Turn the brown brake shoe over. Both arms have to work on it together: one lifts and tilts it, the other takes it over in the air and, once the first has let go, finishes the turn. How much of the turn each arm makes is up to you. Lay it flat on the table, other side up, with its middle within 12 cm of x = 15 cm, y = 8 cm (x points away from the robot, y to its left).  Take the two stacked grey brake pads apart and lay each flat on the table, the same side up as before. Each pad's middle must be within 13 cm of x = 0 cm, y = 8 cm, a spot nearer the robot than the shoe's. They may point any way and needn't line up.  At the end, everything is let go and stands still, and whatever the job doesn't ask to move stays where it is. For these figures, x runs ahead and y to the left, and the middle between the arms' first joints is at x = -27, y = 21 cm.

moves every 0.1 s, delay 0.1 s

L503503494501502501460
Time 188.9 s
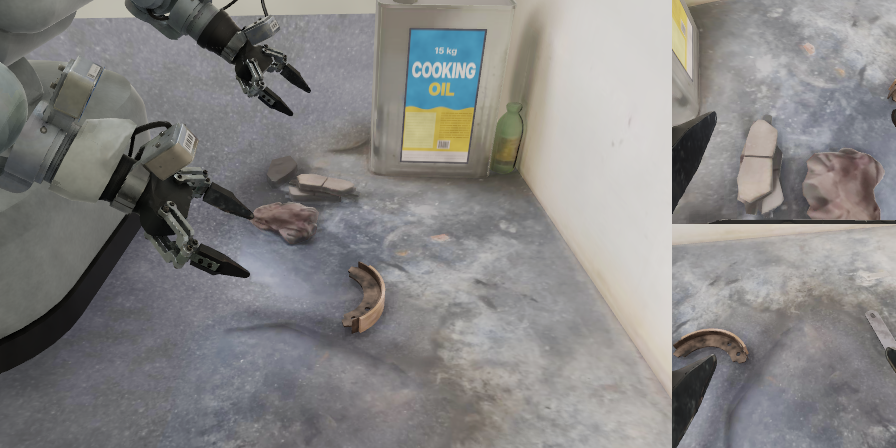C534 R480601387581558508508502400102e334523370 L489602492577561479476497403101e349524528

L506506489501505501460
L510509481502508502468
L511513477503510503488
L514513471503511503500e531521515
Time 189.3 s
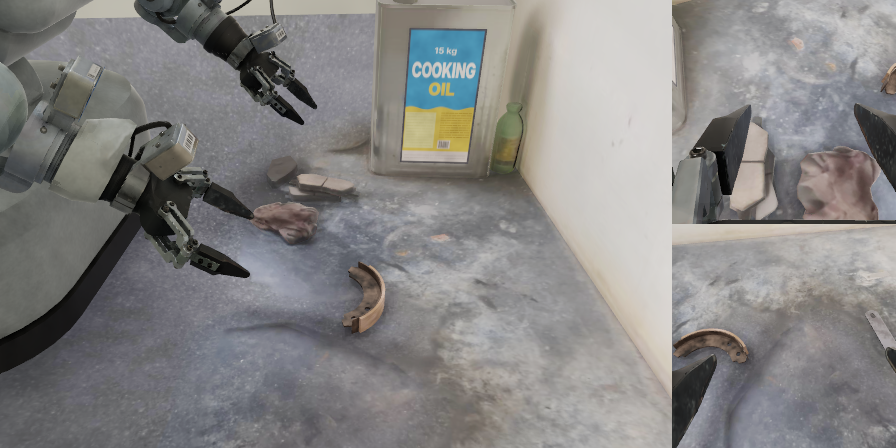C534 R480601387581558508508502400102e334523370 L491605487573564475469499405063e354528531

L515514471504511503500e534522515
L515514471504512503500
L515515471503512503500
L515516472503512503500
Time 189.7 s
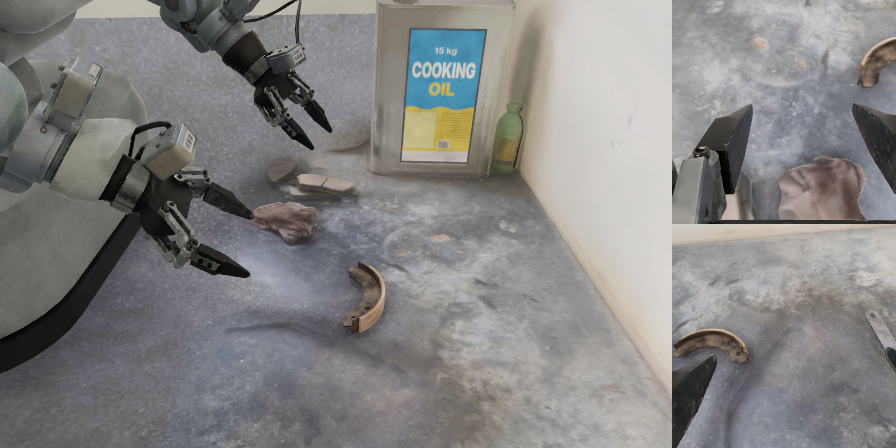C534 R480601387581558508508502400102e334523370 L497611475565569467454502411062e367536535

L515516471504512503500
L515516472504511503500
L514515472503511503500
L514516473504512503500
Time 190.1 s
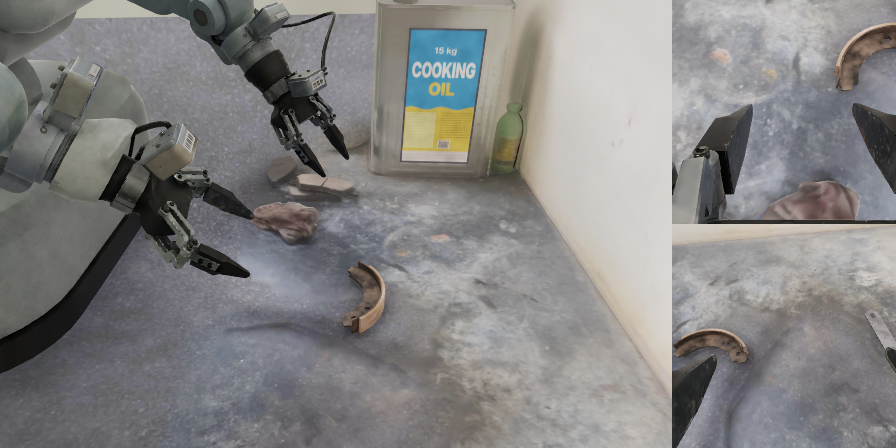C534 R480601387581558508508502400102e334523370 L502618463556573461440503420062e382544537

L514517473504512503500
L514517473504512503500
L513517475504511503500
L512516478504511503500
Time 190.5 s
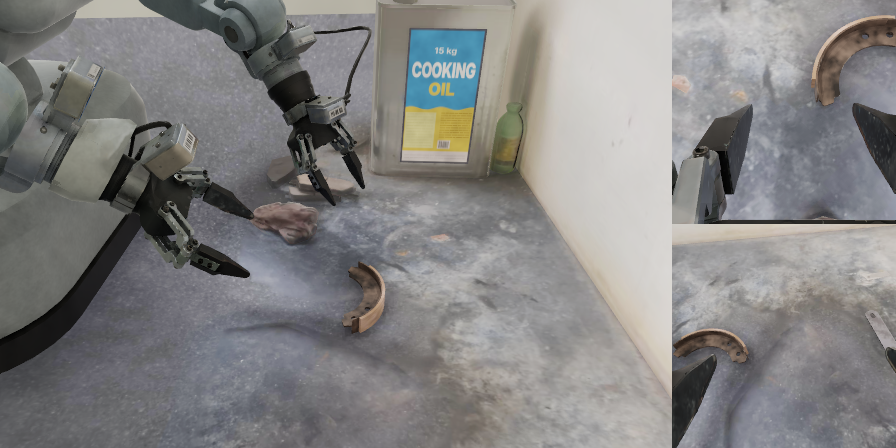C534 R480601387581558508508502400102e334523370 L507624452545578456427504431062e398549536

L511516479504511504500
L510514481504512504500
L510513483504512503500
L508512486504511503500
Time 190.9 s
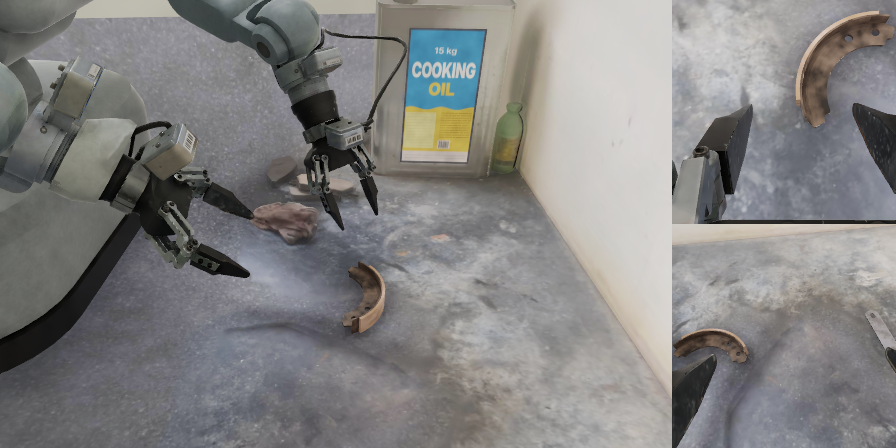C534 R480601387581558508508502400102e334523370 L511630443534582454417503445062e414552534

L506512488504511503500
L506511490504511503500
L505510491504511503500
L504506494502507502500
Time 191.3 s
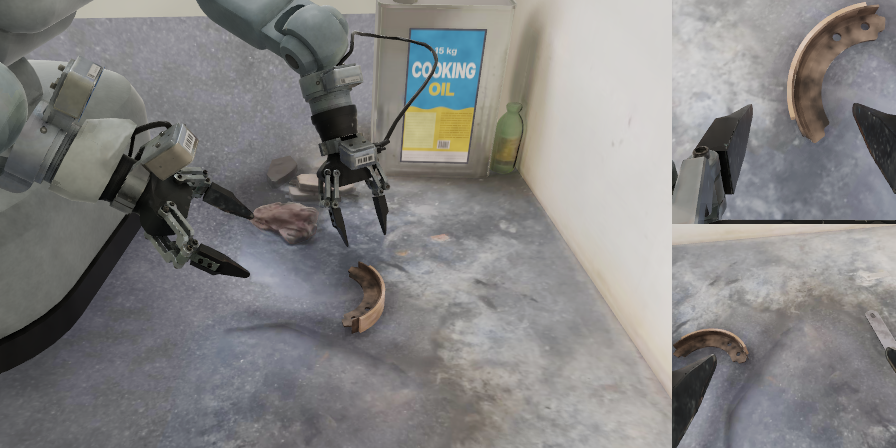C534 R480601387581558508508502400102e334523370 L513635438522586454409502459062e427551533

L503505494502507502500
L501506495503508502500
L504504495502507501500
L502505495502507502500
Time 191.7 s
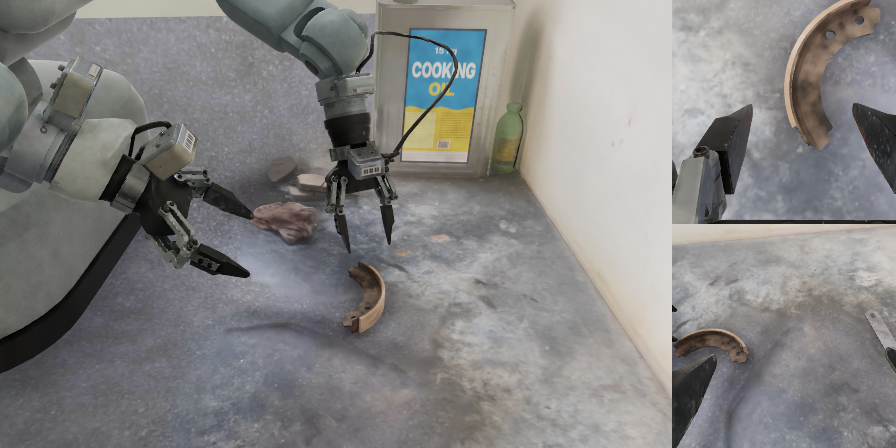C534 R480601387581558508508502400102e334523370 L514637436515588455405500468062e436550531

L501507496503508503500
L502504496502506502500
L502503498502505501500
L500504498502506501500
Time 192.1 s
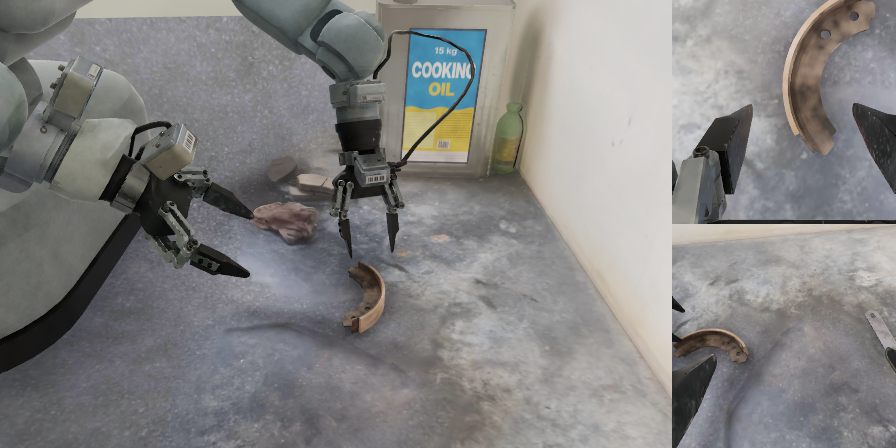C534 R480601387581558508508502400102e334523370 L515639435508590456403498477062e443548529

L500502498501504501500
hold
hold
hold
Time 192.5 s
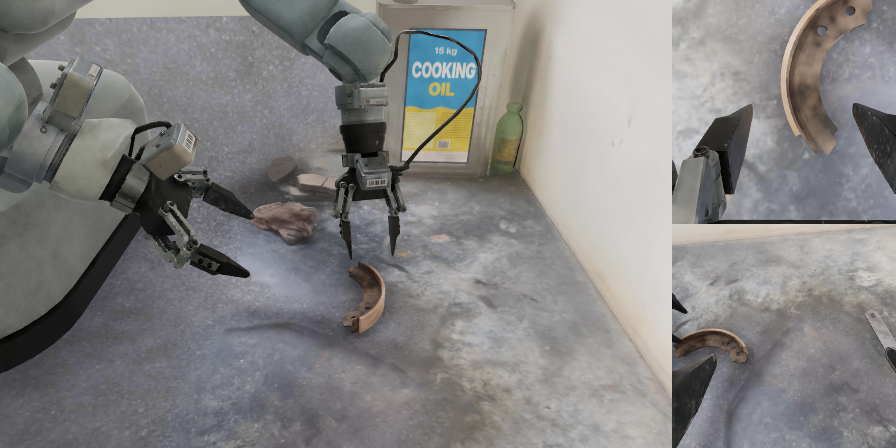C534 R480601387581558508508502400102e334523370 L515640435506590457402497481062e446548528

hold
L500505496
L501510494
L501517492
L502522492
L501523492
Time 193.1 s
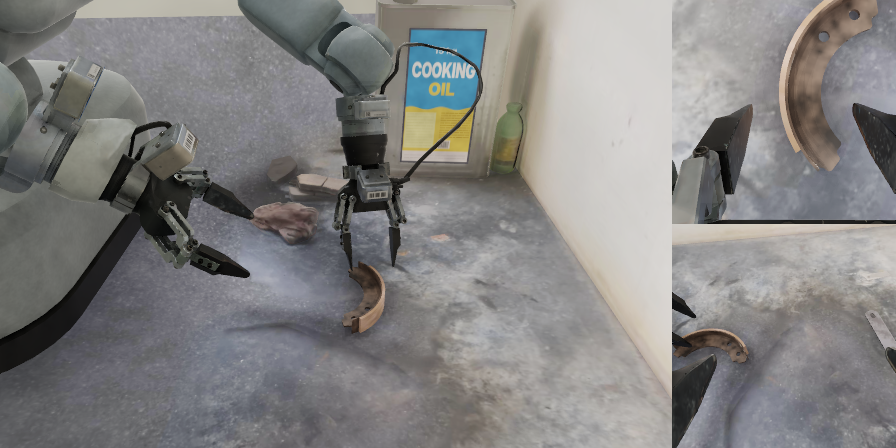C534 R480601387581558508508502400102e334523370 L515644431506590457402497482062e446549525

L501521494
L501515496
L501511497
L502505499500499500460
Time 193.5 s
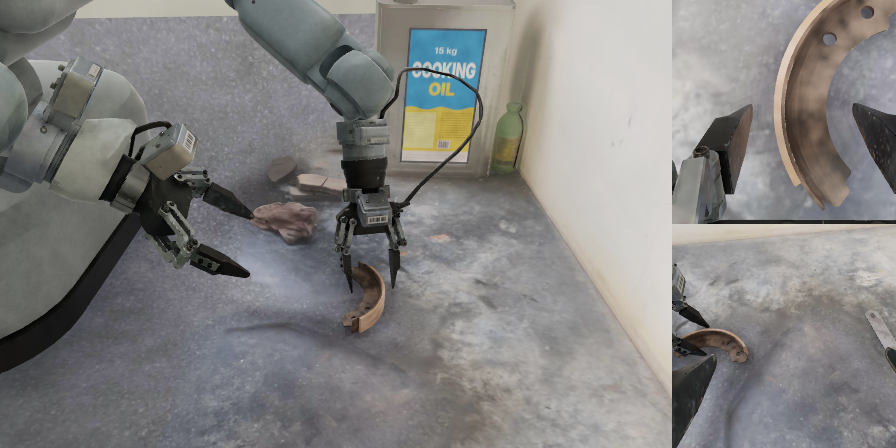C534 R480601387581558508508502400102e334523370 L515651429505590457402497482062e447550519

L501502500500499500460
L501500501500500500460
L500501500500500500468
L500501500500500500470
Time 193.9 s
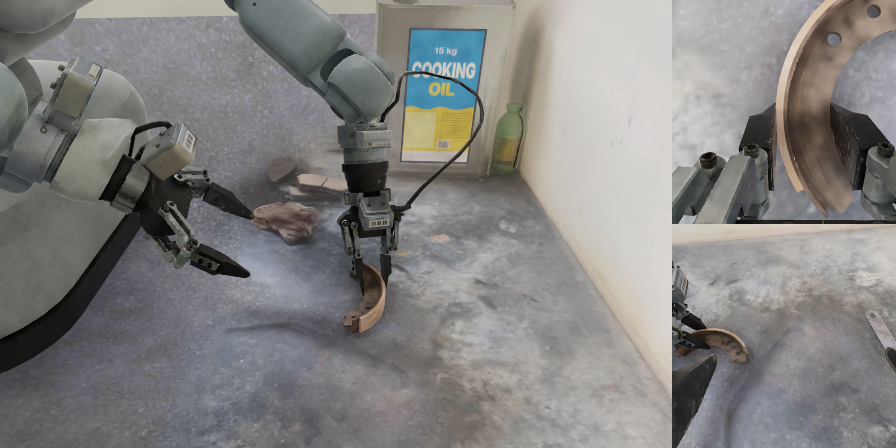C534 R480601387581558508508502400102e334523370 L516652428506590457402497481031e447550518

L500501500500500500470
L500500501501500500470
L499495501
L499489501
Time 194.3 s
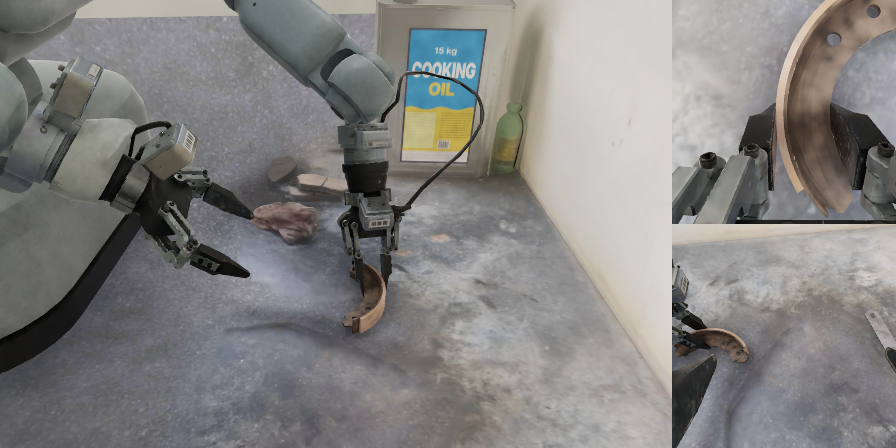C534 R480601387581558508508502400102e334523370 L515652429505591458402497481031e447550519

L500478499
L502469498
L503467496
L504470496
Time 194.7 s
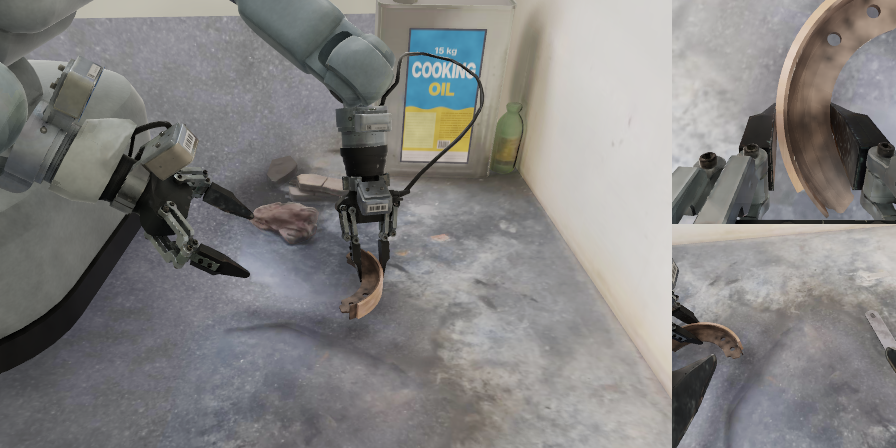C534 R480601387581558508508502400102e334523370 L515644429505591459402497481031e447549522

L503481497
L502491498e497501501
L501497499e496502499
L500498498
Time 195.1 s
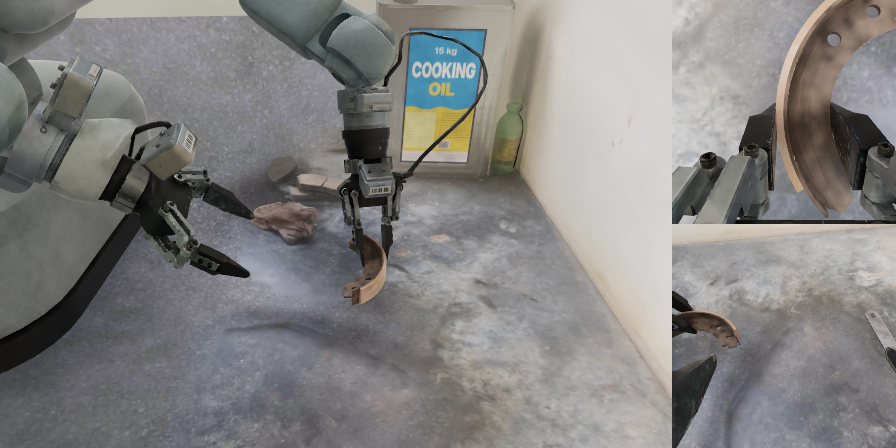C534 R480601387581558508508502400102e334523370 L515639429505591458402497481031e447549524

L501497497
L501497498
L501497498
L501498499
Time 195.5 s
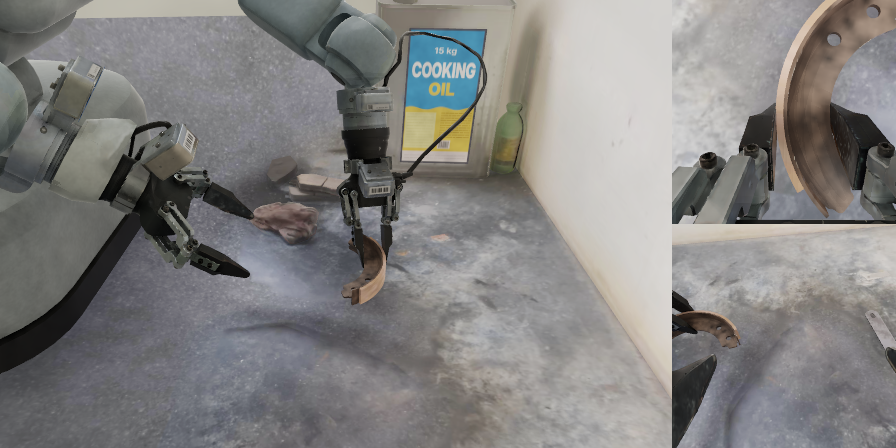C534 R480601387581558508508502400102e334523370 L515639429505591458402497481031e447549524

hold
hold
hold
R500501501502499500460 L499496499498498503490
R499502502505498500460 L498493498496497506490
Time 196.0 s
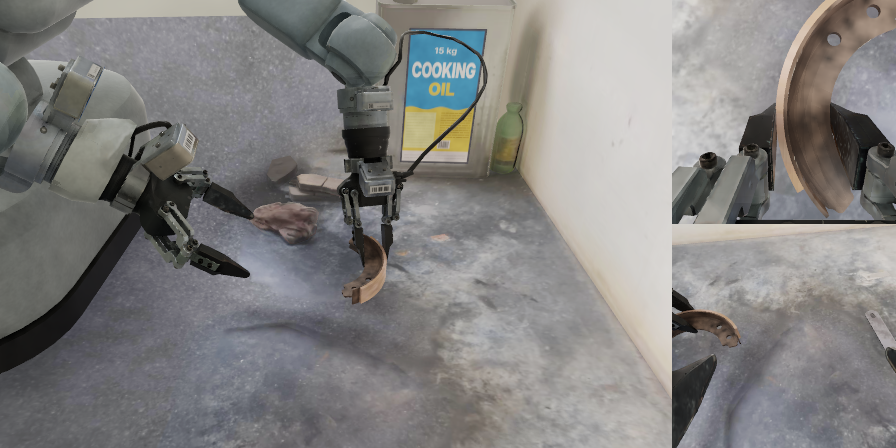C534 R480601388581558508508502400097e334523370 L515638428505590457402496481031e447549524

R499504502508498500469 L496490499494494509490
R499505504510497500488 L494488499492492512490
R499506504511496501500e506500484 L491488499491492513490
R500506503511496501500e507501483 L490489500492491514490
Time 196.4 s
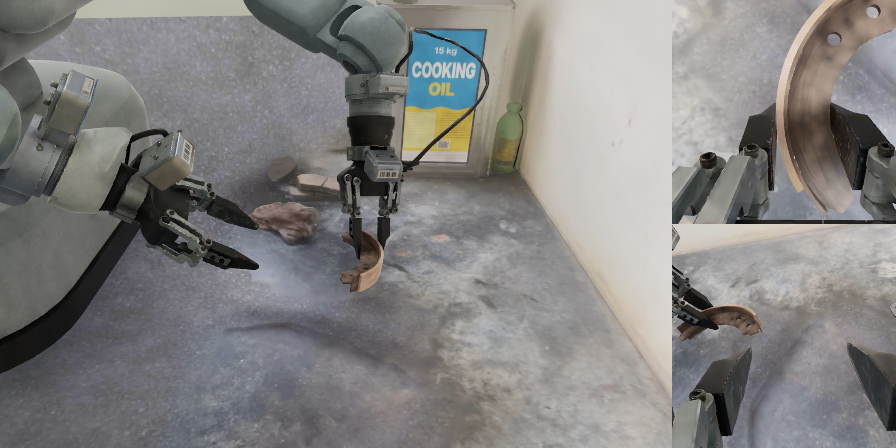C534 R479602390580557519512515402062e335523367 L513633426496585448405480475031e446549524

R501505504511496500500 L488490499492491515490
R500505505512496500500 L488490497491491515490
R500505504512496500500 L487490496491491515490
R501506503512496500500 L486491496491492514490
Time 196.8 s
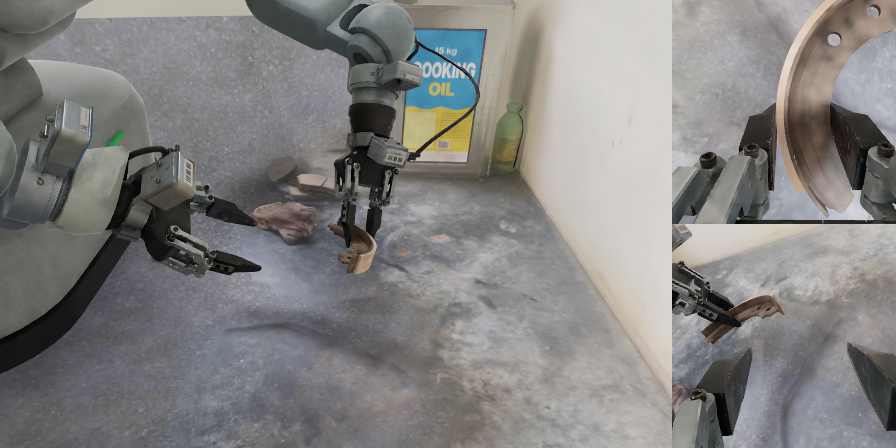C534 R479603393578553533518532407062e338524362 L508627424486575435416457468031e444550525

R502506504512496500500 L486494500493492514490e511486521
R502505503511496500500 L486494500493492514490
R502504504511497500500 L485494499493493514490
R502504504512497500500 L484494497492493515490
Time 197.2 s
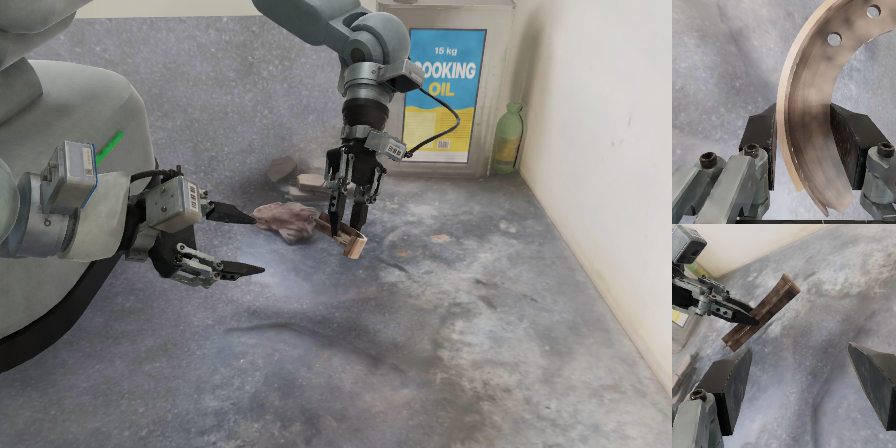C534 R479605396576546546523548415062e342527358 L503622422481562424431437466031e446546531

R502505505512496501500 L484494498492493514490
R502505505512496501500 L484494498492492515490
R502504506512496500500 L483494498491492515490
R502505506512496500500 L484495498492492514490
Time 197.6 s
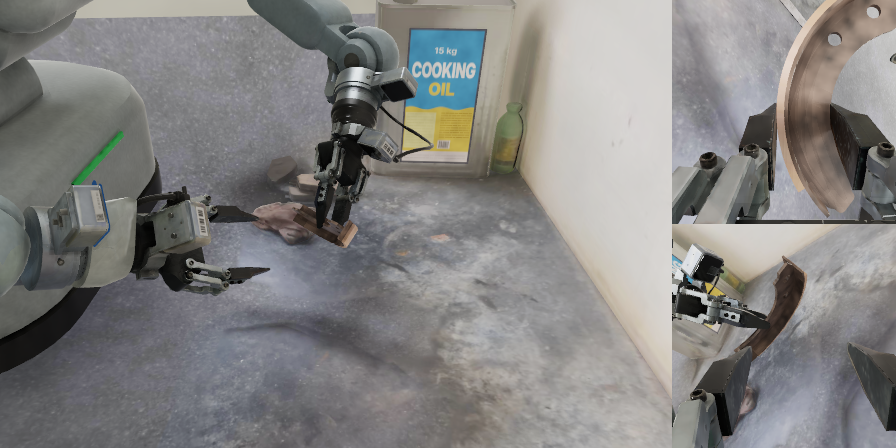C534 R479605398573537558527562426062e347531356 L498618420479546414449420469031e444546533

R503505506512496501500 L484494497491491515490
R503504506512496501500 L484494497491492515490
R504503506512496500500 L483495497491492515490e492500506
R504503506512496501500 L484495497492492515490e492500506
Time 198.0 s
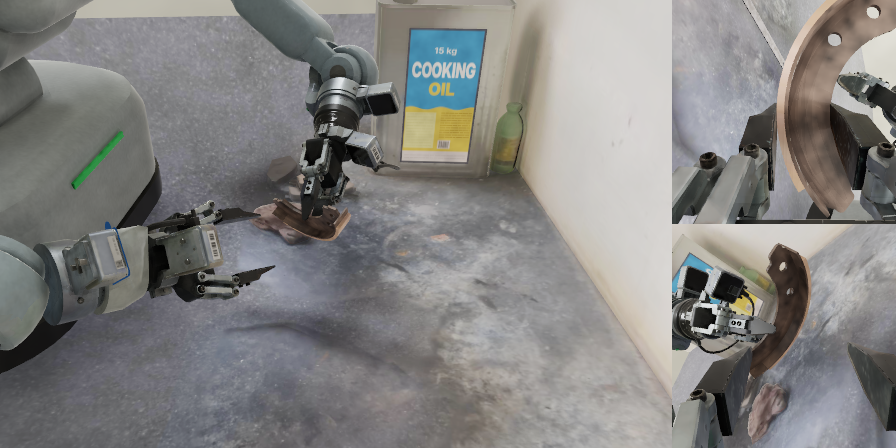C534 R480606401569526567531574440062e354535354 L493614417482529406471407477031e439547535

R504503506512496501500 L484498498492493515490
R504502506512496500500 L485497497492493514490
R503502503507498500500 L490499498495496509490
R503502503507498501500 L492498499495496509490e503497505
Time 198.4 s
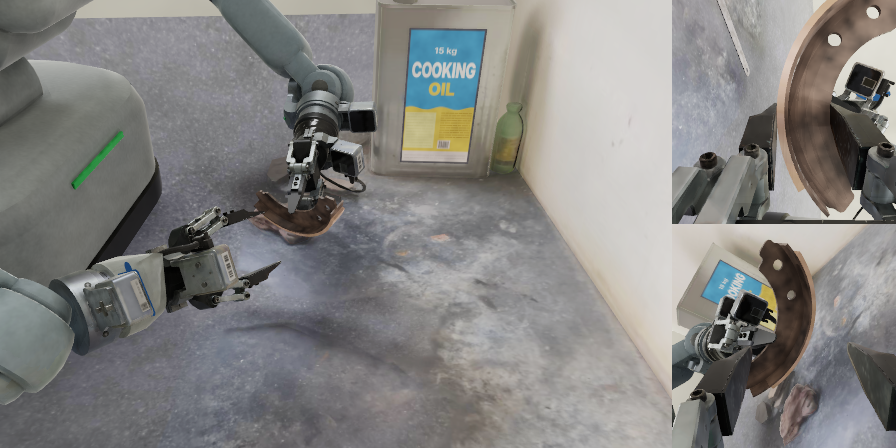C534 R481606403565516575533582454062e361540353 L487612416488515402490402486031e435548536

R503499505509497501500 L494496498494494510490e505496506
R504501504508498500500 L490503500496496509490
R504500504508498500500 L490501499495496510490
R504500504510497500500 L492498499493494512490
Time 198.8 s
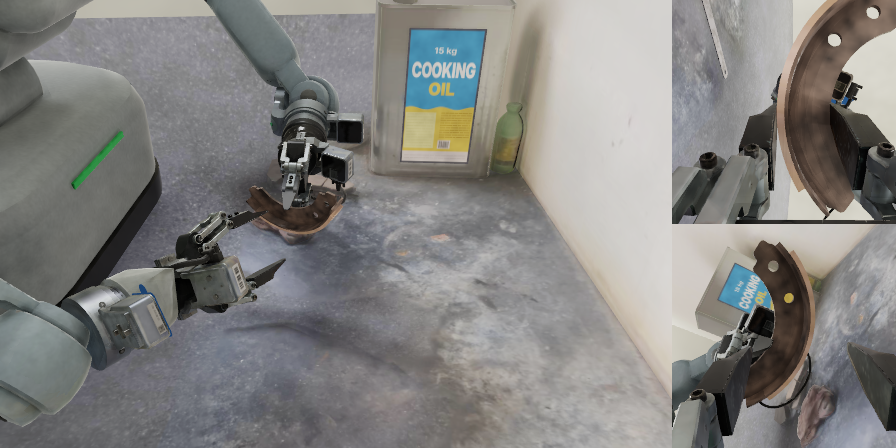C534 R482606405562508578534587464062e366543353 L486610415494506400504400494031e435547537

R504500503507498500500 L493499499494496509490e503498502
R504501502505499501500 L494501500496497507490e509495503
R502499503506499500500 L494502500497498506490
R502499501504499500500 L495502501498498504490
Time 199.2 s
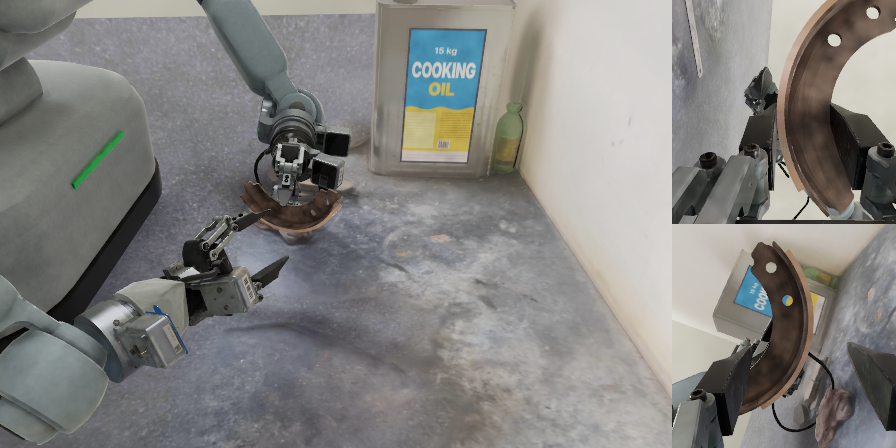C534 R483606406560501580535590474062e371546354 L484609415500497400515401503031e435548536

L496503500
Le504498501
Le504498501
L498501501
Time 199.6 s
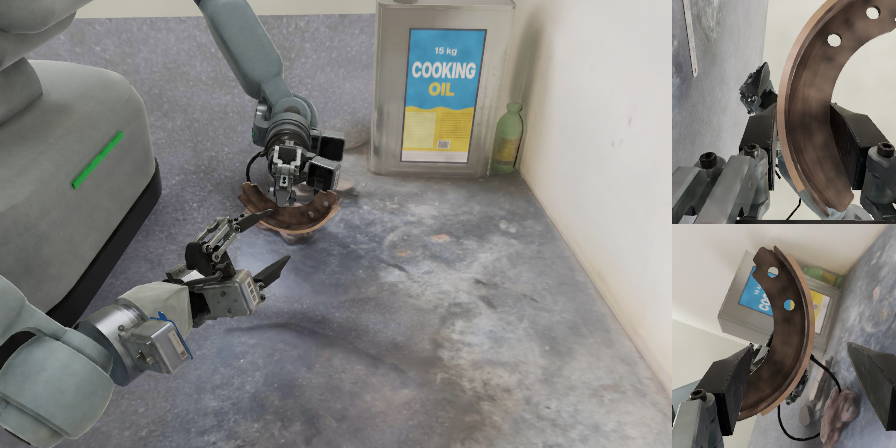C534 R483606407559499581535591475062e373547354 L483609414502496400518402504031e434548536

L499501502
hold
hold
hold
hold
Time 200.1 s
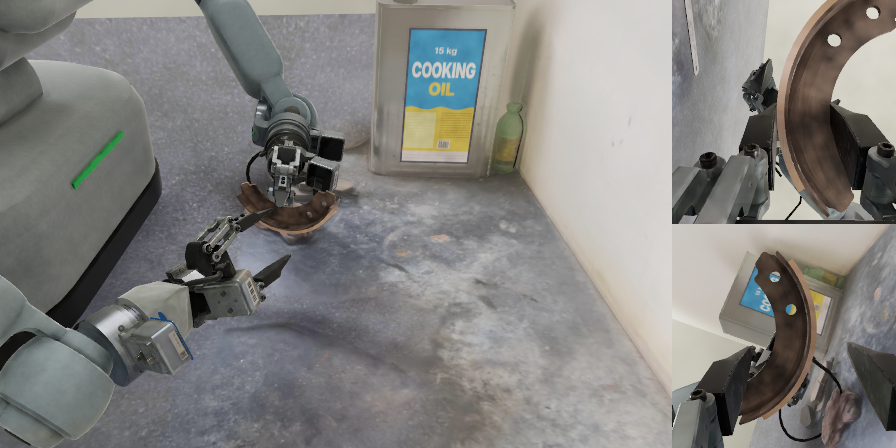C534 R483606407559499581535591476062e373547354 L483610415501496400518402504031e435547537

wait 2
R504499504500500500495
R507499508500500500495
R510498513
R510498514
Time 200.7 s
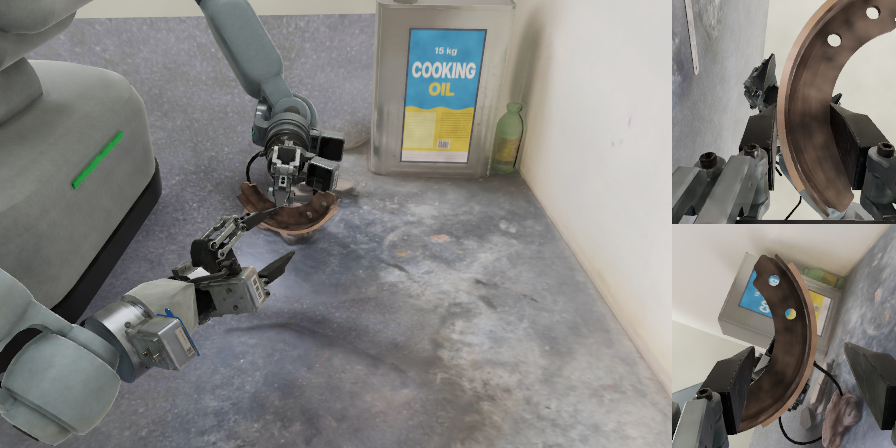C534 R485606408559499581534591476058e373548355 L483610415501496400518402504031e435547537

R508498511
R506499508
R505500508
R505499508
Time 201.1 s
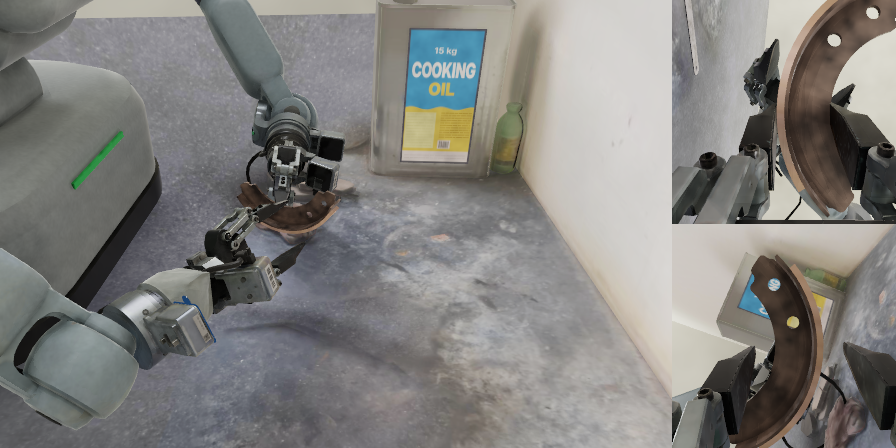C534 R488606412559499581535591476057e375549357 L483610415501496400518402504031e435547537

R505499507
R505499507
R505500507
R503499506
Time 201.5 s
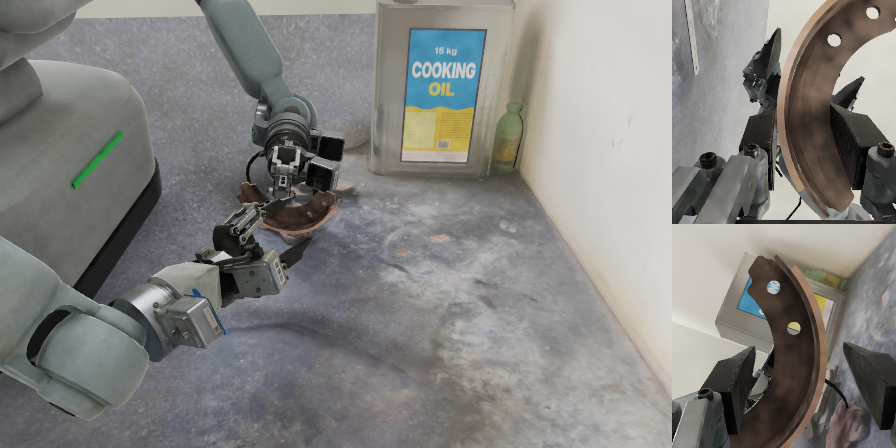C534 R490606414559499581535591476057e376550358 L483610415501496400518402504031e435547537

R502500503500500499460
R501500501500500499460
R500500501500500500460
R500500501500500500470
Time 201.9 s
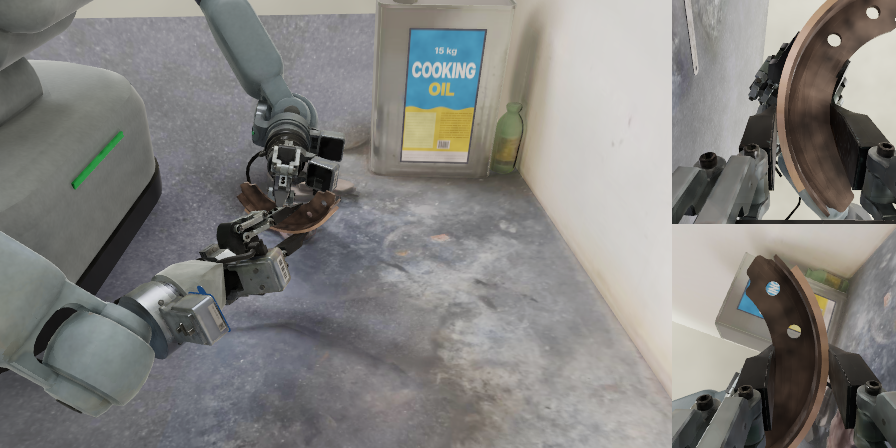C534 R490606415559498581535591476031e376550358 L483610415502496400518402504031e435547537

R500500501500500500470
R500500500500500500470
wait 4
L500500500500500500527
L500500500500500500527
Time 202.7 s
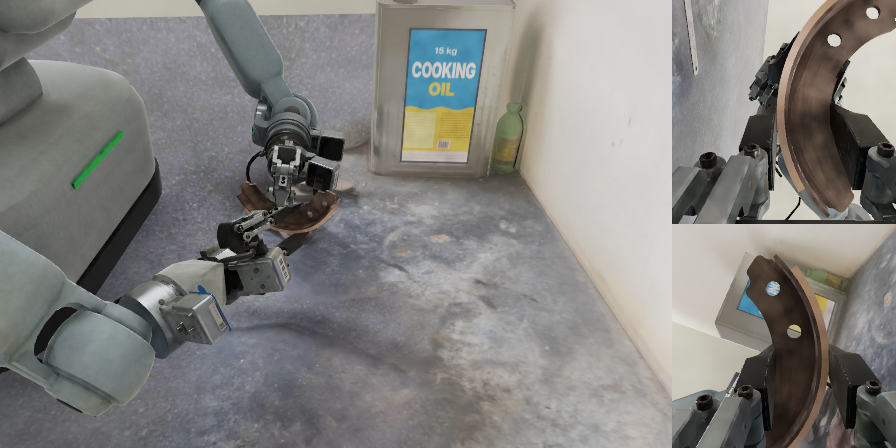C534 R490606415559499581535591476031e376550358 L483610415502496400518402504032e435547537

L500500500500500500524
L499500501500500500508e515493504
L499500507e517489508
L496503515
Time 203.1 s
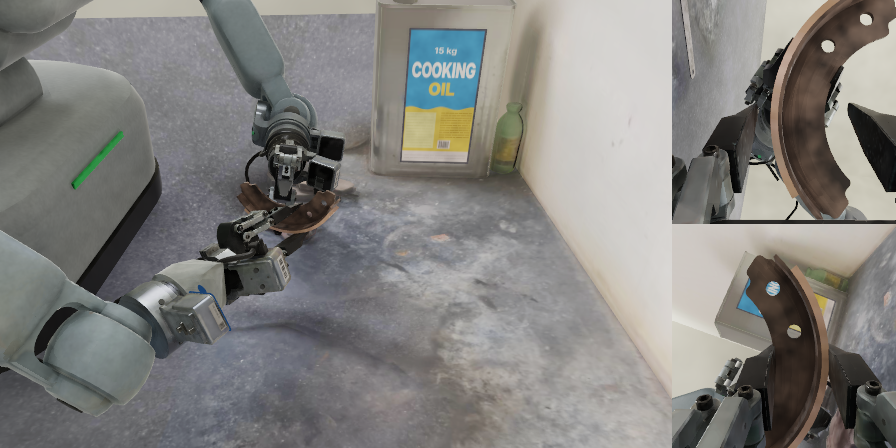C534 R490606415559499581535590476031e376550358 L483609415501496400518402504056e437545539

R501502497497500502490 L500502523502500500510
R502504494493500503490 L501502528503500499510
R505505490488499504490 L501502529506500497508e507479525
R508507488485499505490 L500501527509500496500e507475528
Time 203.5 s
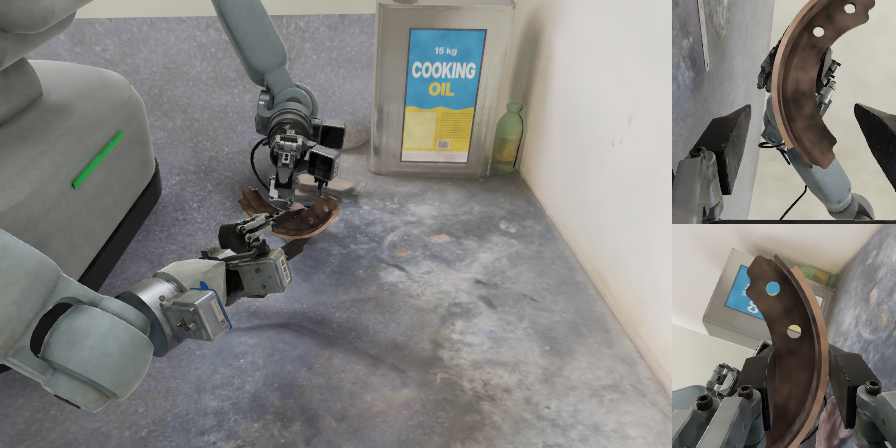C534 R491608414559507581531590469031e375549357 L483610424501500400516401500065e439541544

R512508488483499506490 L499501526511501495500
R513509491483499506490 L499500524511500495500
R515508492483499506490e505492482 L500500523512500495500
R515509493483499506490e509493480 L501500523512500494500
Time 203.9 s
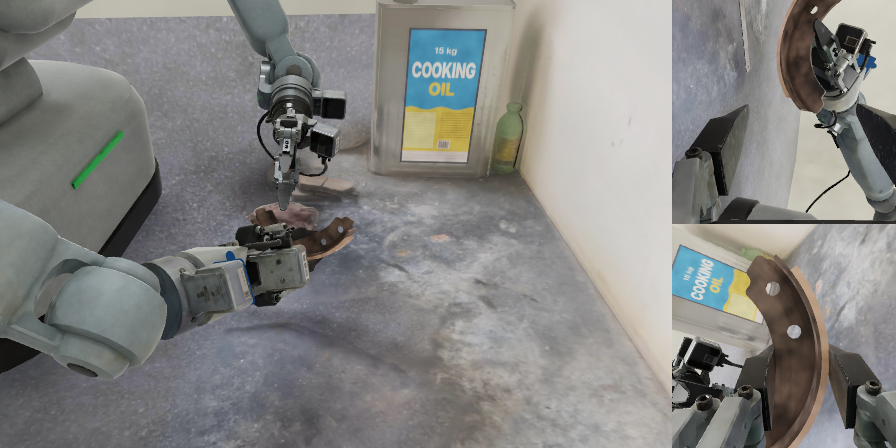C534 R496615409556536575521581446031e375546352 L483613437501520402508402480066e439530556

R516508495483498506490 L501500523511500494500e502473522
R516508498483498506490 L501501523512500494500e502472520
R518509496482499506490 L499503523513500495500
R518509496483499506490e523499486 L499502522512500495500
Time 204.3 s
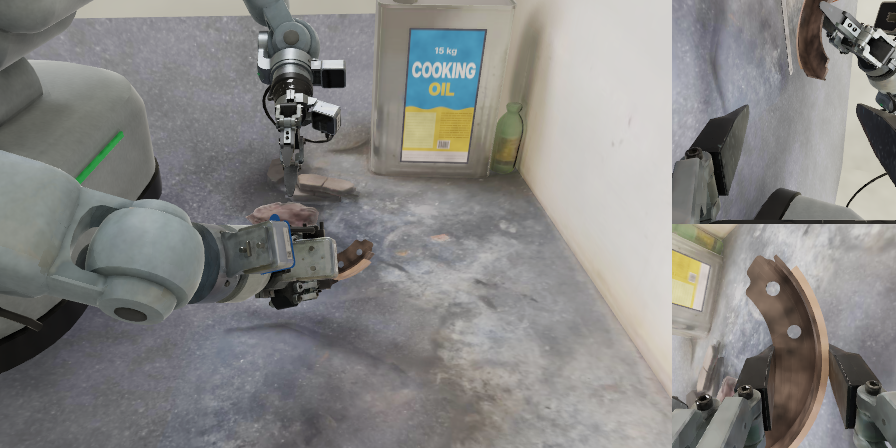C534 R500621406550557565514569429031e379545347 L484614446502536407500407464066e438521564

R518509498484499506490e530496479 L500502523511500495500
R516511496482498506490 L501502524512500495500
R515512499483498506490 L501503523512500495500
R515512498483497506490e549488475 L501502522512500494500
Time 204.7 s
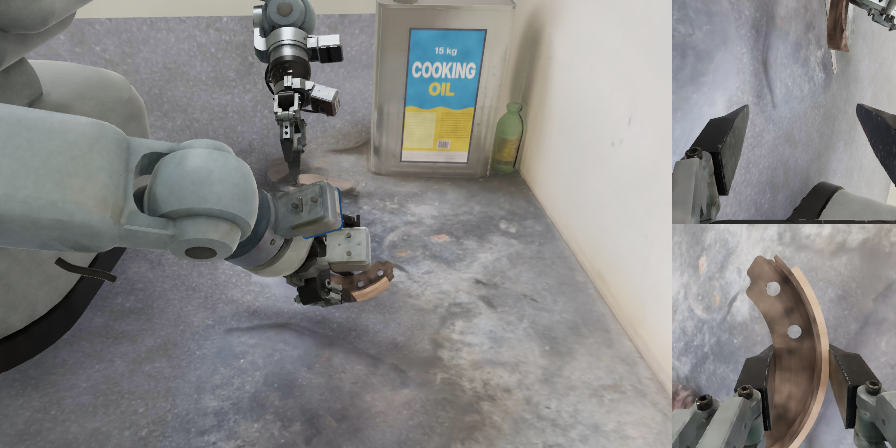C534 R506628403543576548507550414031e390545342 L485616457505552415492415447066e436513570

R515514497482497506490e554488480 L500504523512499494500
R515515495481498506490 L500503523512499495500
R514516497482498507490 L499505522512500495500
R513516498482498507490e555494503 L500505522511500495500
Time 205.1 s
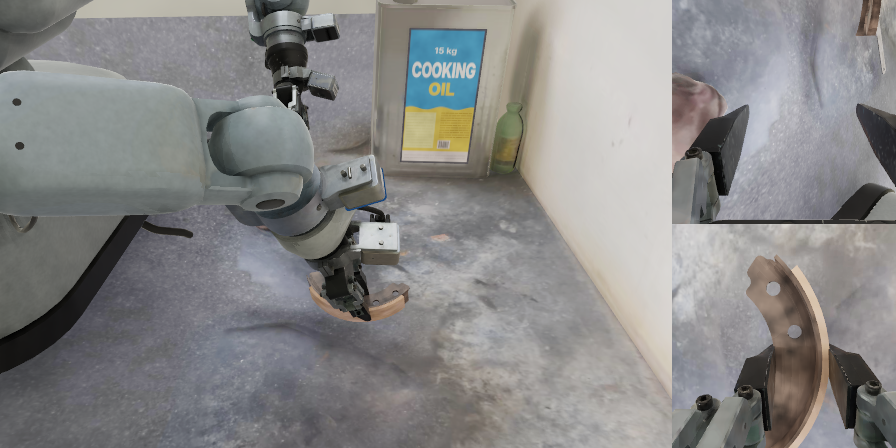C534 R511635401533590527505527404031e409542337 L486618467510567427484428432066e434506574

R513517496483498506490 L499505522511499495500
R512518497485499505490 L499506523512499495500
R509520497489499504490 L497506522512500496500
R507521497492499503490e529497511 L497507522512500496500
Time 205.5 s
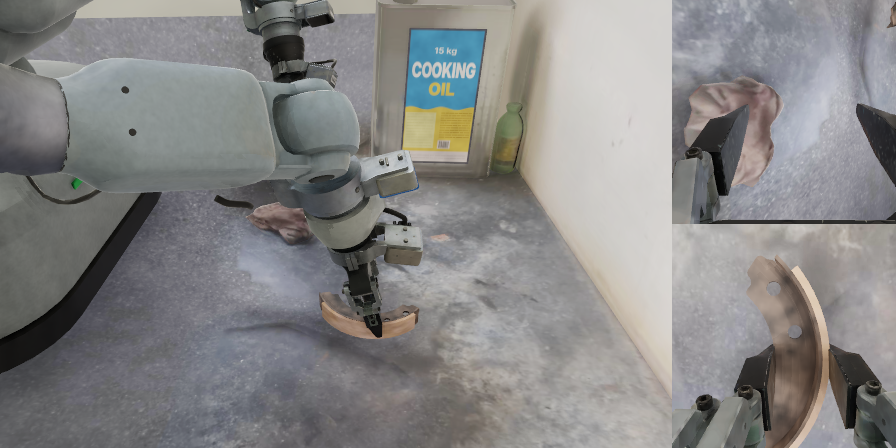C534 R514642401524597508505507400031e427541341 L487621477516578440478444420066e433502576

R504522494495500502490e523494505 L499507523512499495500
R504520495497500500490 L498508522512499495500
R503516496 L496509522512500496500
R502511498e513493499 L496509521512500496500
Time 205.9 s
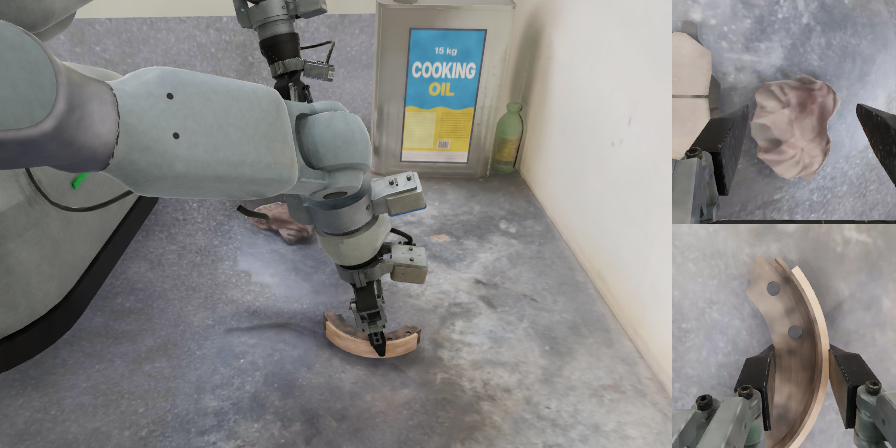C534 R515651400522598503505502400031e434540344 L489623487524587456473462411066e432500577

R503505497499500499527e516489495 L497510520512499496500
R503501495498499499527 L496510518512499496500e496507498
R501501495499500500524 L496510514511500496500e496511497
R501500497499500500508e511490495 L496510512510500496500
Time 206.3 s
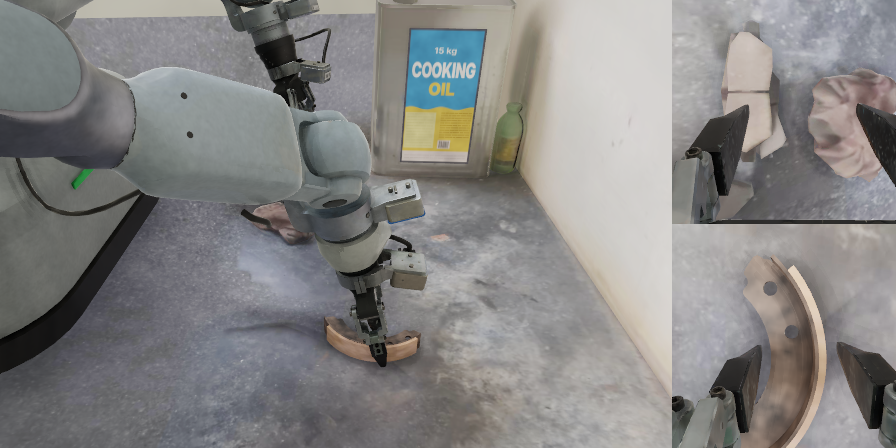C534 R515653400522597502505501400052e438538343 L491626496531591474470483406066e431501576

R501495497e513486492 L496510511508499497500
R501489495 L495511509507499498500
R497481499 L495511508504499500500
R495476501 L495512506502499501500
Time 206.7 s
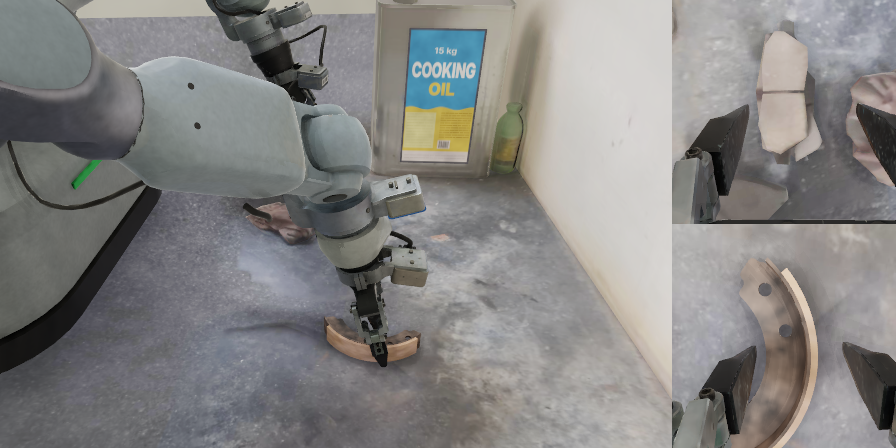C534 R515650399522597501505500400056e441534341 L492629501537592485469496405066e431505575

R498483502e508484488 L496508505
R501485501e512482489 L495507502
R500484498 L495507502
R501483498 L495507502
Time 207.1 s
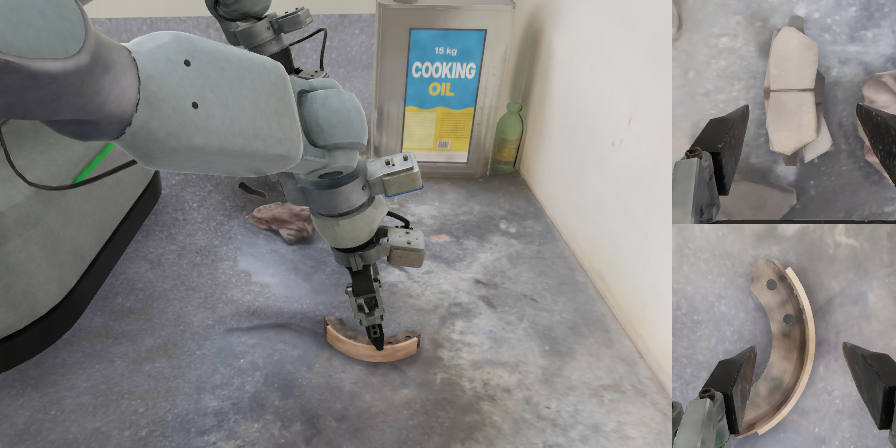C534 R514643400522597502505500400056e443530337 L492631502537592487470498405066e431506575

R499487500 L495506501
R500491500e510486494 L495505501
R500493500e512484494 L495505500
R501492498 L495505500
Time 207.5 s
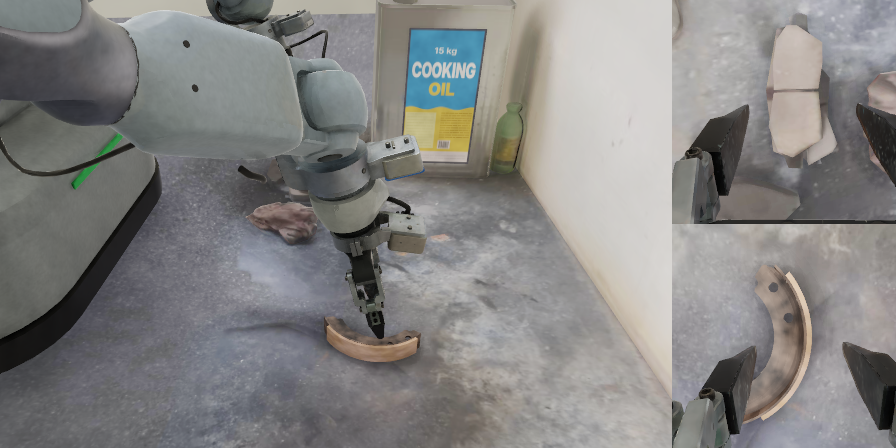C534 R514639400522597502505501400056e444527334 L493632503537592487470498405066e431507574

R500493498 L494504500
R500493498 L494504500
R500493499e509487495 L495505500
R501494499e511486496 L495505500
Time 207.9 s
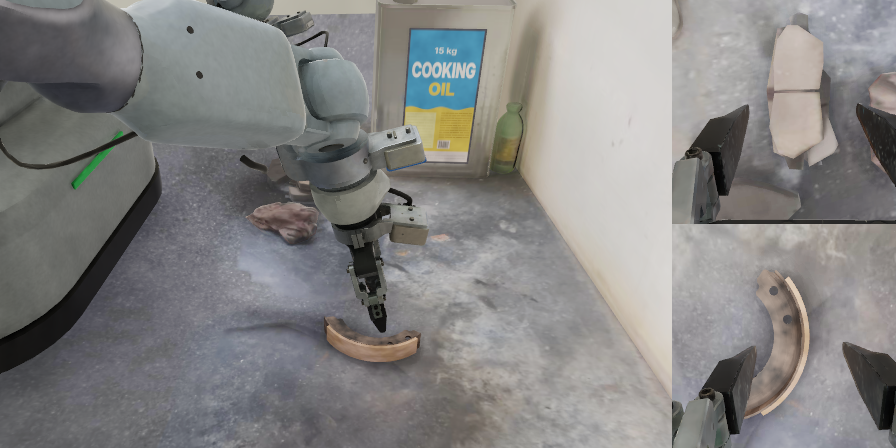C534 R514636400522597502506501400056e446524333 L492633503537592487470498405066e431507574

R501497498 L497502500
R499500498 L497501500
R498501498 L497501500
R499501498 L498501500
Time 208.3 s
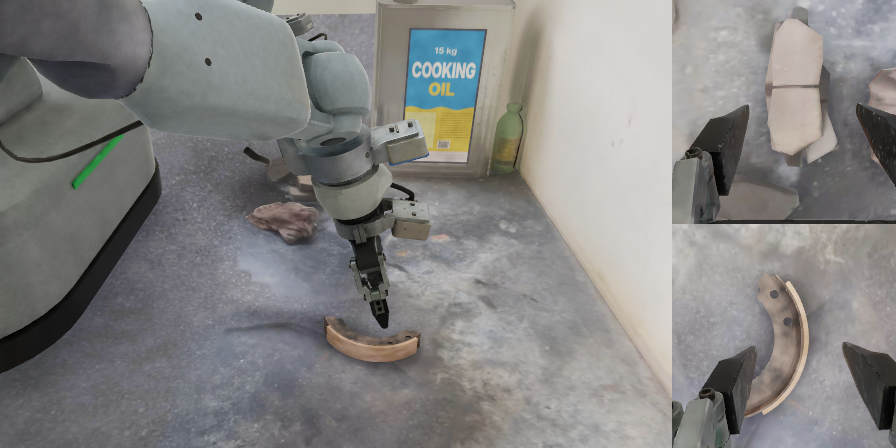C534 R515634400523597502506500400056e448521332 L492634503536592486470498405066e431507574

hold
hold
hold
L502505500
L504511499
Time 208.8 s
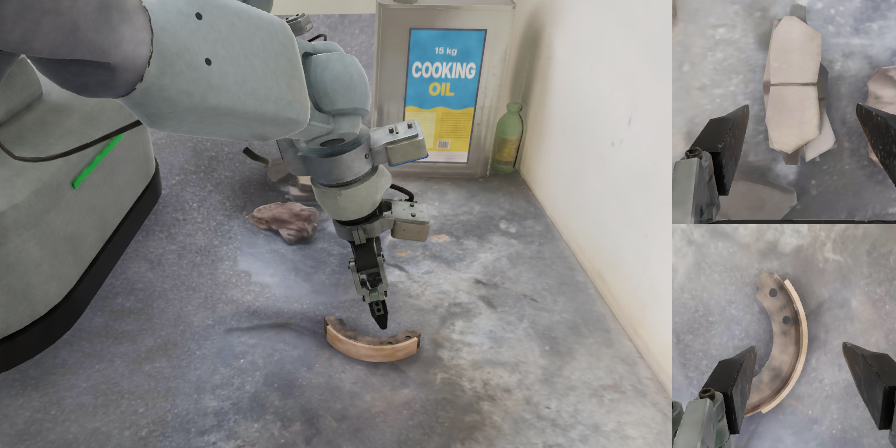C534 R515635399523597502506500400056e448521332 L492634503536592486470497405066e432508574

L507518498
L508522498500501500500
L509522499
L508520500
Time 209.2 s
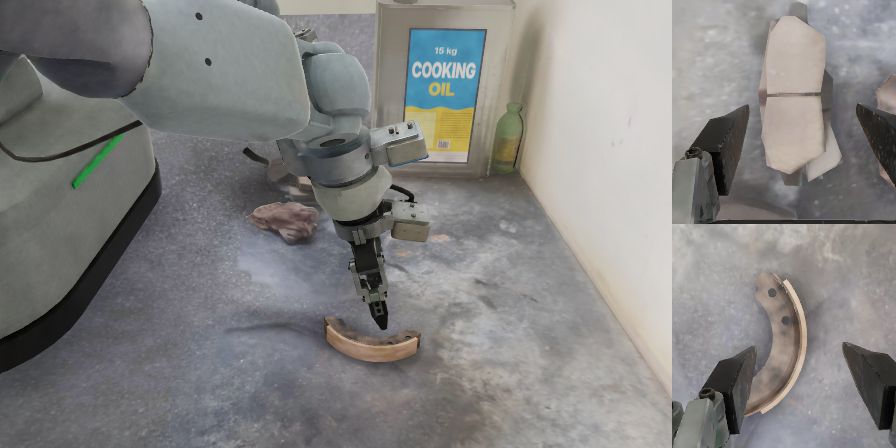C534 R515635399523597502505500400056e448521332 L494641502536592486470497405066e433512571

L506515499
L504511500
L503505499500500500460
L501502500500500500460
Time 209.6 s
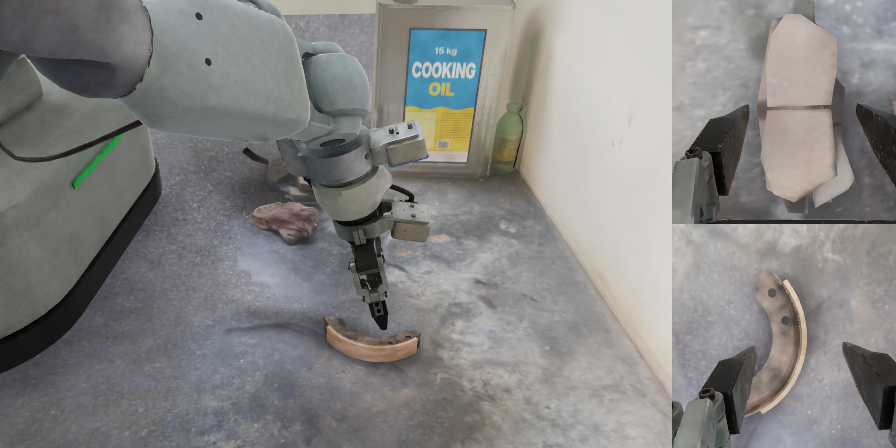C534 R515635399523597502505500400056e448521332 L496646502536592486470497405057e434516569

L500500499500500500460
L500500499500500500462
L500500499500500500462
L500501499500500500462
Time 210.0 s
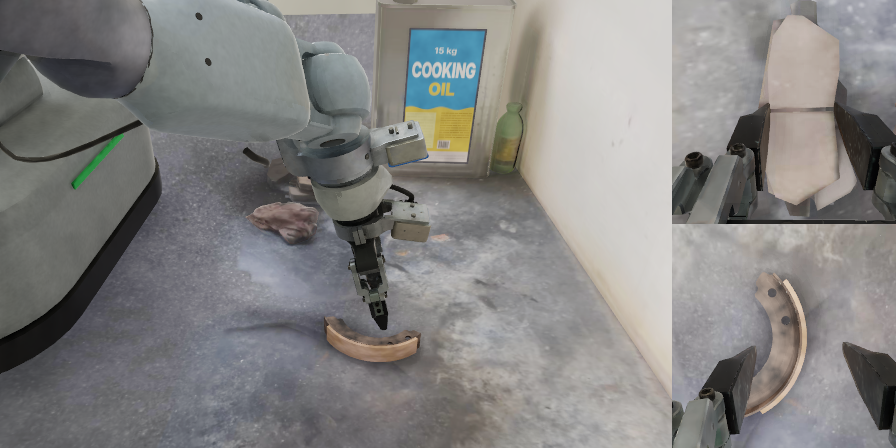C534 R515635399523597502505500400056e448521332 L496646502536592486470497405040e434516569

L500495499
L500489499
L501477499
L503469499
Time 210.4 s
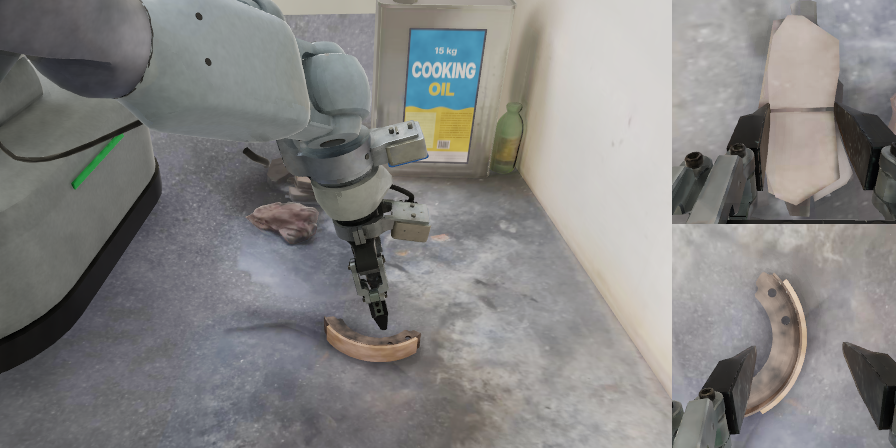C534 R515635399523597502505500400056e448521332 L495644502535593486470497405040e434514570

L504469497
L503472496e493489507
L502483497e494495504
L502493498
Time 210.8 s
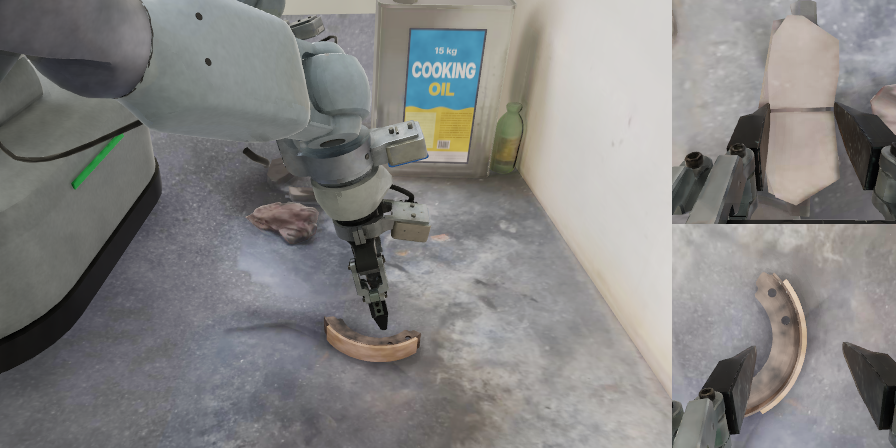C534 R515635399523597502505500400056e448521332 L496634502536592486470497405040e432509573

hold
L502499500
L502499500
L502499500
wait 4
L498498493500501500490
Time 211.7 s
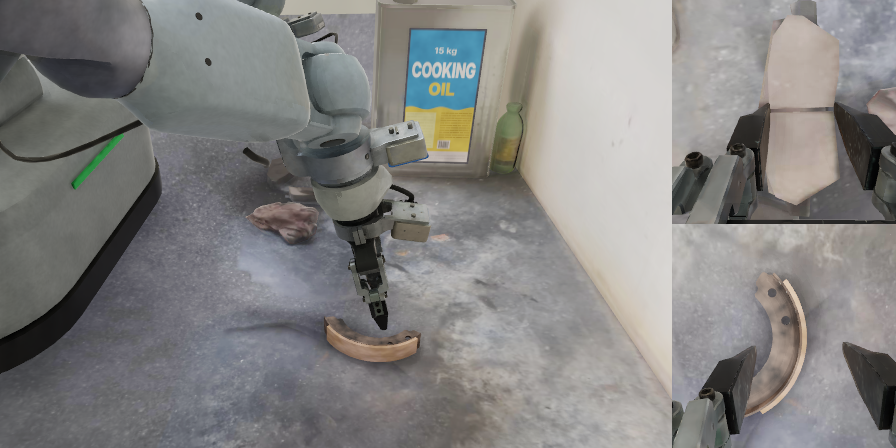C534 R515635399523597502505500400056e448521332 L496633502536592486470497405040e432509573

L496497487500502500490
L494496476499504500490
L492496470500505500490
L491497466500505500490
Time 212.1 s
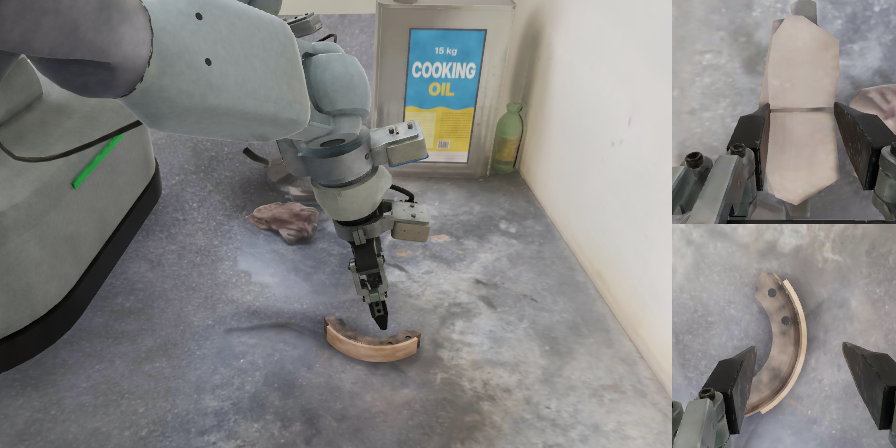C534 R515635399523597502505500400056e448521332 L495632496536592485466498406040e433511572

L490498463499506500490
L490499464499506500490
L490500465499505500490
L490501465499505500490
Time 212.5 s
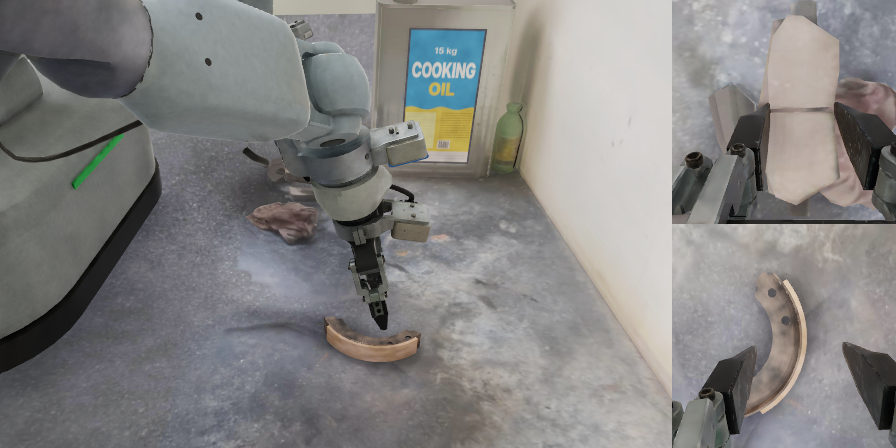C534 R515635399523597502505500400056e448521332 L491632483535592483459498409040e435518568

L490501465500506500490
L490501465500506500490
L490501465499505500490
L490502466499505501490
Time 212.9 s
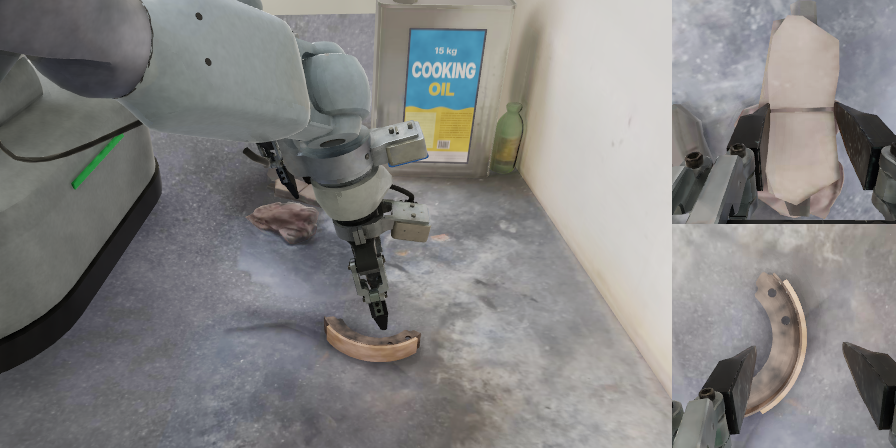C534 R515635399523597502505500400056e448521332 L488632469533592480452498412040e437525561

L490504467500505501490
L491504466500505500490
L490504467500506500490
L490504467500506500490e515512479
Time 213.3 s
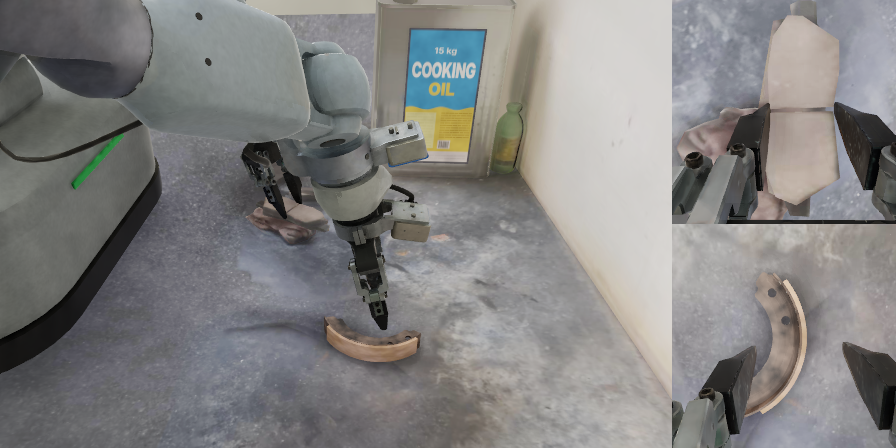C534 R515635399523597502505500400056e448521332 L484633455531592477446497416040e440532554

L491505467500505500490e518511478
L492506467500505500490
L491506468500505500490
L491507468500506500490
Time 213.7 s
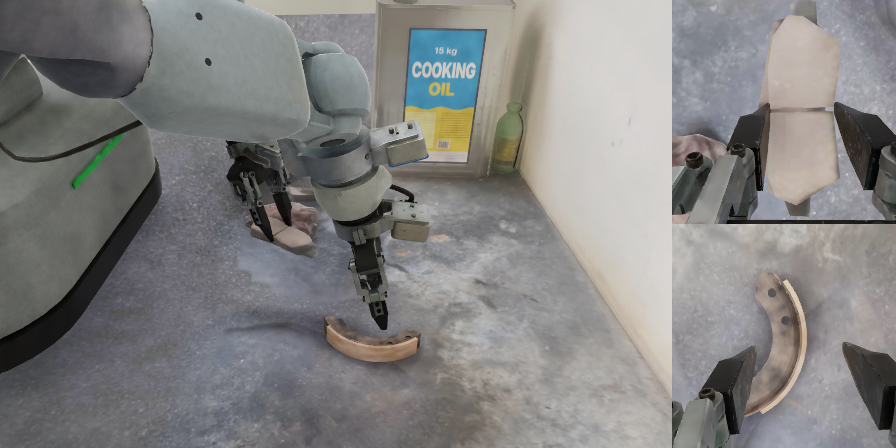C534 R515635399523597502505500400056e448521332 L480635442529592475440497420040e445538545

L491509468500506500490e516509474
L491511469500504500490e518508473
L492513471500504500490
L493517475
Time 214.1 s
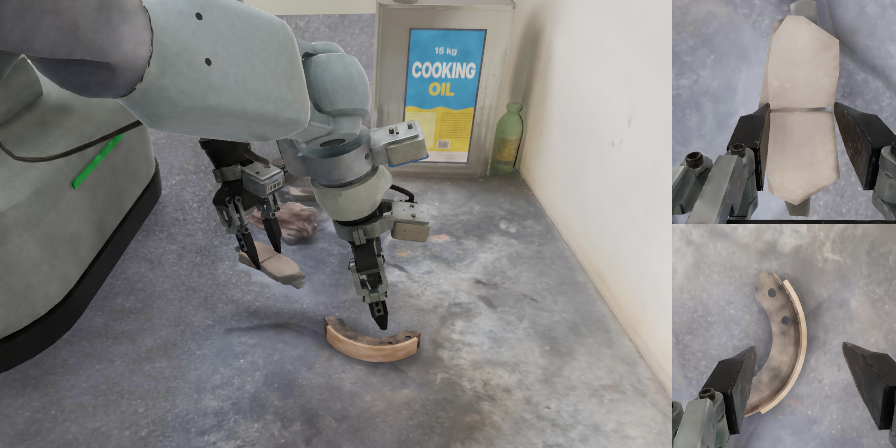C534 R515635399523597502505500400056e448521332 L477639429527592473435497424040e450542535

L495521480
L496523487e507505480
L495523493e508503484
L499518499
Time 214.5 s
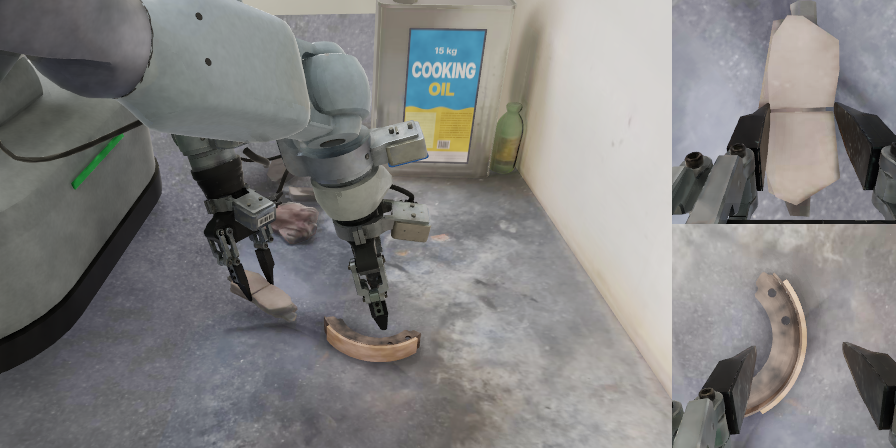C534 R515635399523597502505500400056e448521332 L475646421527592472434496425040e452545527

L500512500
L500506500500501499522
L499502499500501500522
L498501499500500500520e507497497
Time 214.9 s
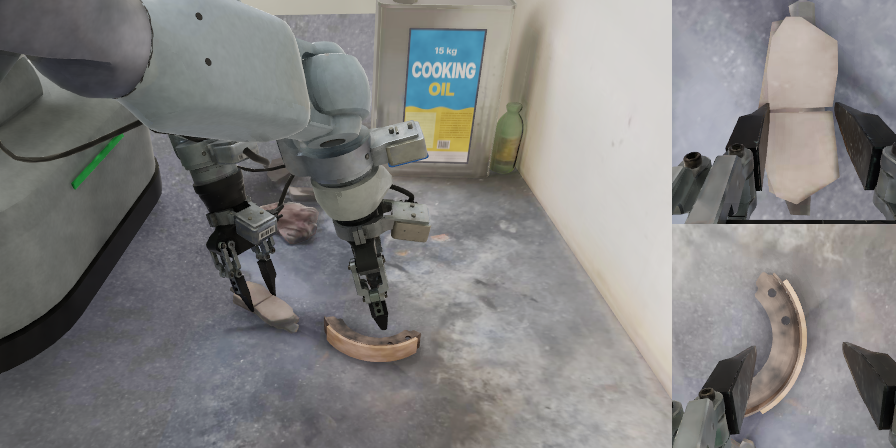C534 R515635399523597502505500400056e448521332 L475650421527592472433497426047e453546525

L498500499500500500507e508497496
L496495502
L495490503
L492481506
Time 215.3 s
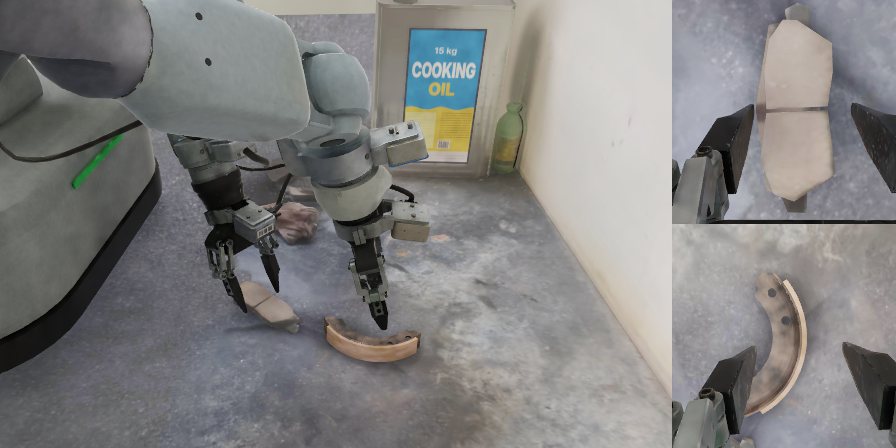C534 R515635399523597502505500400056e448521332 L475649421528592472433498426060e454544525

L490474508
L490474506
L491477504
L494488502e507494504
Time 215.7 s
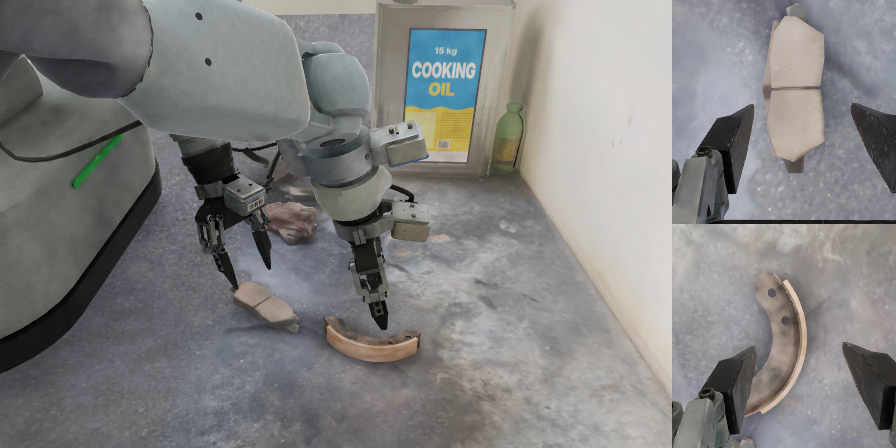C534 R515635399523597502505500400056e448521332 L472640424528592472433498426060e454543530

L497496501e507496500
hold
hold
hold
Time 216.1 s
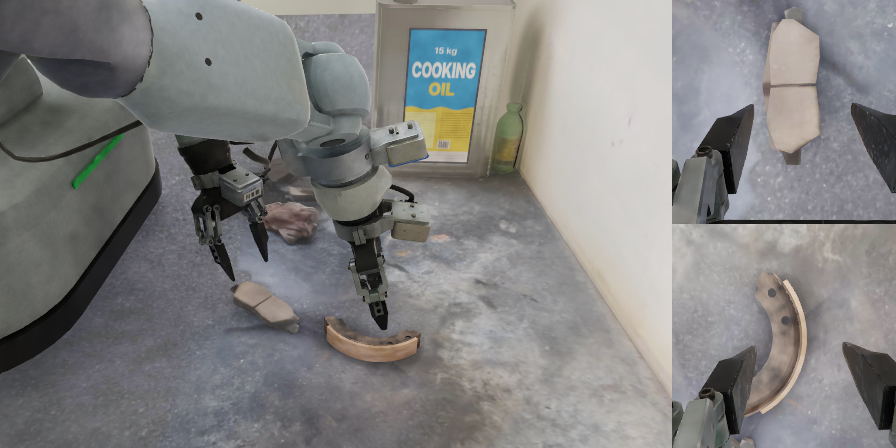C534 R515635399523597502505500400056e448521332 L471638424528592472433497426060e455541531

hold
hold
hold
hold
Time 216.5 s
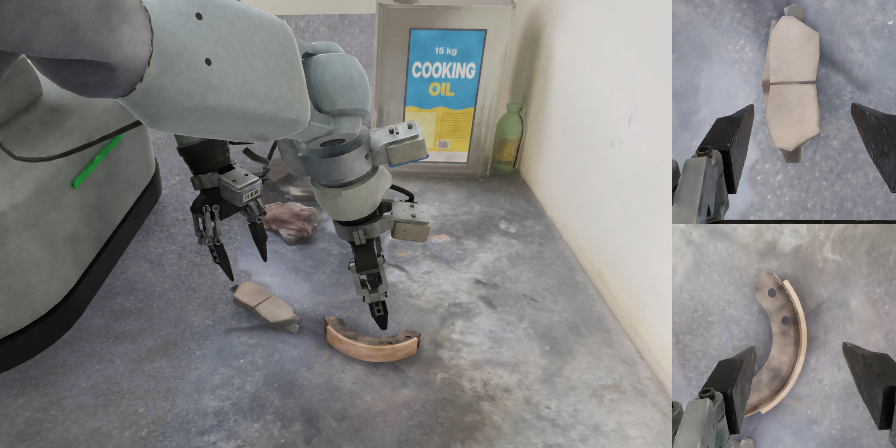C534 R515635399523597502505500400056e448521332 L471638425527592472433497426060e455541532

L501498506500499500496
L502496512500498500500
L503494522500497500500
L504493527500496500500
L505494531500495500500
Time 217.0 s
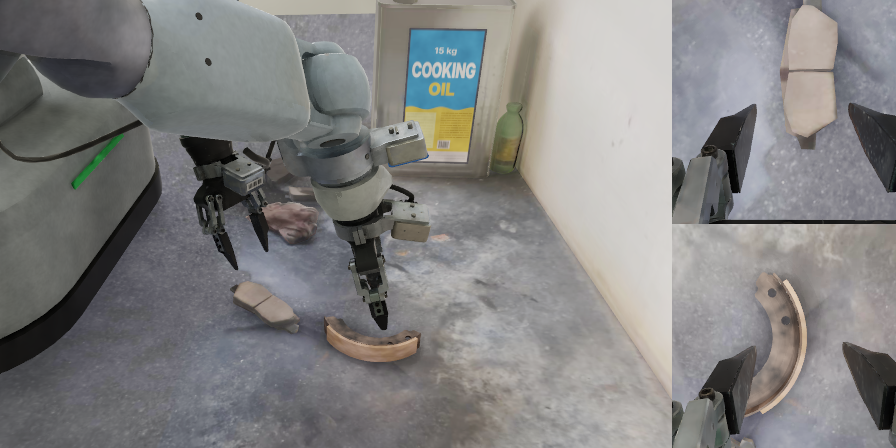C534 R515635399523597502505500400056e448521332 L472636431528592473436497424057e455539536

L504494532500495500500
L503495533500495500500
L504496532499495499500
L504497533499495499500
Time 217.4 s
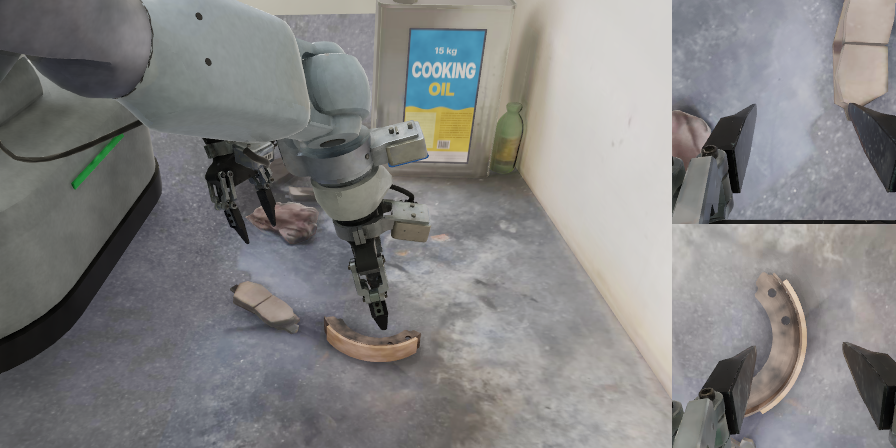C534 R515635399523597502505500400056e448521332 L474634444531592475441498419057e452533546

L503498534500495500500
L504497533500495500500
L505497533500495500500
L505498534500496500500e483484523
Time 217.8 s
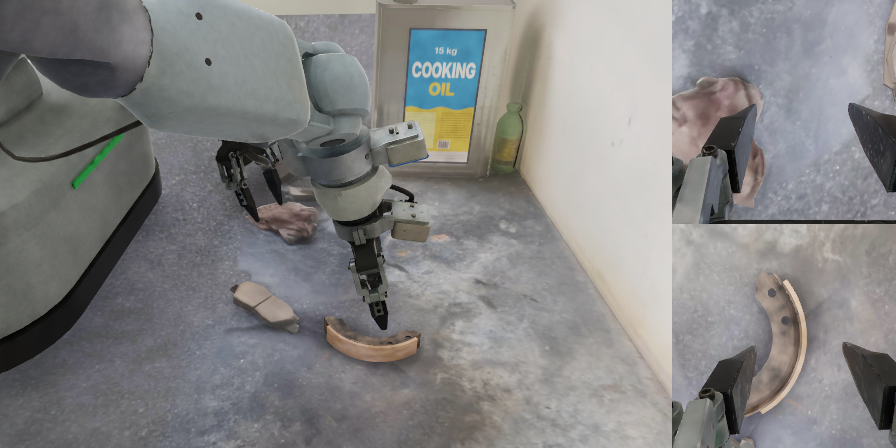C534 R515635399523597502505500400056e448521332 L476633458533592477448498415057e448526556

L505499533500496500500e482484521
L504500534500495500500
L505500533500495499500
L505500533500495500500
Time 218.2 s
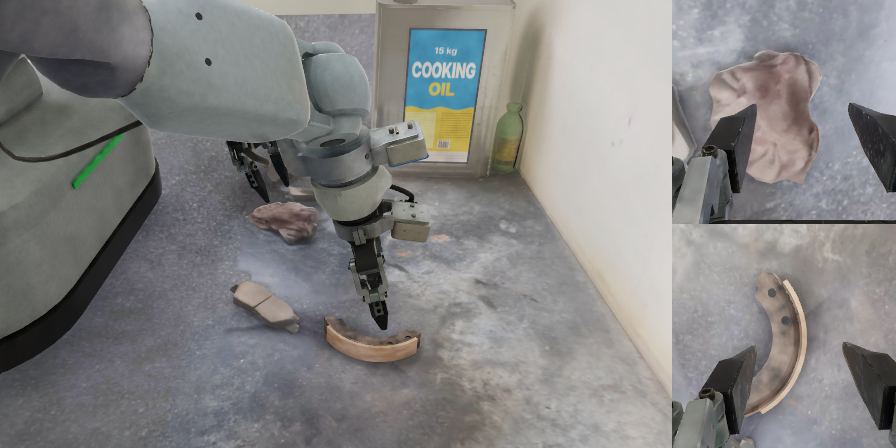C534 R515635399523597502505500400056e448521332 L478633472535591479453498412057e442519564

L505501532500495500500
L506501530500495499500
L505502529500495500500
L505503526500495500500
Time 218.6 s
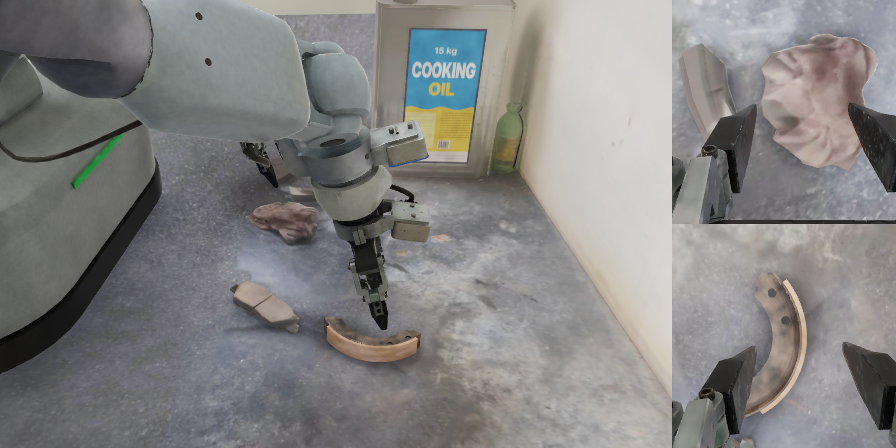C534 R515635399523597502505500400056e448521332 L480633484537591481459497409057e439513569

L506503524500495499500e489493507
L504504521500495500500e490496505
L505505521501495500500
L505505517500495499500
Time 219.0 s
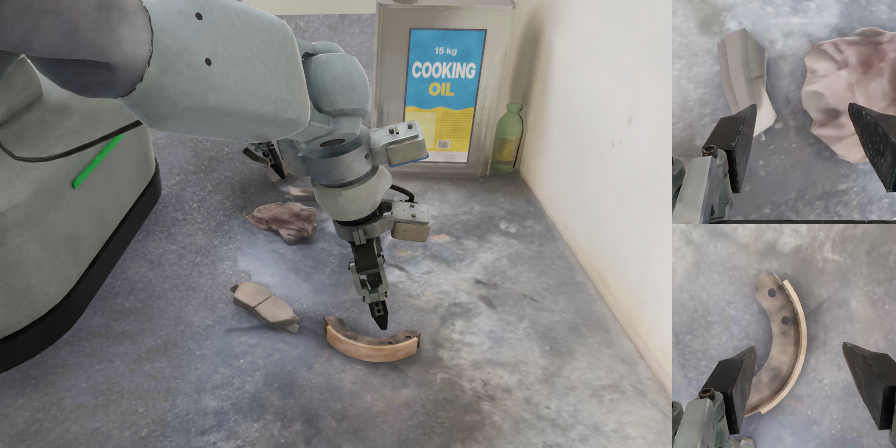C534 R515635399523597502505500400056e448521332 L482634493538591483466497406057e435509572

L504505514500495499500
L501504510501497500500
L503503508501497500500
L503504508500496500500
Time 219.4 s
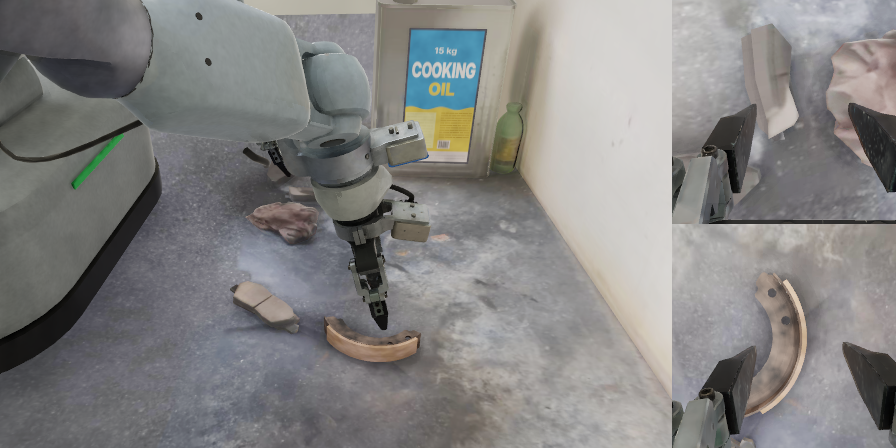C534 R515635399523597502505500400056e448521332 L483635497540591486471498404057e435509573

L503505507500497500500
L502505506500497500500
L503506504500496500500
L502505503
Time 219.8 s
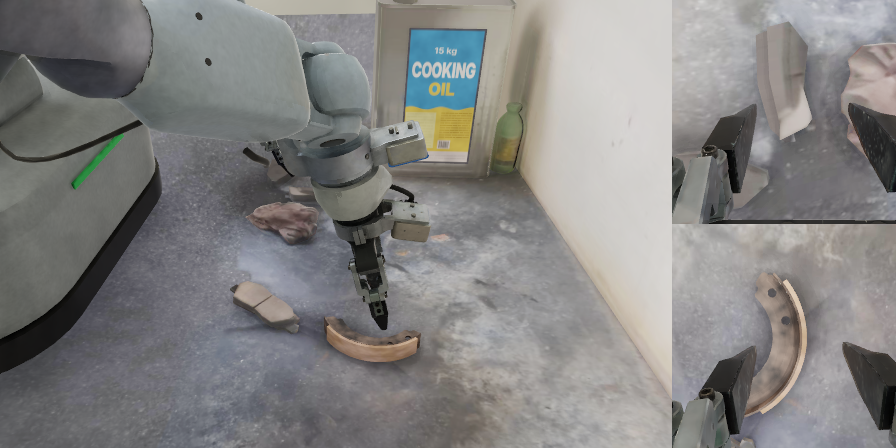C534 R515635399523597502505500400056e448521332 L484637500541590488476498403057e434509573

L502503502500498500500
L502503502
L501503501
L500502501
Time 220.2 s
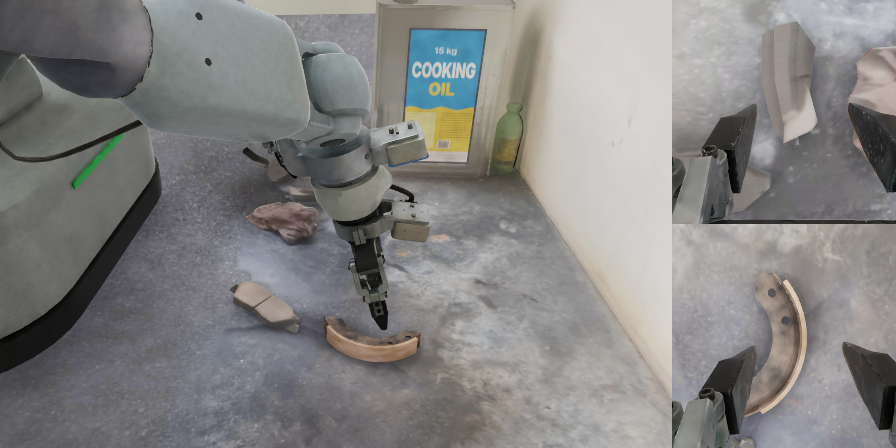C534 R515635399523597502505500400056e448521332 L485638500541590489479498402057e434510572

hold
hold
L503506499500499500500
L506511498
L509517498
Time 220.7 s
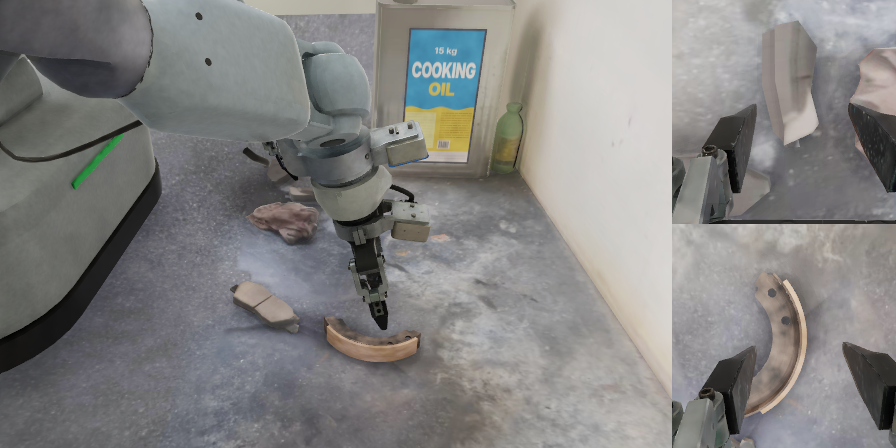C534 R515635399523597502505500400056e448521332 L486640500541590489479497402057e435512571

L511521500500499500500
L512521500
L511519501
L508514501
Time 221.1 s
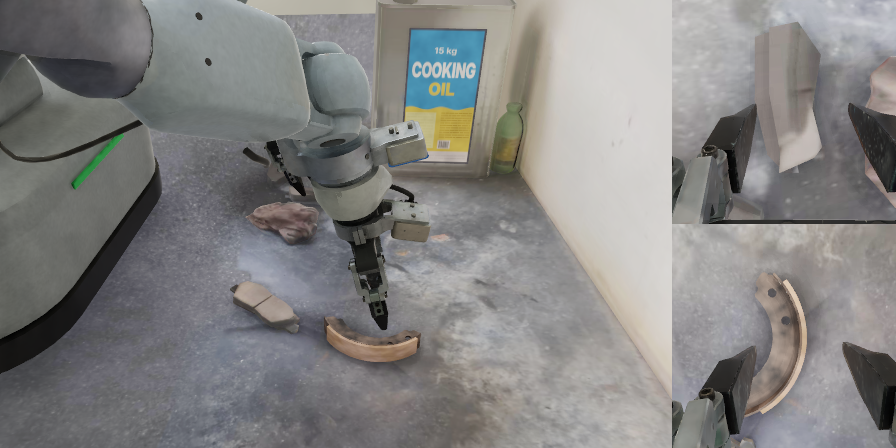C534 R515635399523597502505500400056e448521332 L489647499541591489480497402057e437517568

L506510501
L504505501500500499460
L503501500500500499460
L500500501500500500460
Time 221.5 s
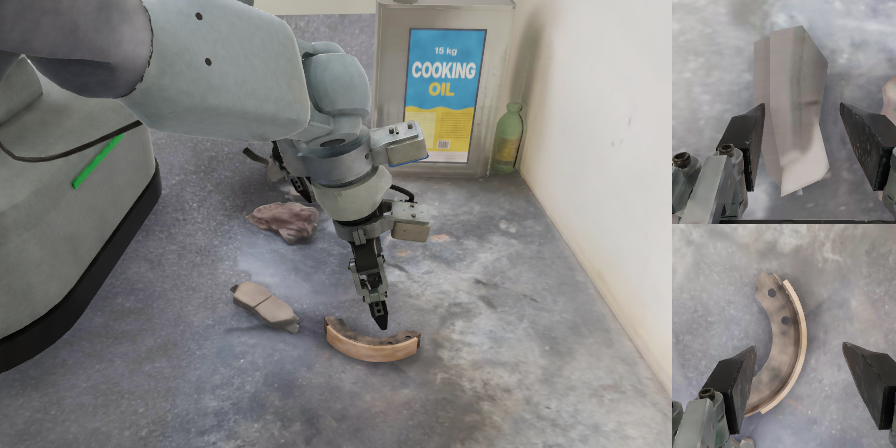C534 R515635399523597502505500400056e448521332 L491650499542590489480497402041e437519566

L499500500500500500466
L499500500500500500466
L499500500500500500466
L500495500
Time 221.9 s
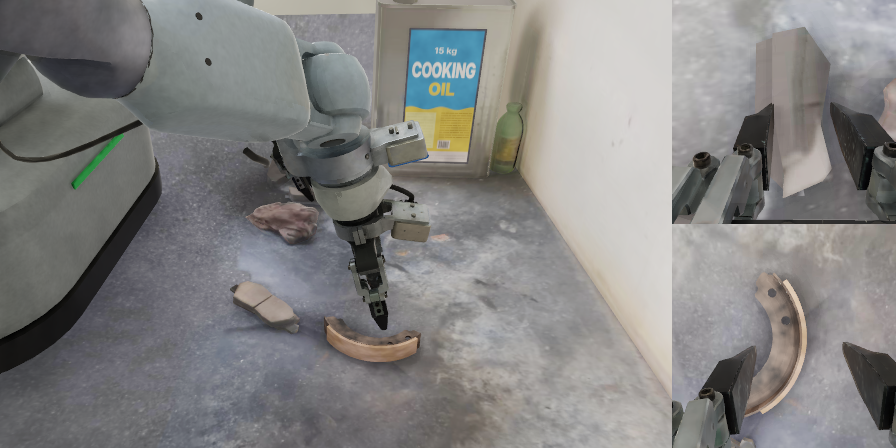C534 R515635399523597502505500400056e448521332 L491650499542590489480497402035e437519566

L500489500
L501478500
L503469499
L504469497
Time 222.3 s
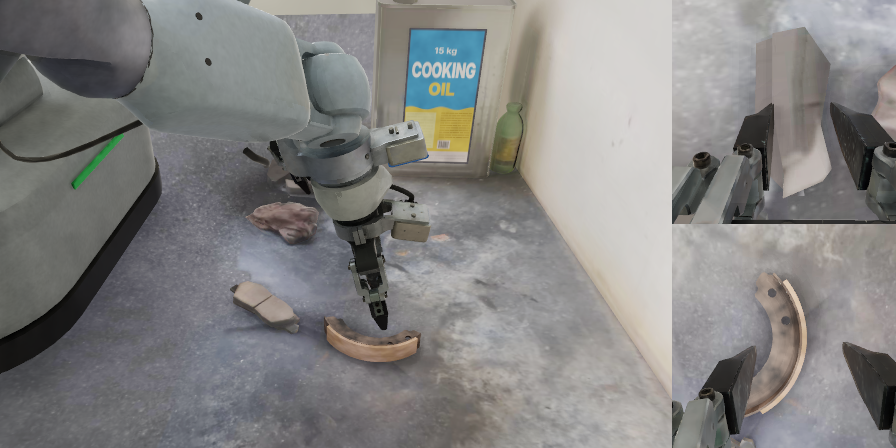C534 R515635399523597502505500400056e448521332 L490645500541591490480498402035e437516568

L504472496e493489508
L503483497e493495505
L503493498
L501498499
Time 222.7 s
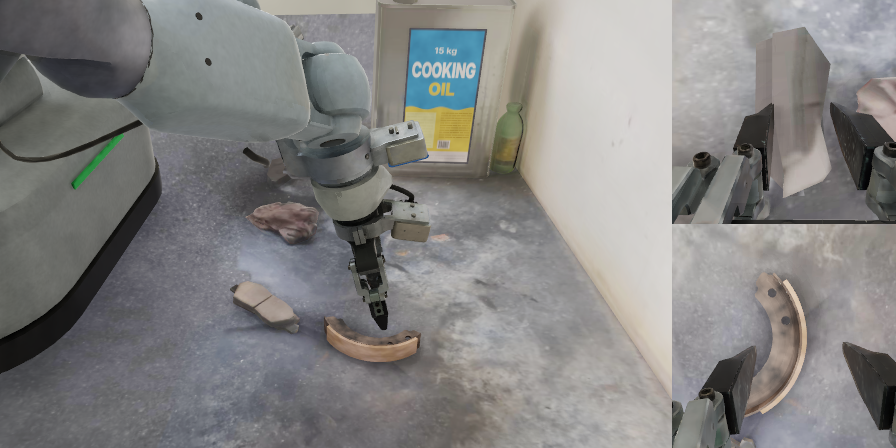C534 R515635399523597502505500400056e448521332 L490637499541590489480497402035e435512571

L502498500
L503498500
L503499500
L502499500
hold
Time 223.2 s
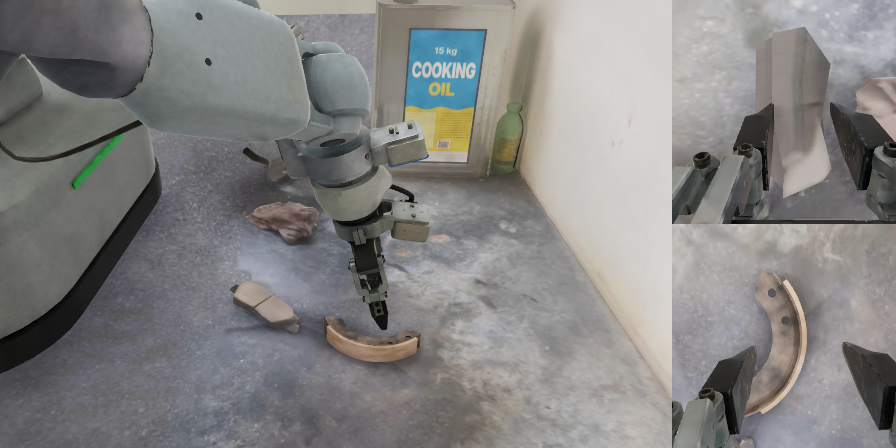C534 R515635399523597502505500400056e448521332 L491637499542590489480497402035e435512571

hold
L499498494500501500490
L497496487500503500490
L493496475500506500490
L490496468500507501490
L488497464499508501490
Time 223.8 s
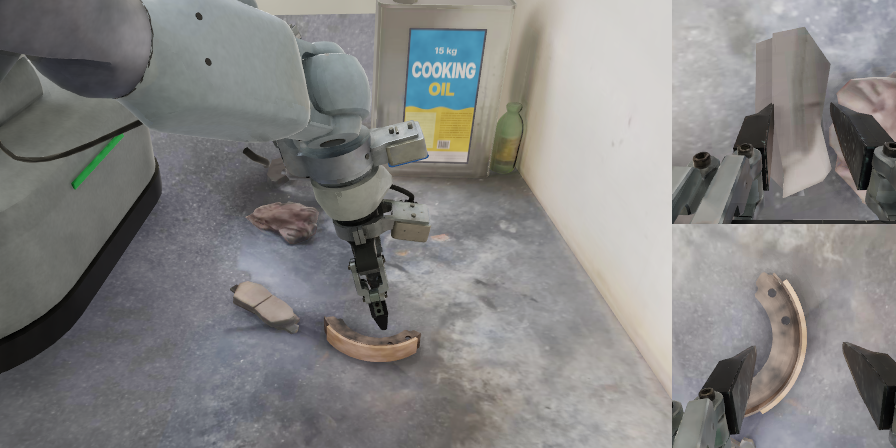C534 R515635399523597502505500400056e448521332 L490636494541590488475498403035e436514570

L490497464499508500490
L489498464499508500490
L488498463499509500490
L488499464500509500490e500519487
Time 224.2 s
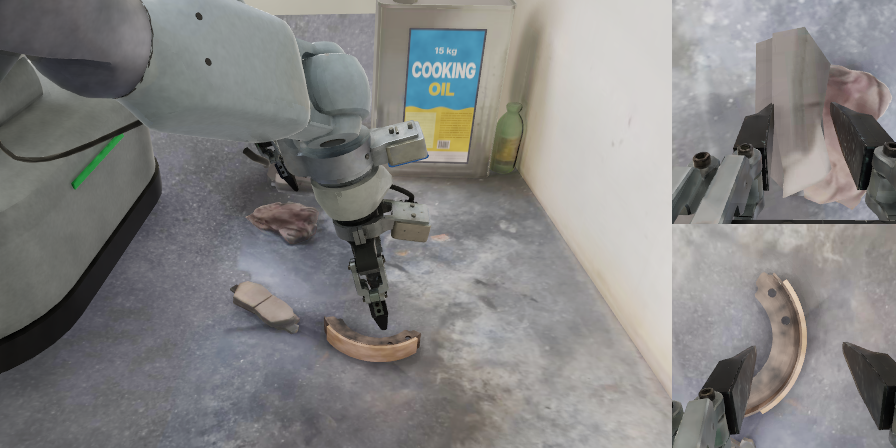C534 R515635399523597502505500400056e448521332 L486634480539590483464498407035e438519566

L488500464500508501490e499520486
L487500463499507501490
L489499463499508500490
L488501464500509500490
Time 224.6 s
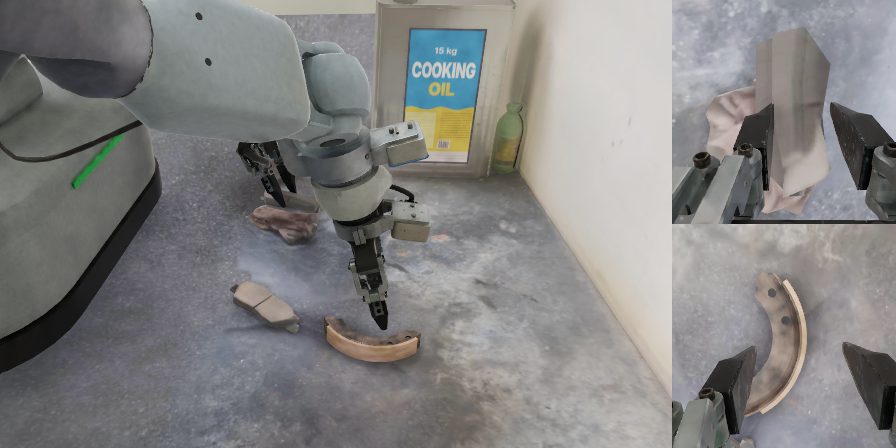C534 R515635399523597502505500400056e448521332 L482634465537590478453498412035e439526560

L489501465500508500490
L489502465500508501490
L489502465500508501490
L490502465500508500490
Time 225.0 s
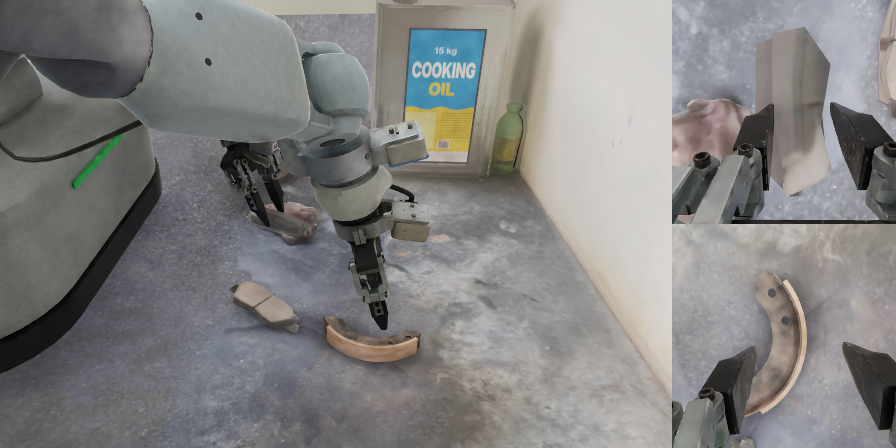C534 R515635399523597502505500400056e448521332 L478634451534591474443498418035e442533553

L489502465500509500490
L488502465500509500490
L489503466500508500490
L489504466500508500490
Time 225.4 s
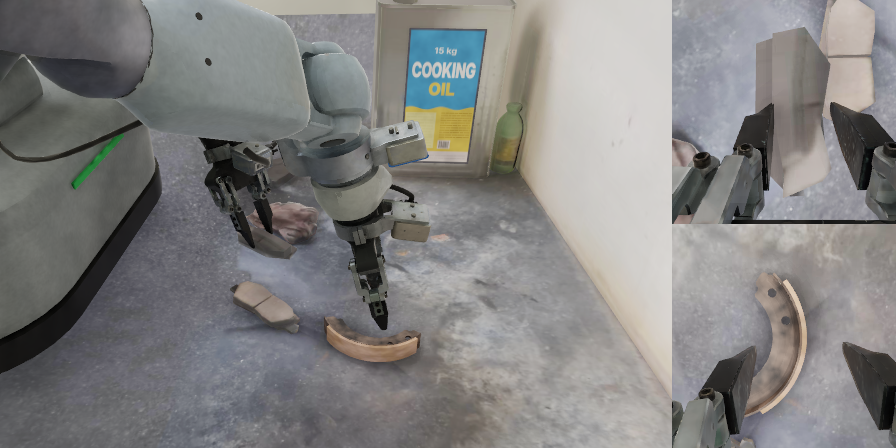C534 R515635399523597502505500400056e448521332 L474635437530590470434498425035e445538544

L489504466500508500490
L489504465500508500490
L489505465500509500490e521505471
L489506465500509500490e524502470
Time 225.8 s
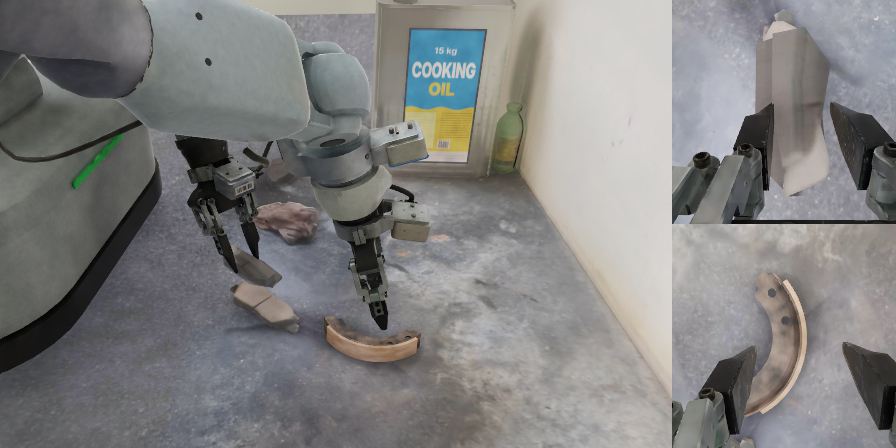C534 R515635399523597502505500400056e448521332 L469636423527590467426498433035e449543534

L491506467500508500490
L490509467500507500490
L489511468500506500490
L491516473500503500490e512503468
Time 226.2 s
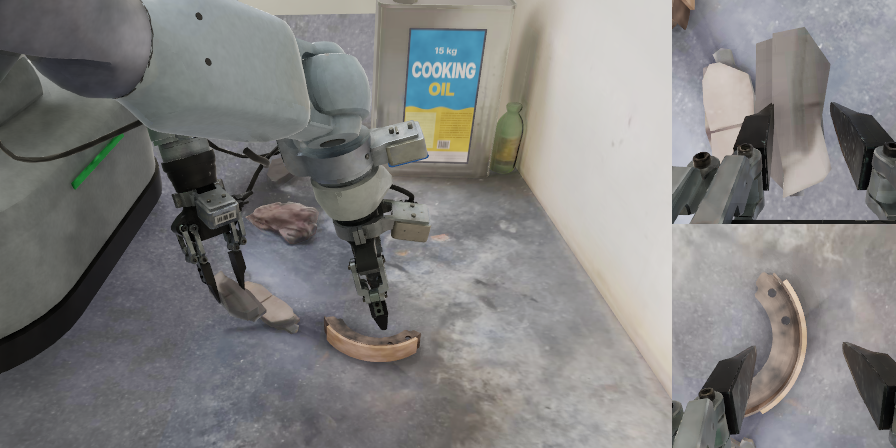C534 R515635399523597502505500400056e448521332 L466639409523590464419498441035e455545522

L492520477e511502469
L496522486
L497523491
L498519497
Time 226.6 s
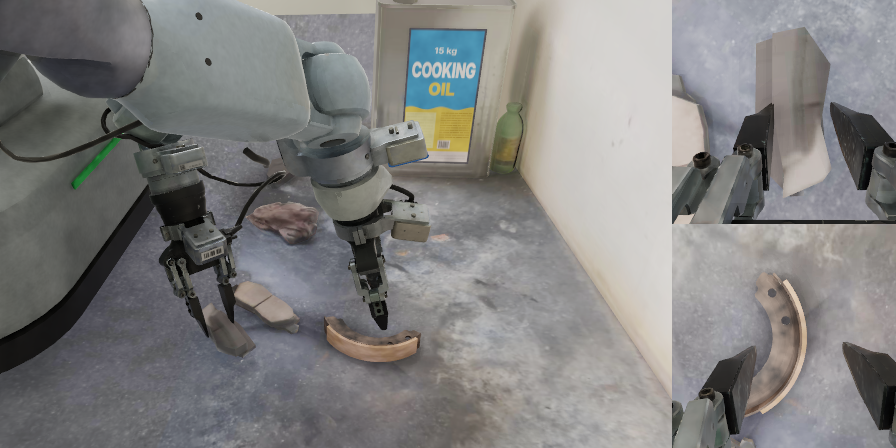C534 R515635399523597502505500400056e448521332 L463646401523590463418497443035e458547512

L498513499
L498507499500501501516
L497503498500501501516e506497496
L498500498500501500514
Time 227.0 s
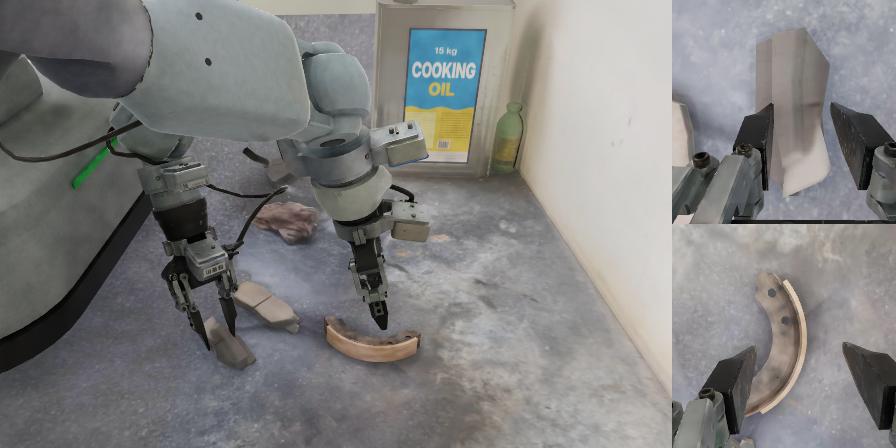C534 R515635399523597502505500400056e448521332 L463650400522590463418497443040e457547510

L498500500500501500505
L496496503
L495492504
L494483507
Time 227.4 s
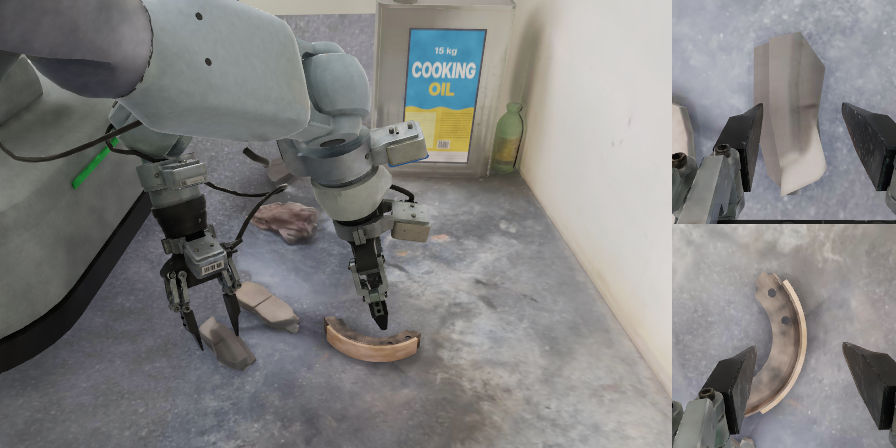C534 R515635399523597502505500400056e448521332 L463649401522590463417497444049e459546511

L493476509
L491470510
L489468511e509490513
L490472508e511490509
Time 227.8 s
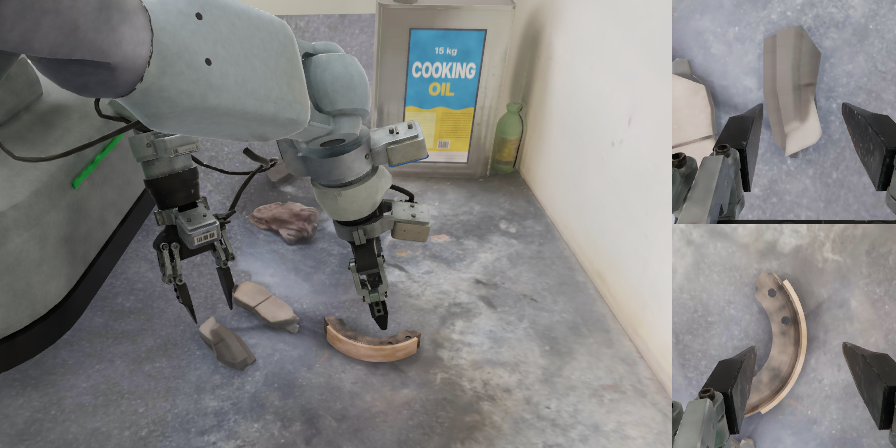C534 R515635399523597502505500400056e448521332 L461640405522590464418497443049e460544516

L492478506
L494489504
L496497502
L498500502
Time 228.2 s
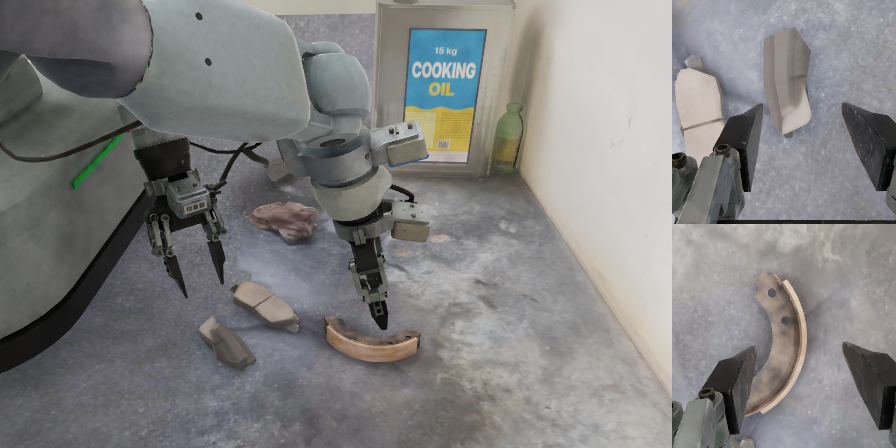C534 R515635399523597502505500400056e448521332 L458632407522590463418497444049e462542519

L498501502
L498501501
hold
hold
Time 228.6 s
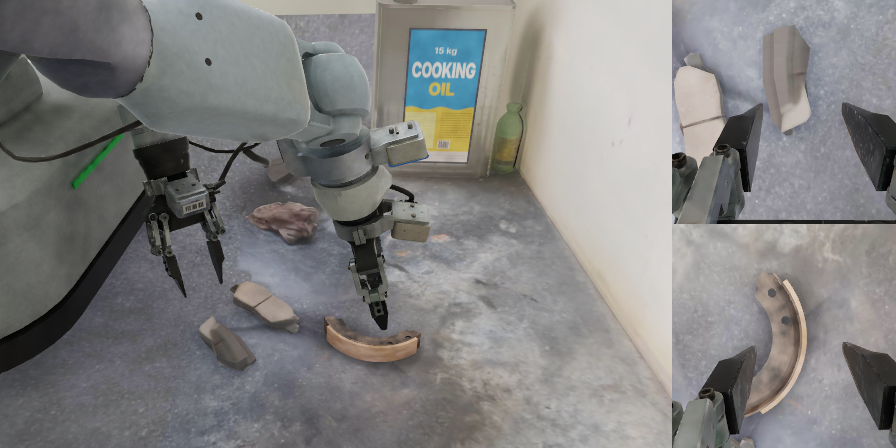C534 R515635399523597502505500400056e448521332 L458632407522590463417497444049e462542519

hold
hold
hold
hold
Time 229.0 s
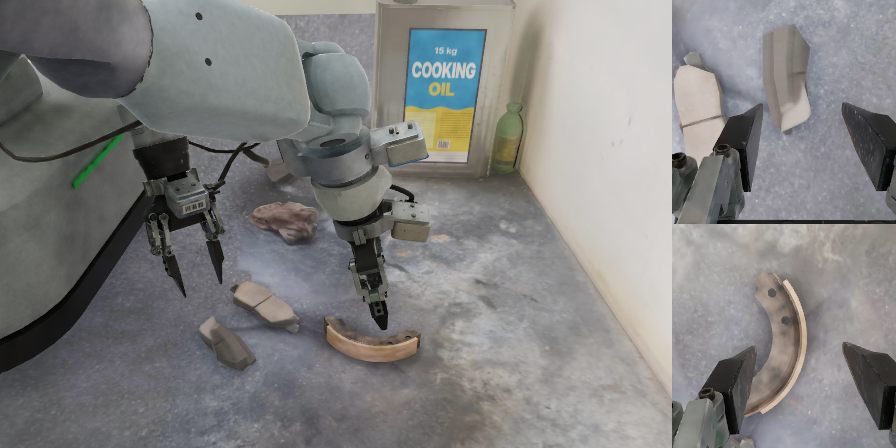C534 R515635399523597502505500400056e448521332 L458632407522590463417497444049e462542519

hold
hold
hold
hold
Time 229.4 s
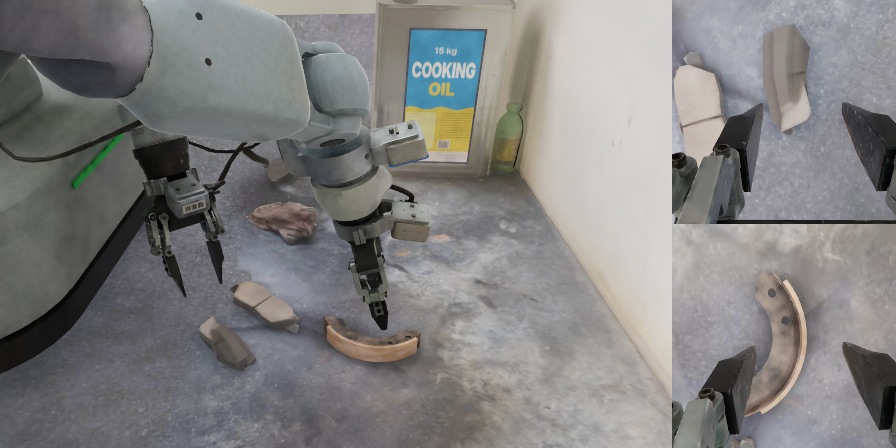C534 R515635399523597502505500400056e448521332 L458632407522590463417497444049e462542519

hold
hold
hold
hold
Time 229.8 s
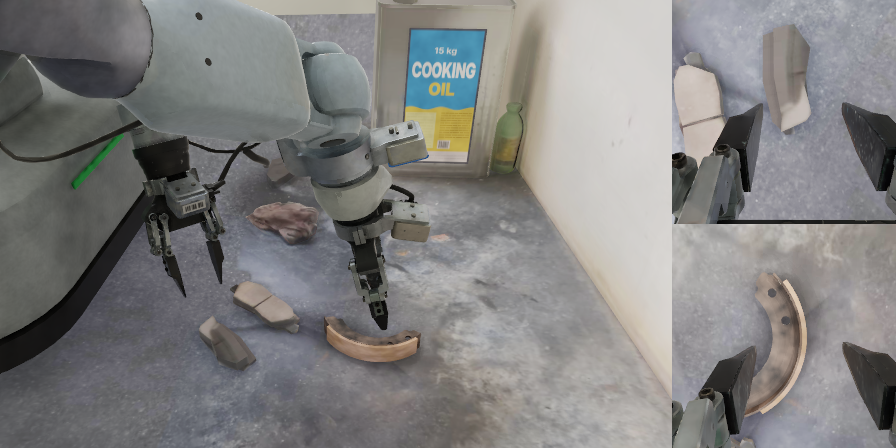C534 R515635399523597502505500400056e448521332 L458632407522590463417497444049e462542519

done
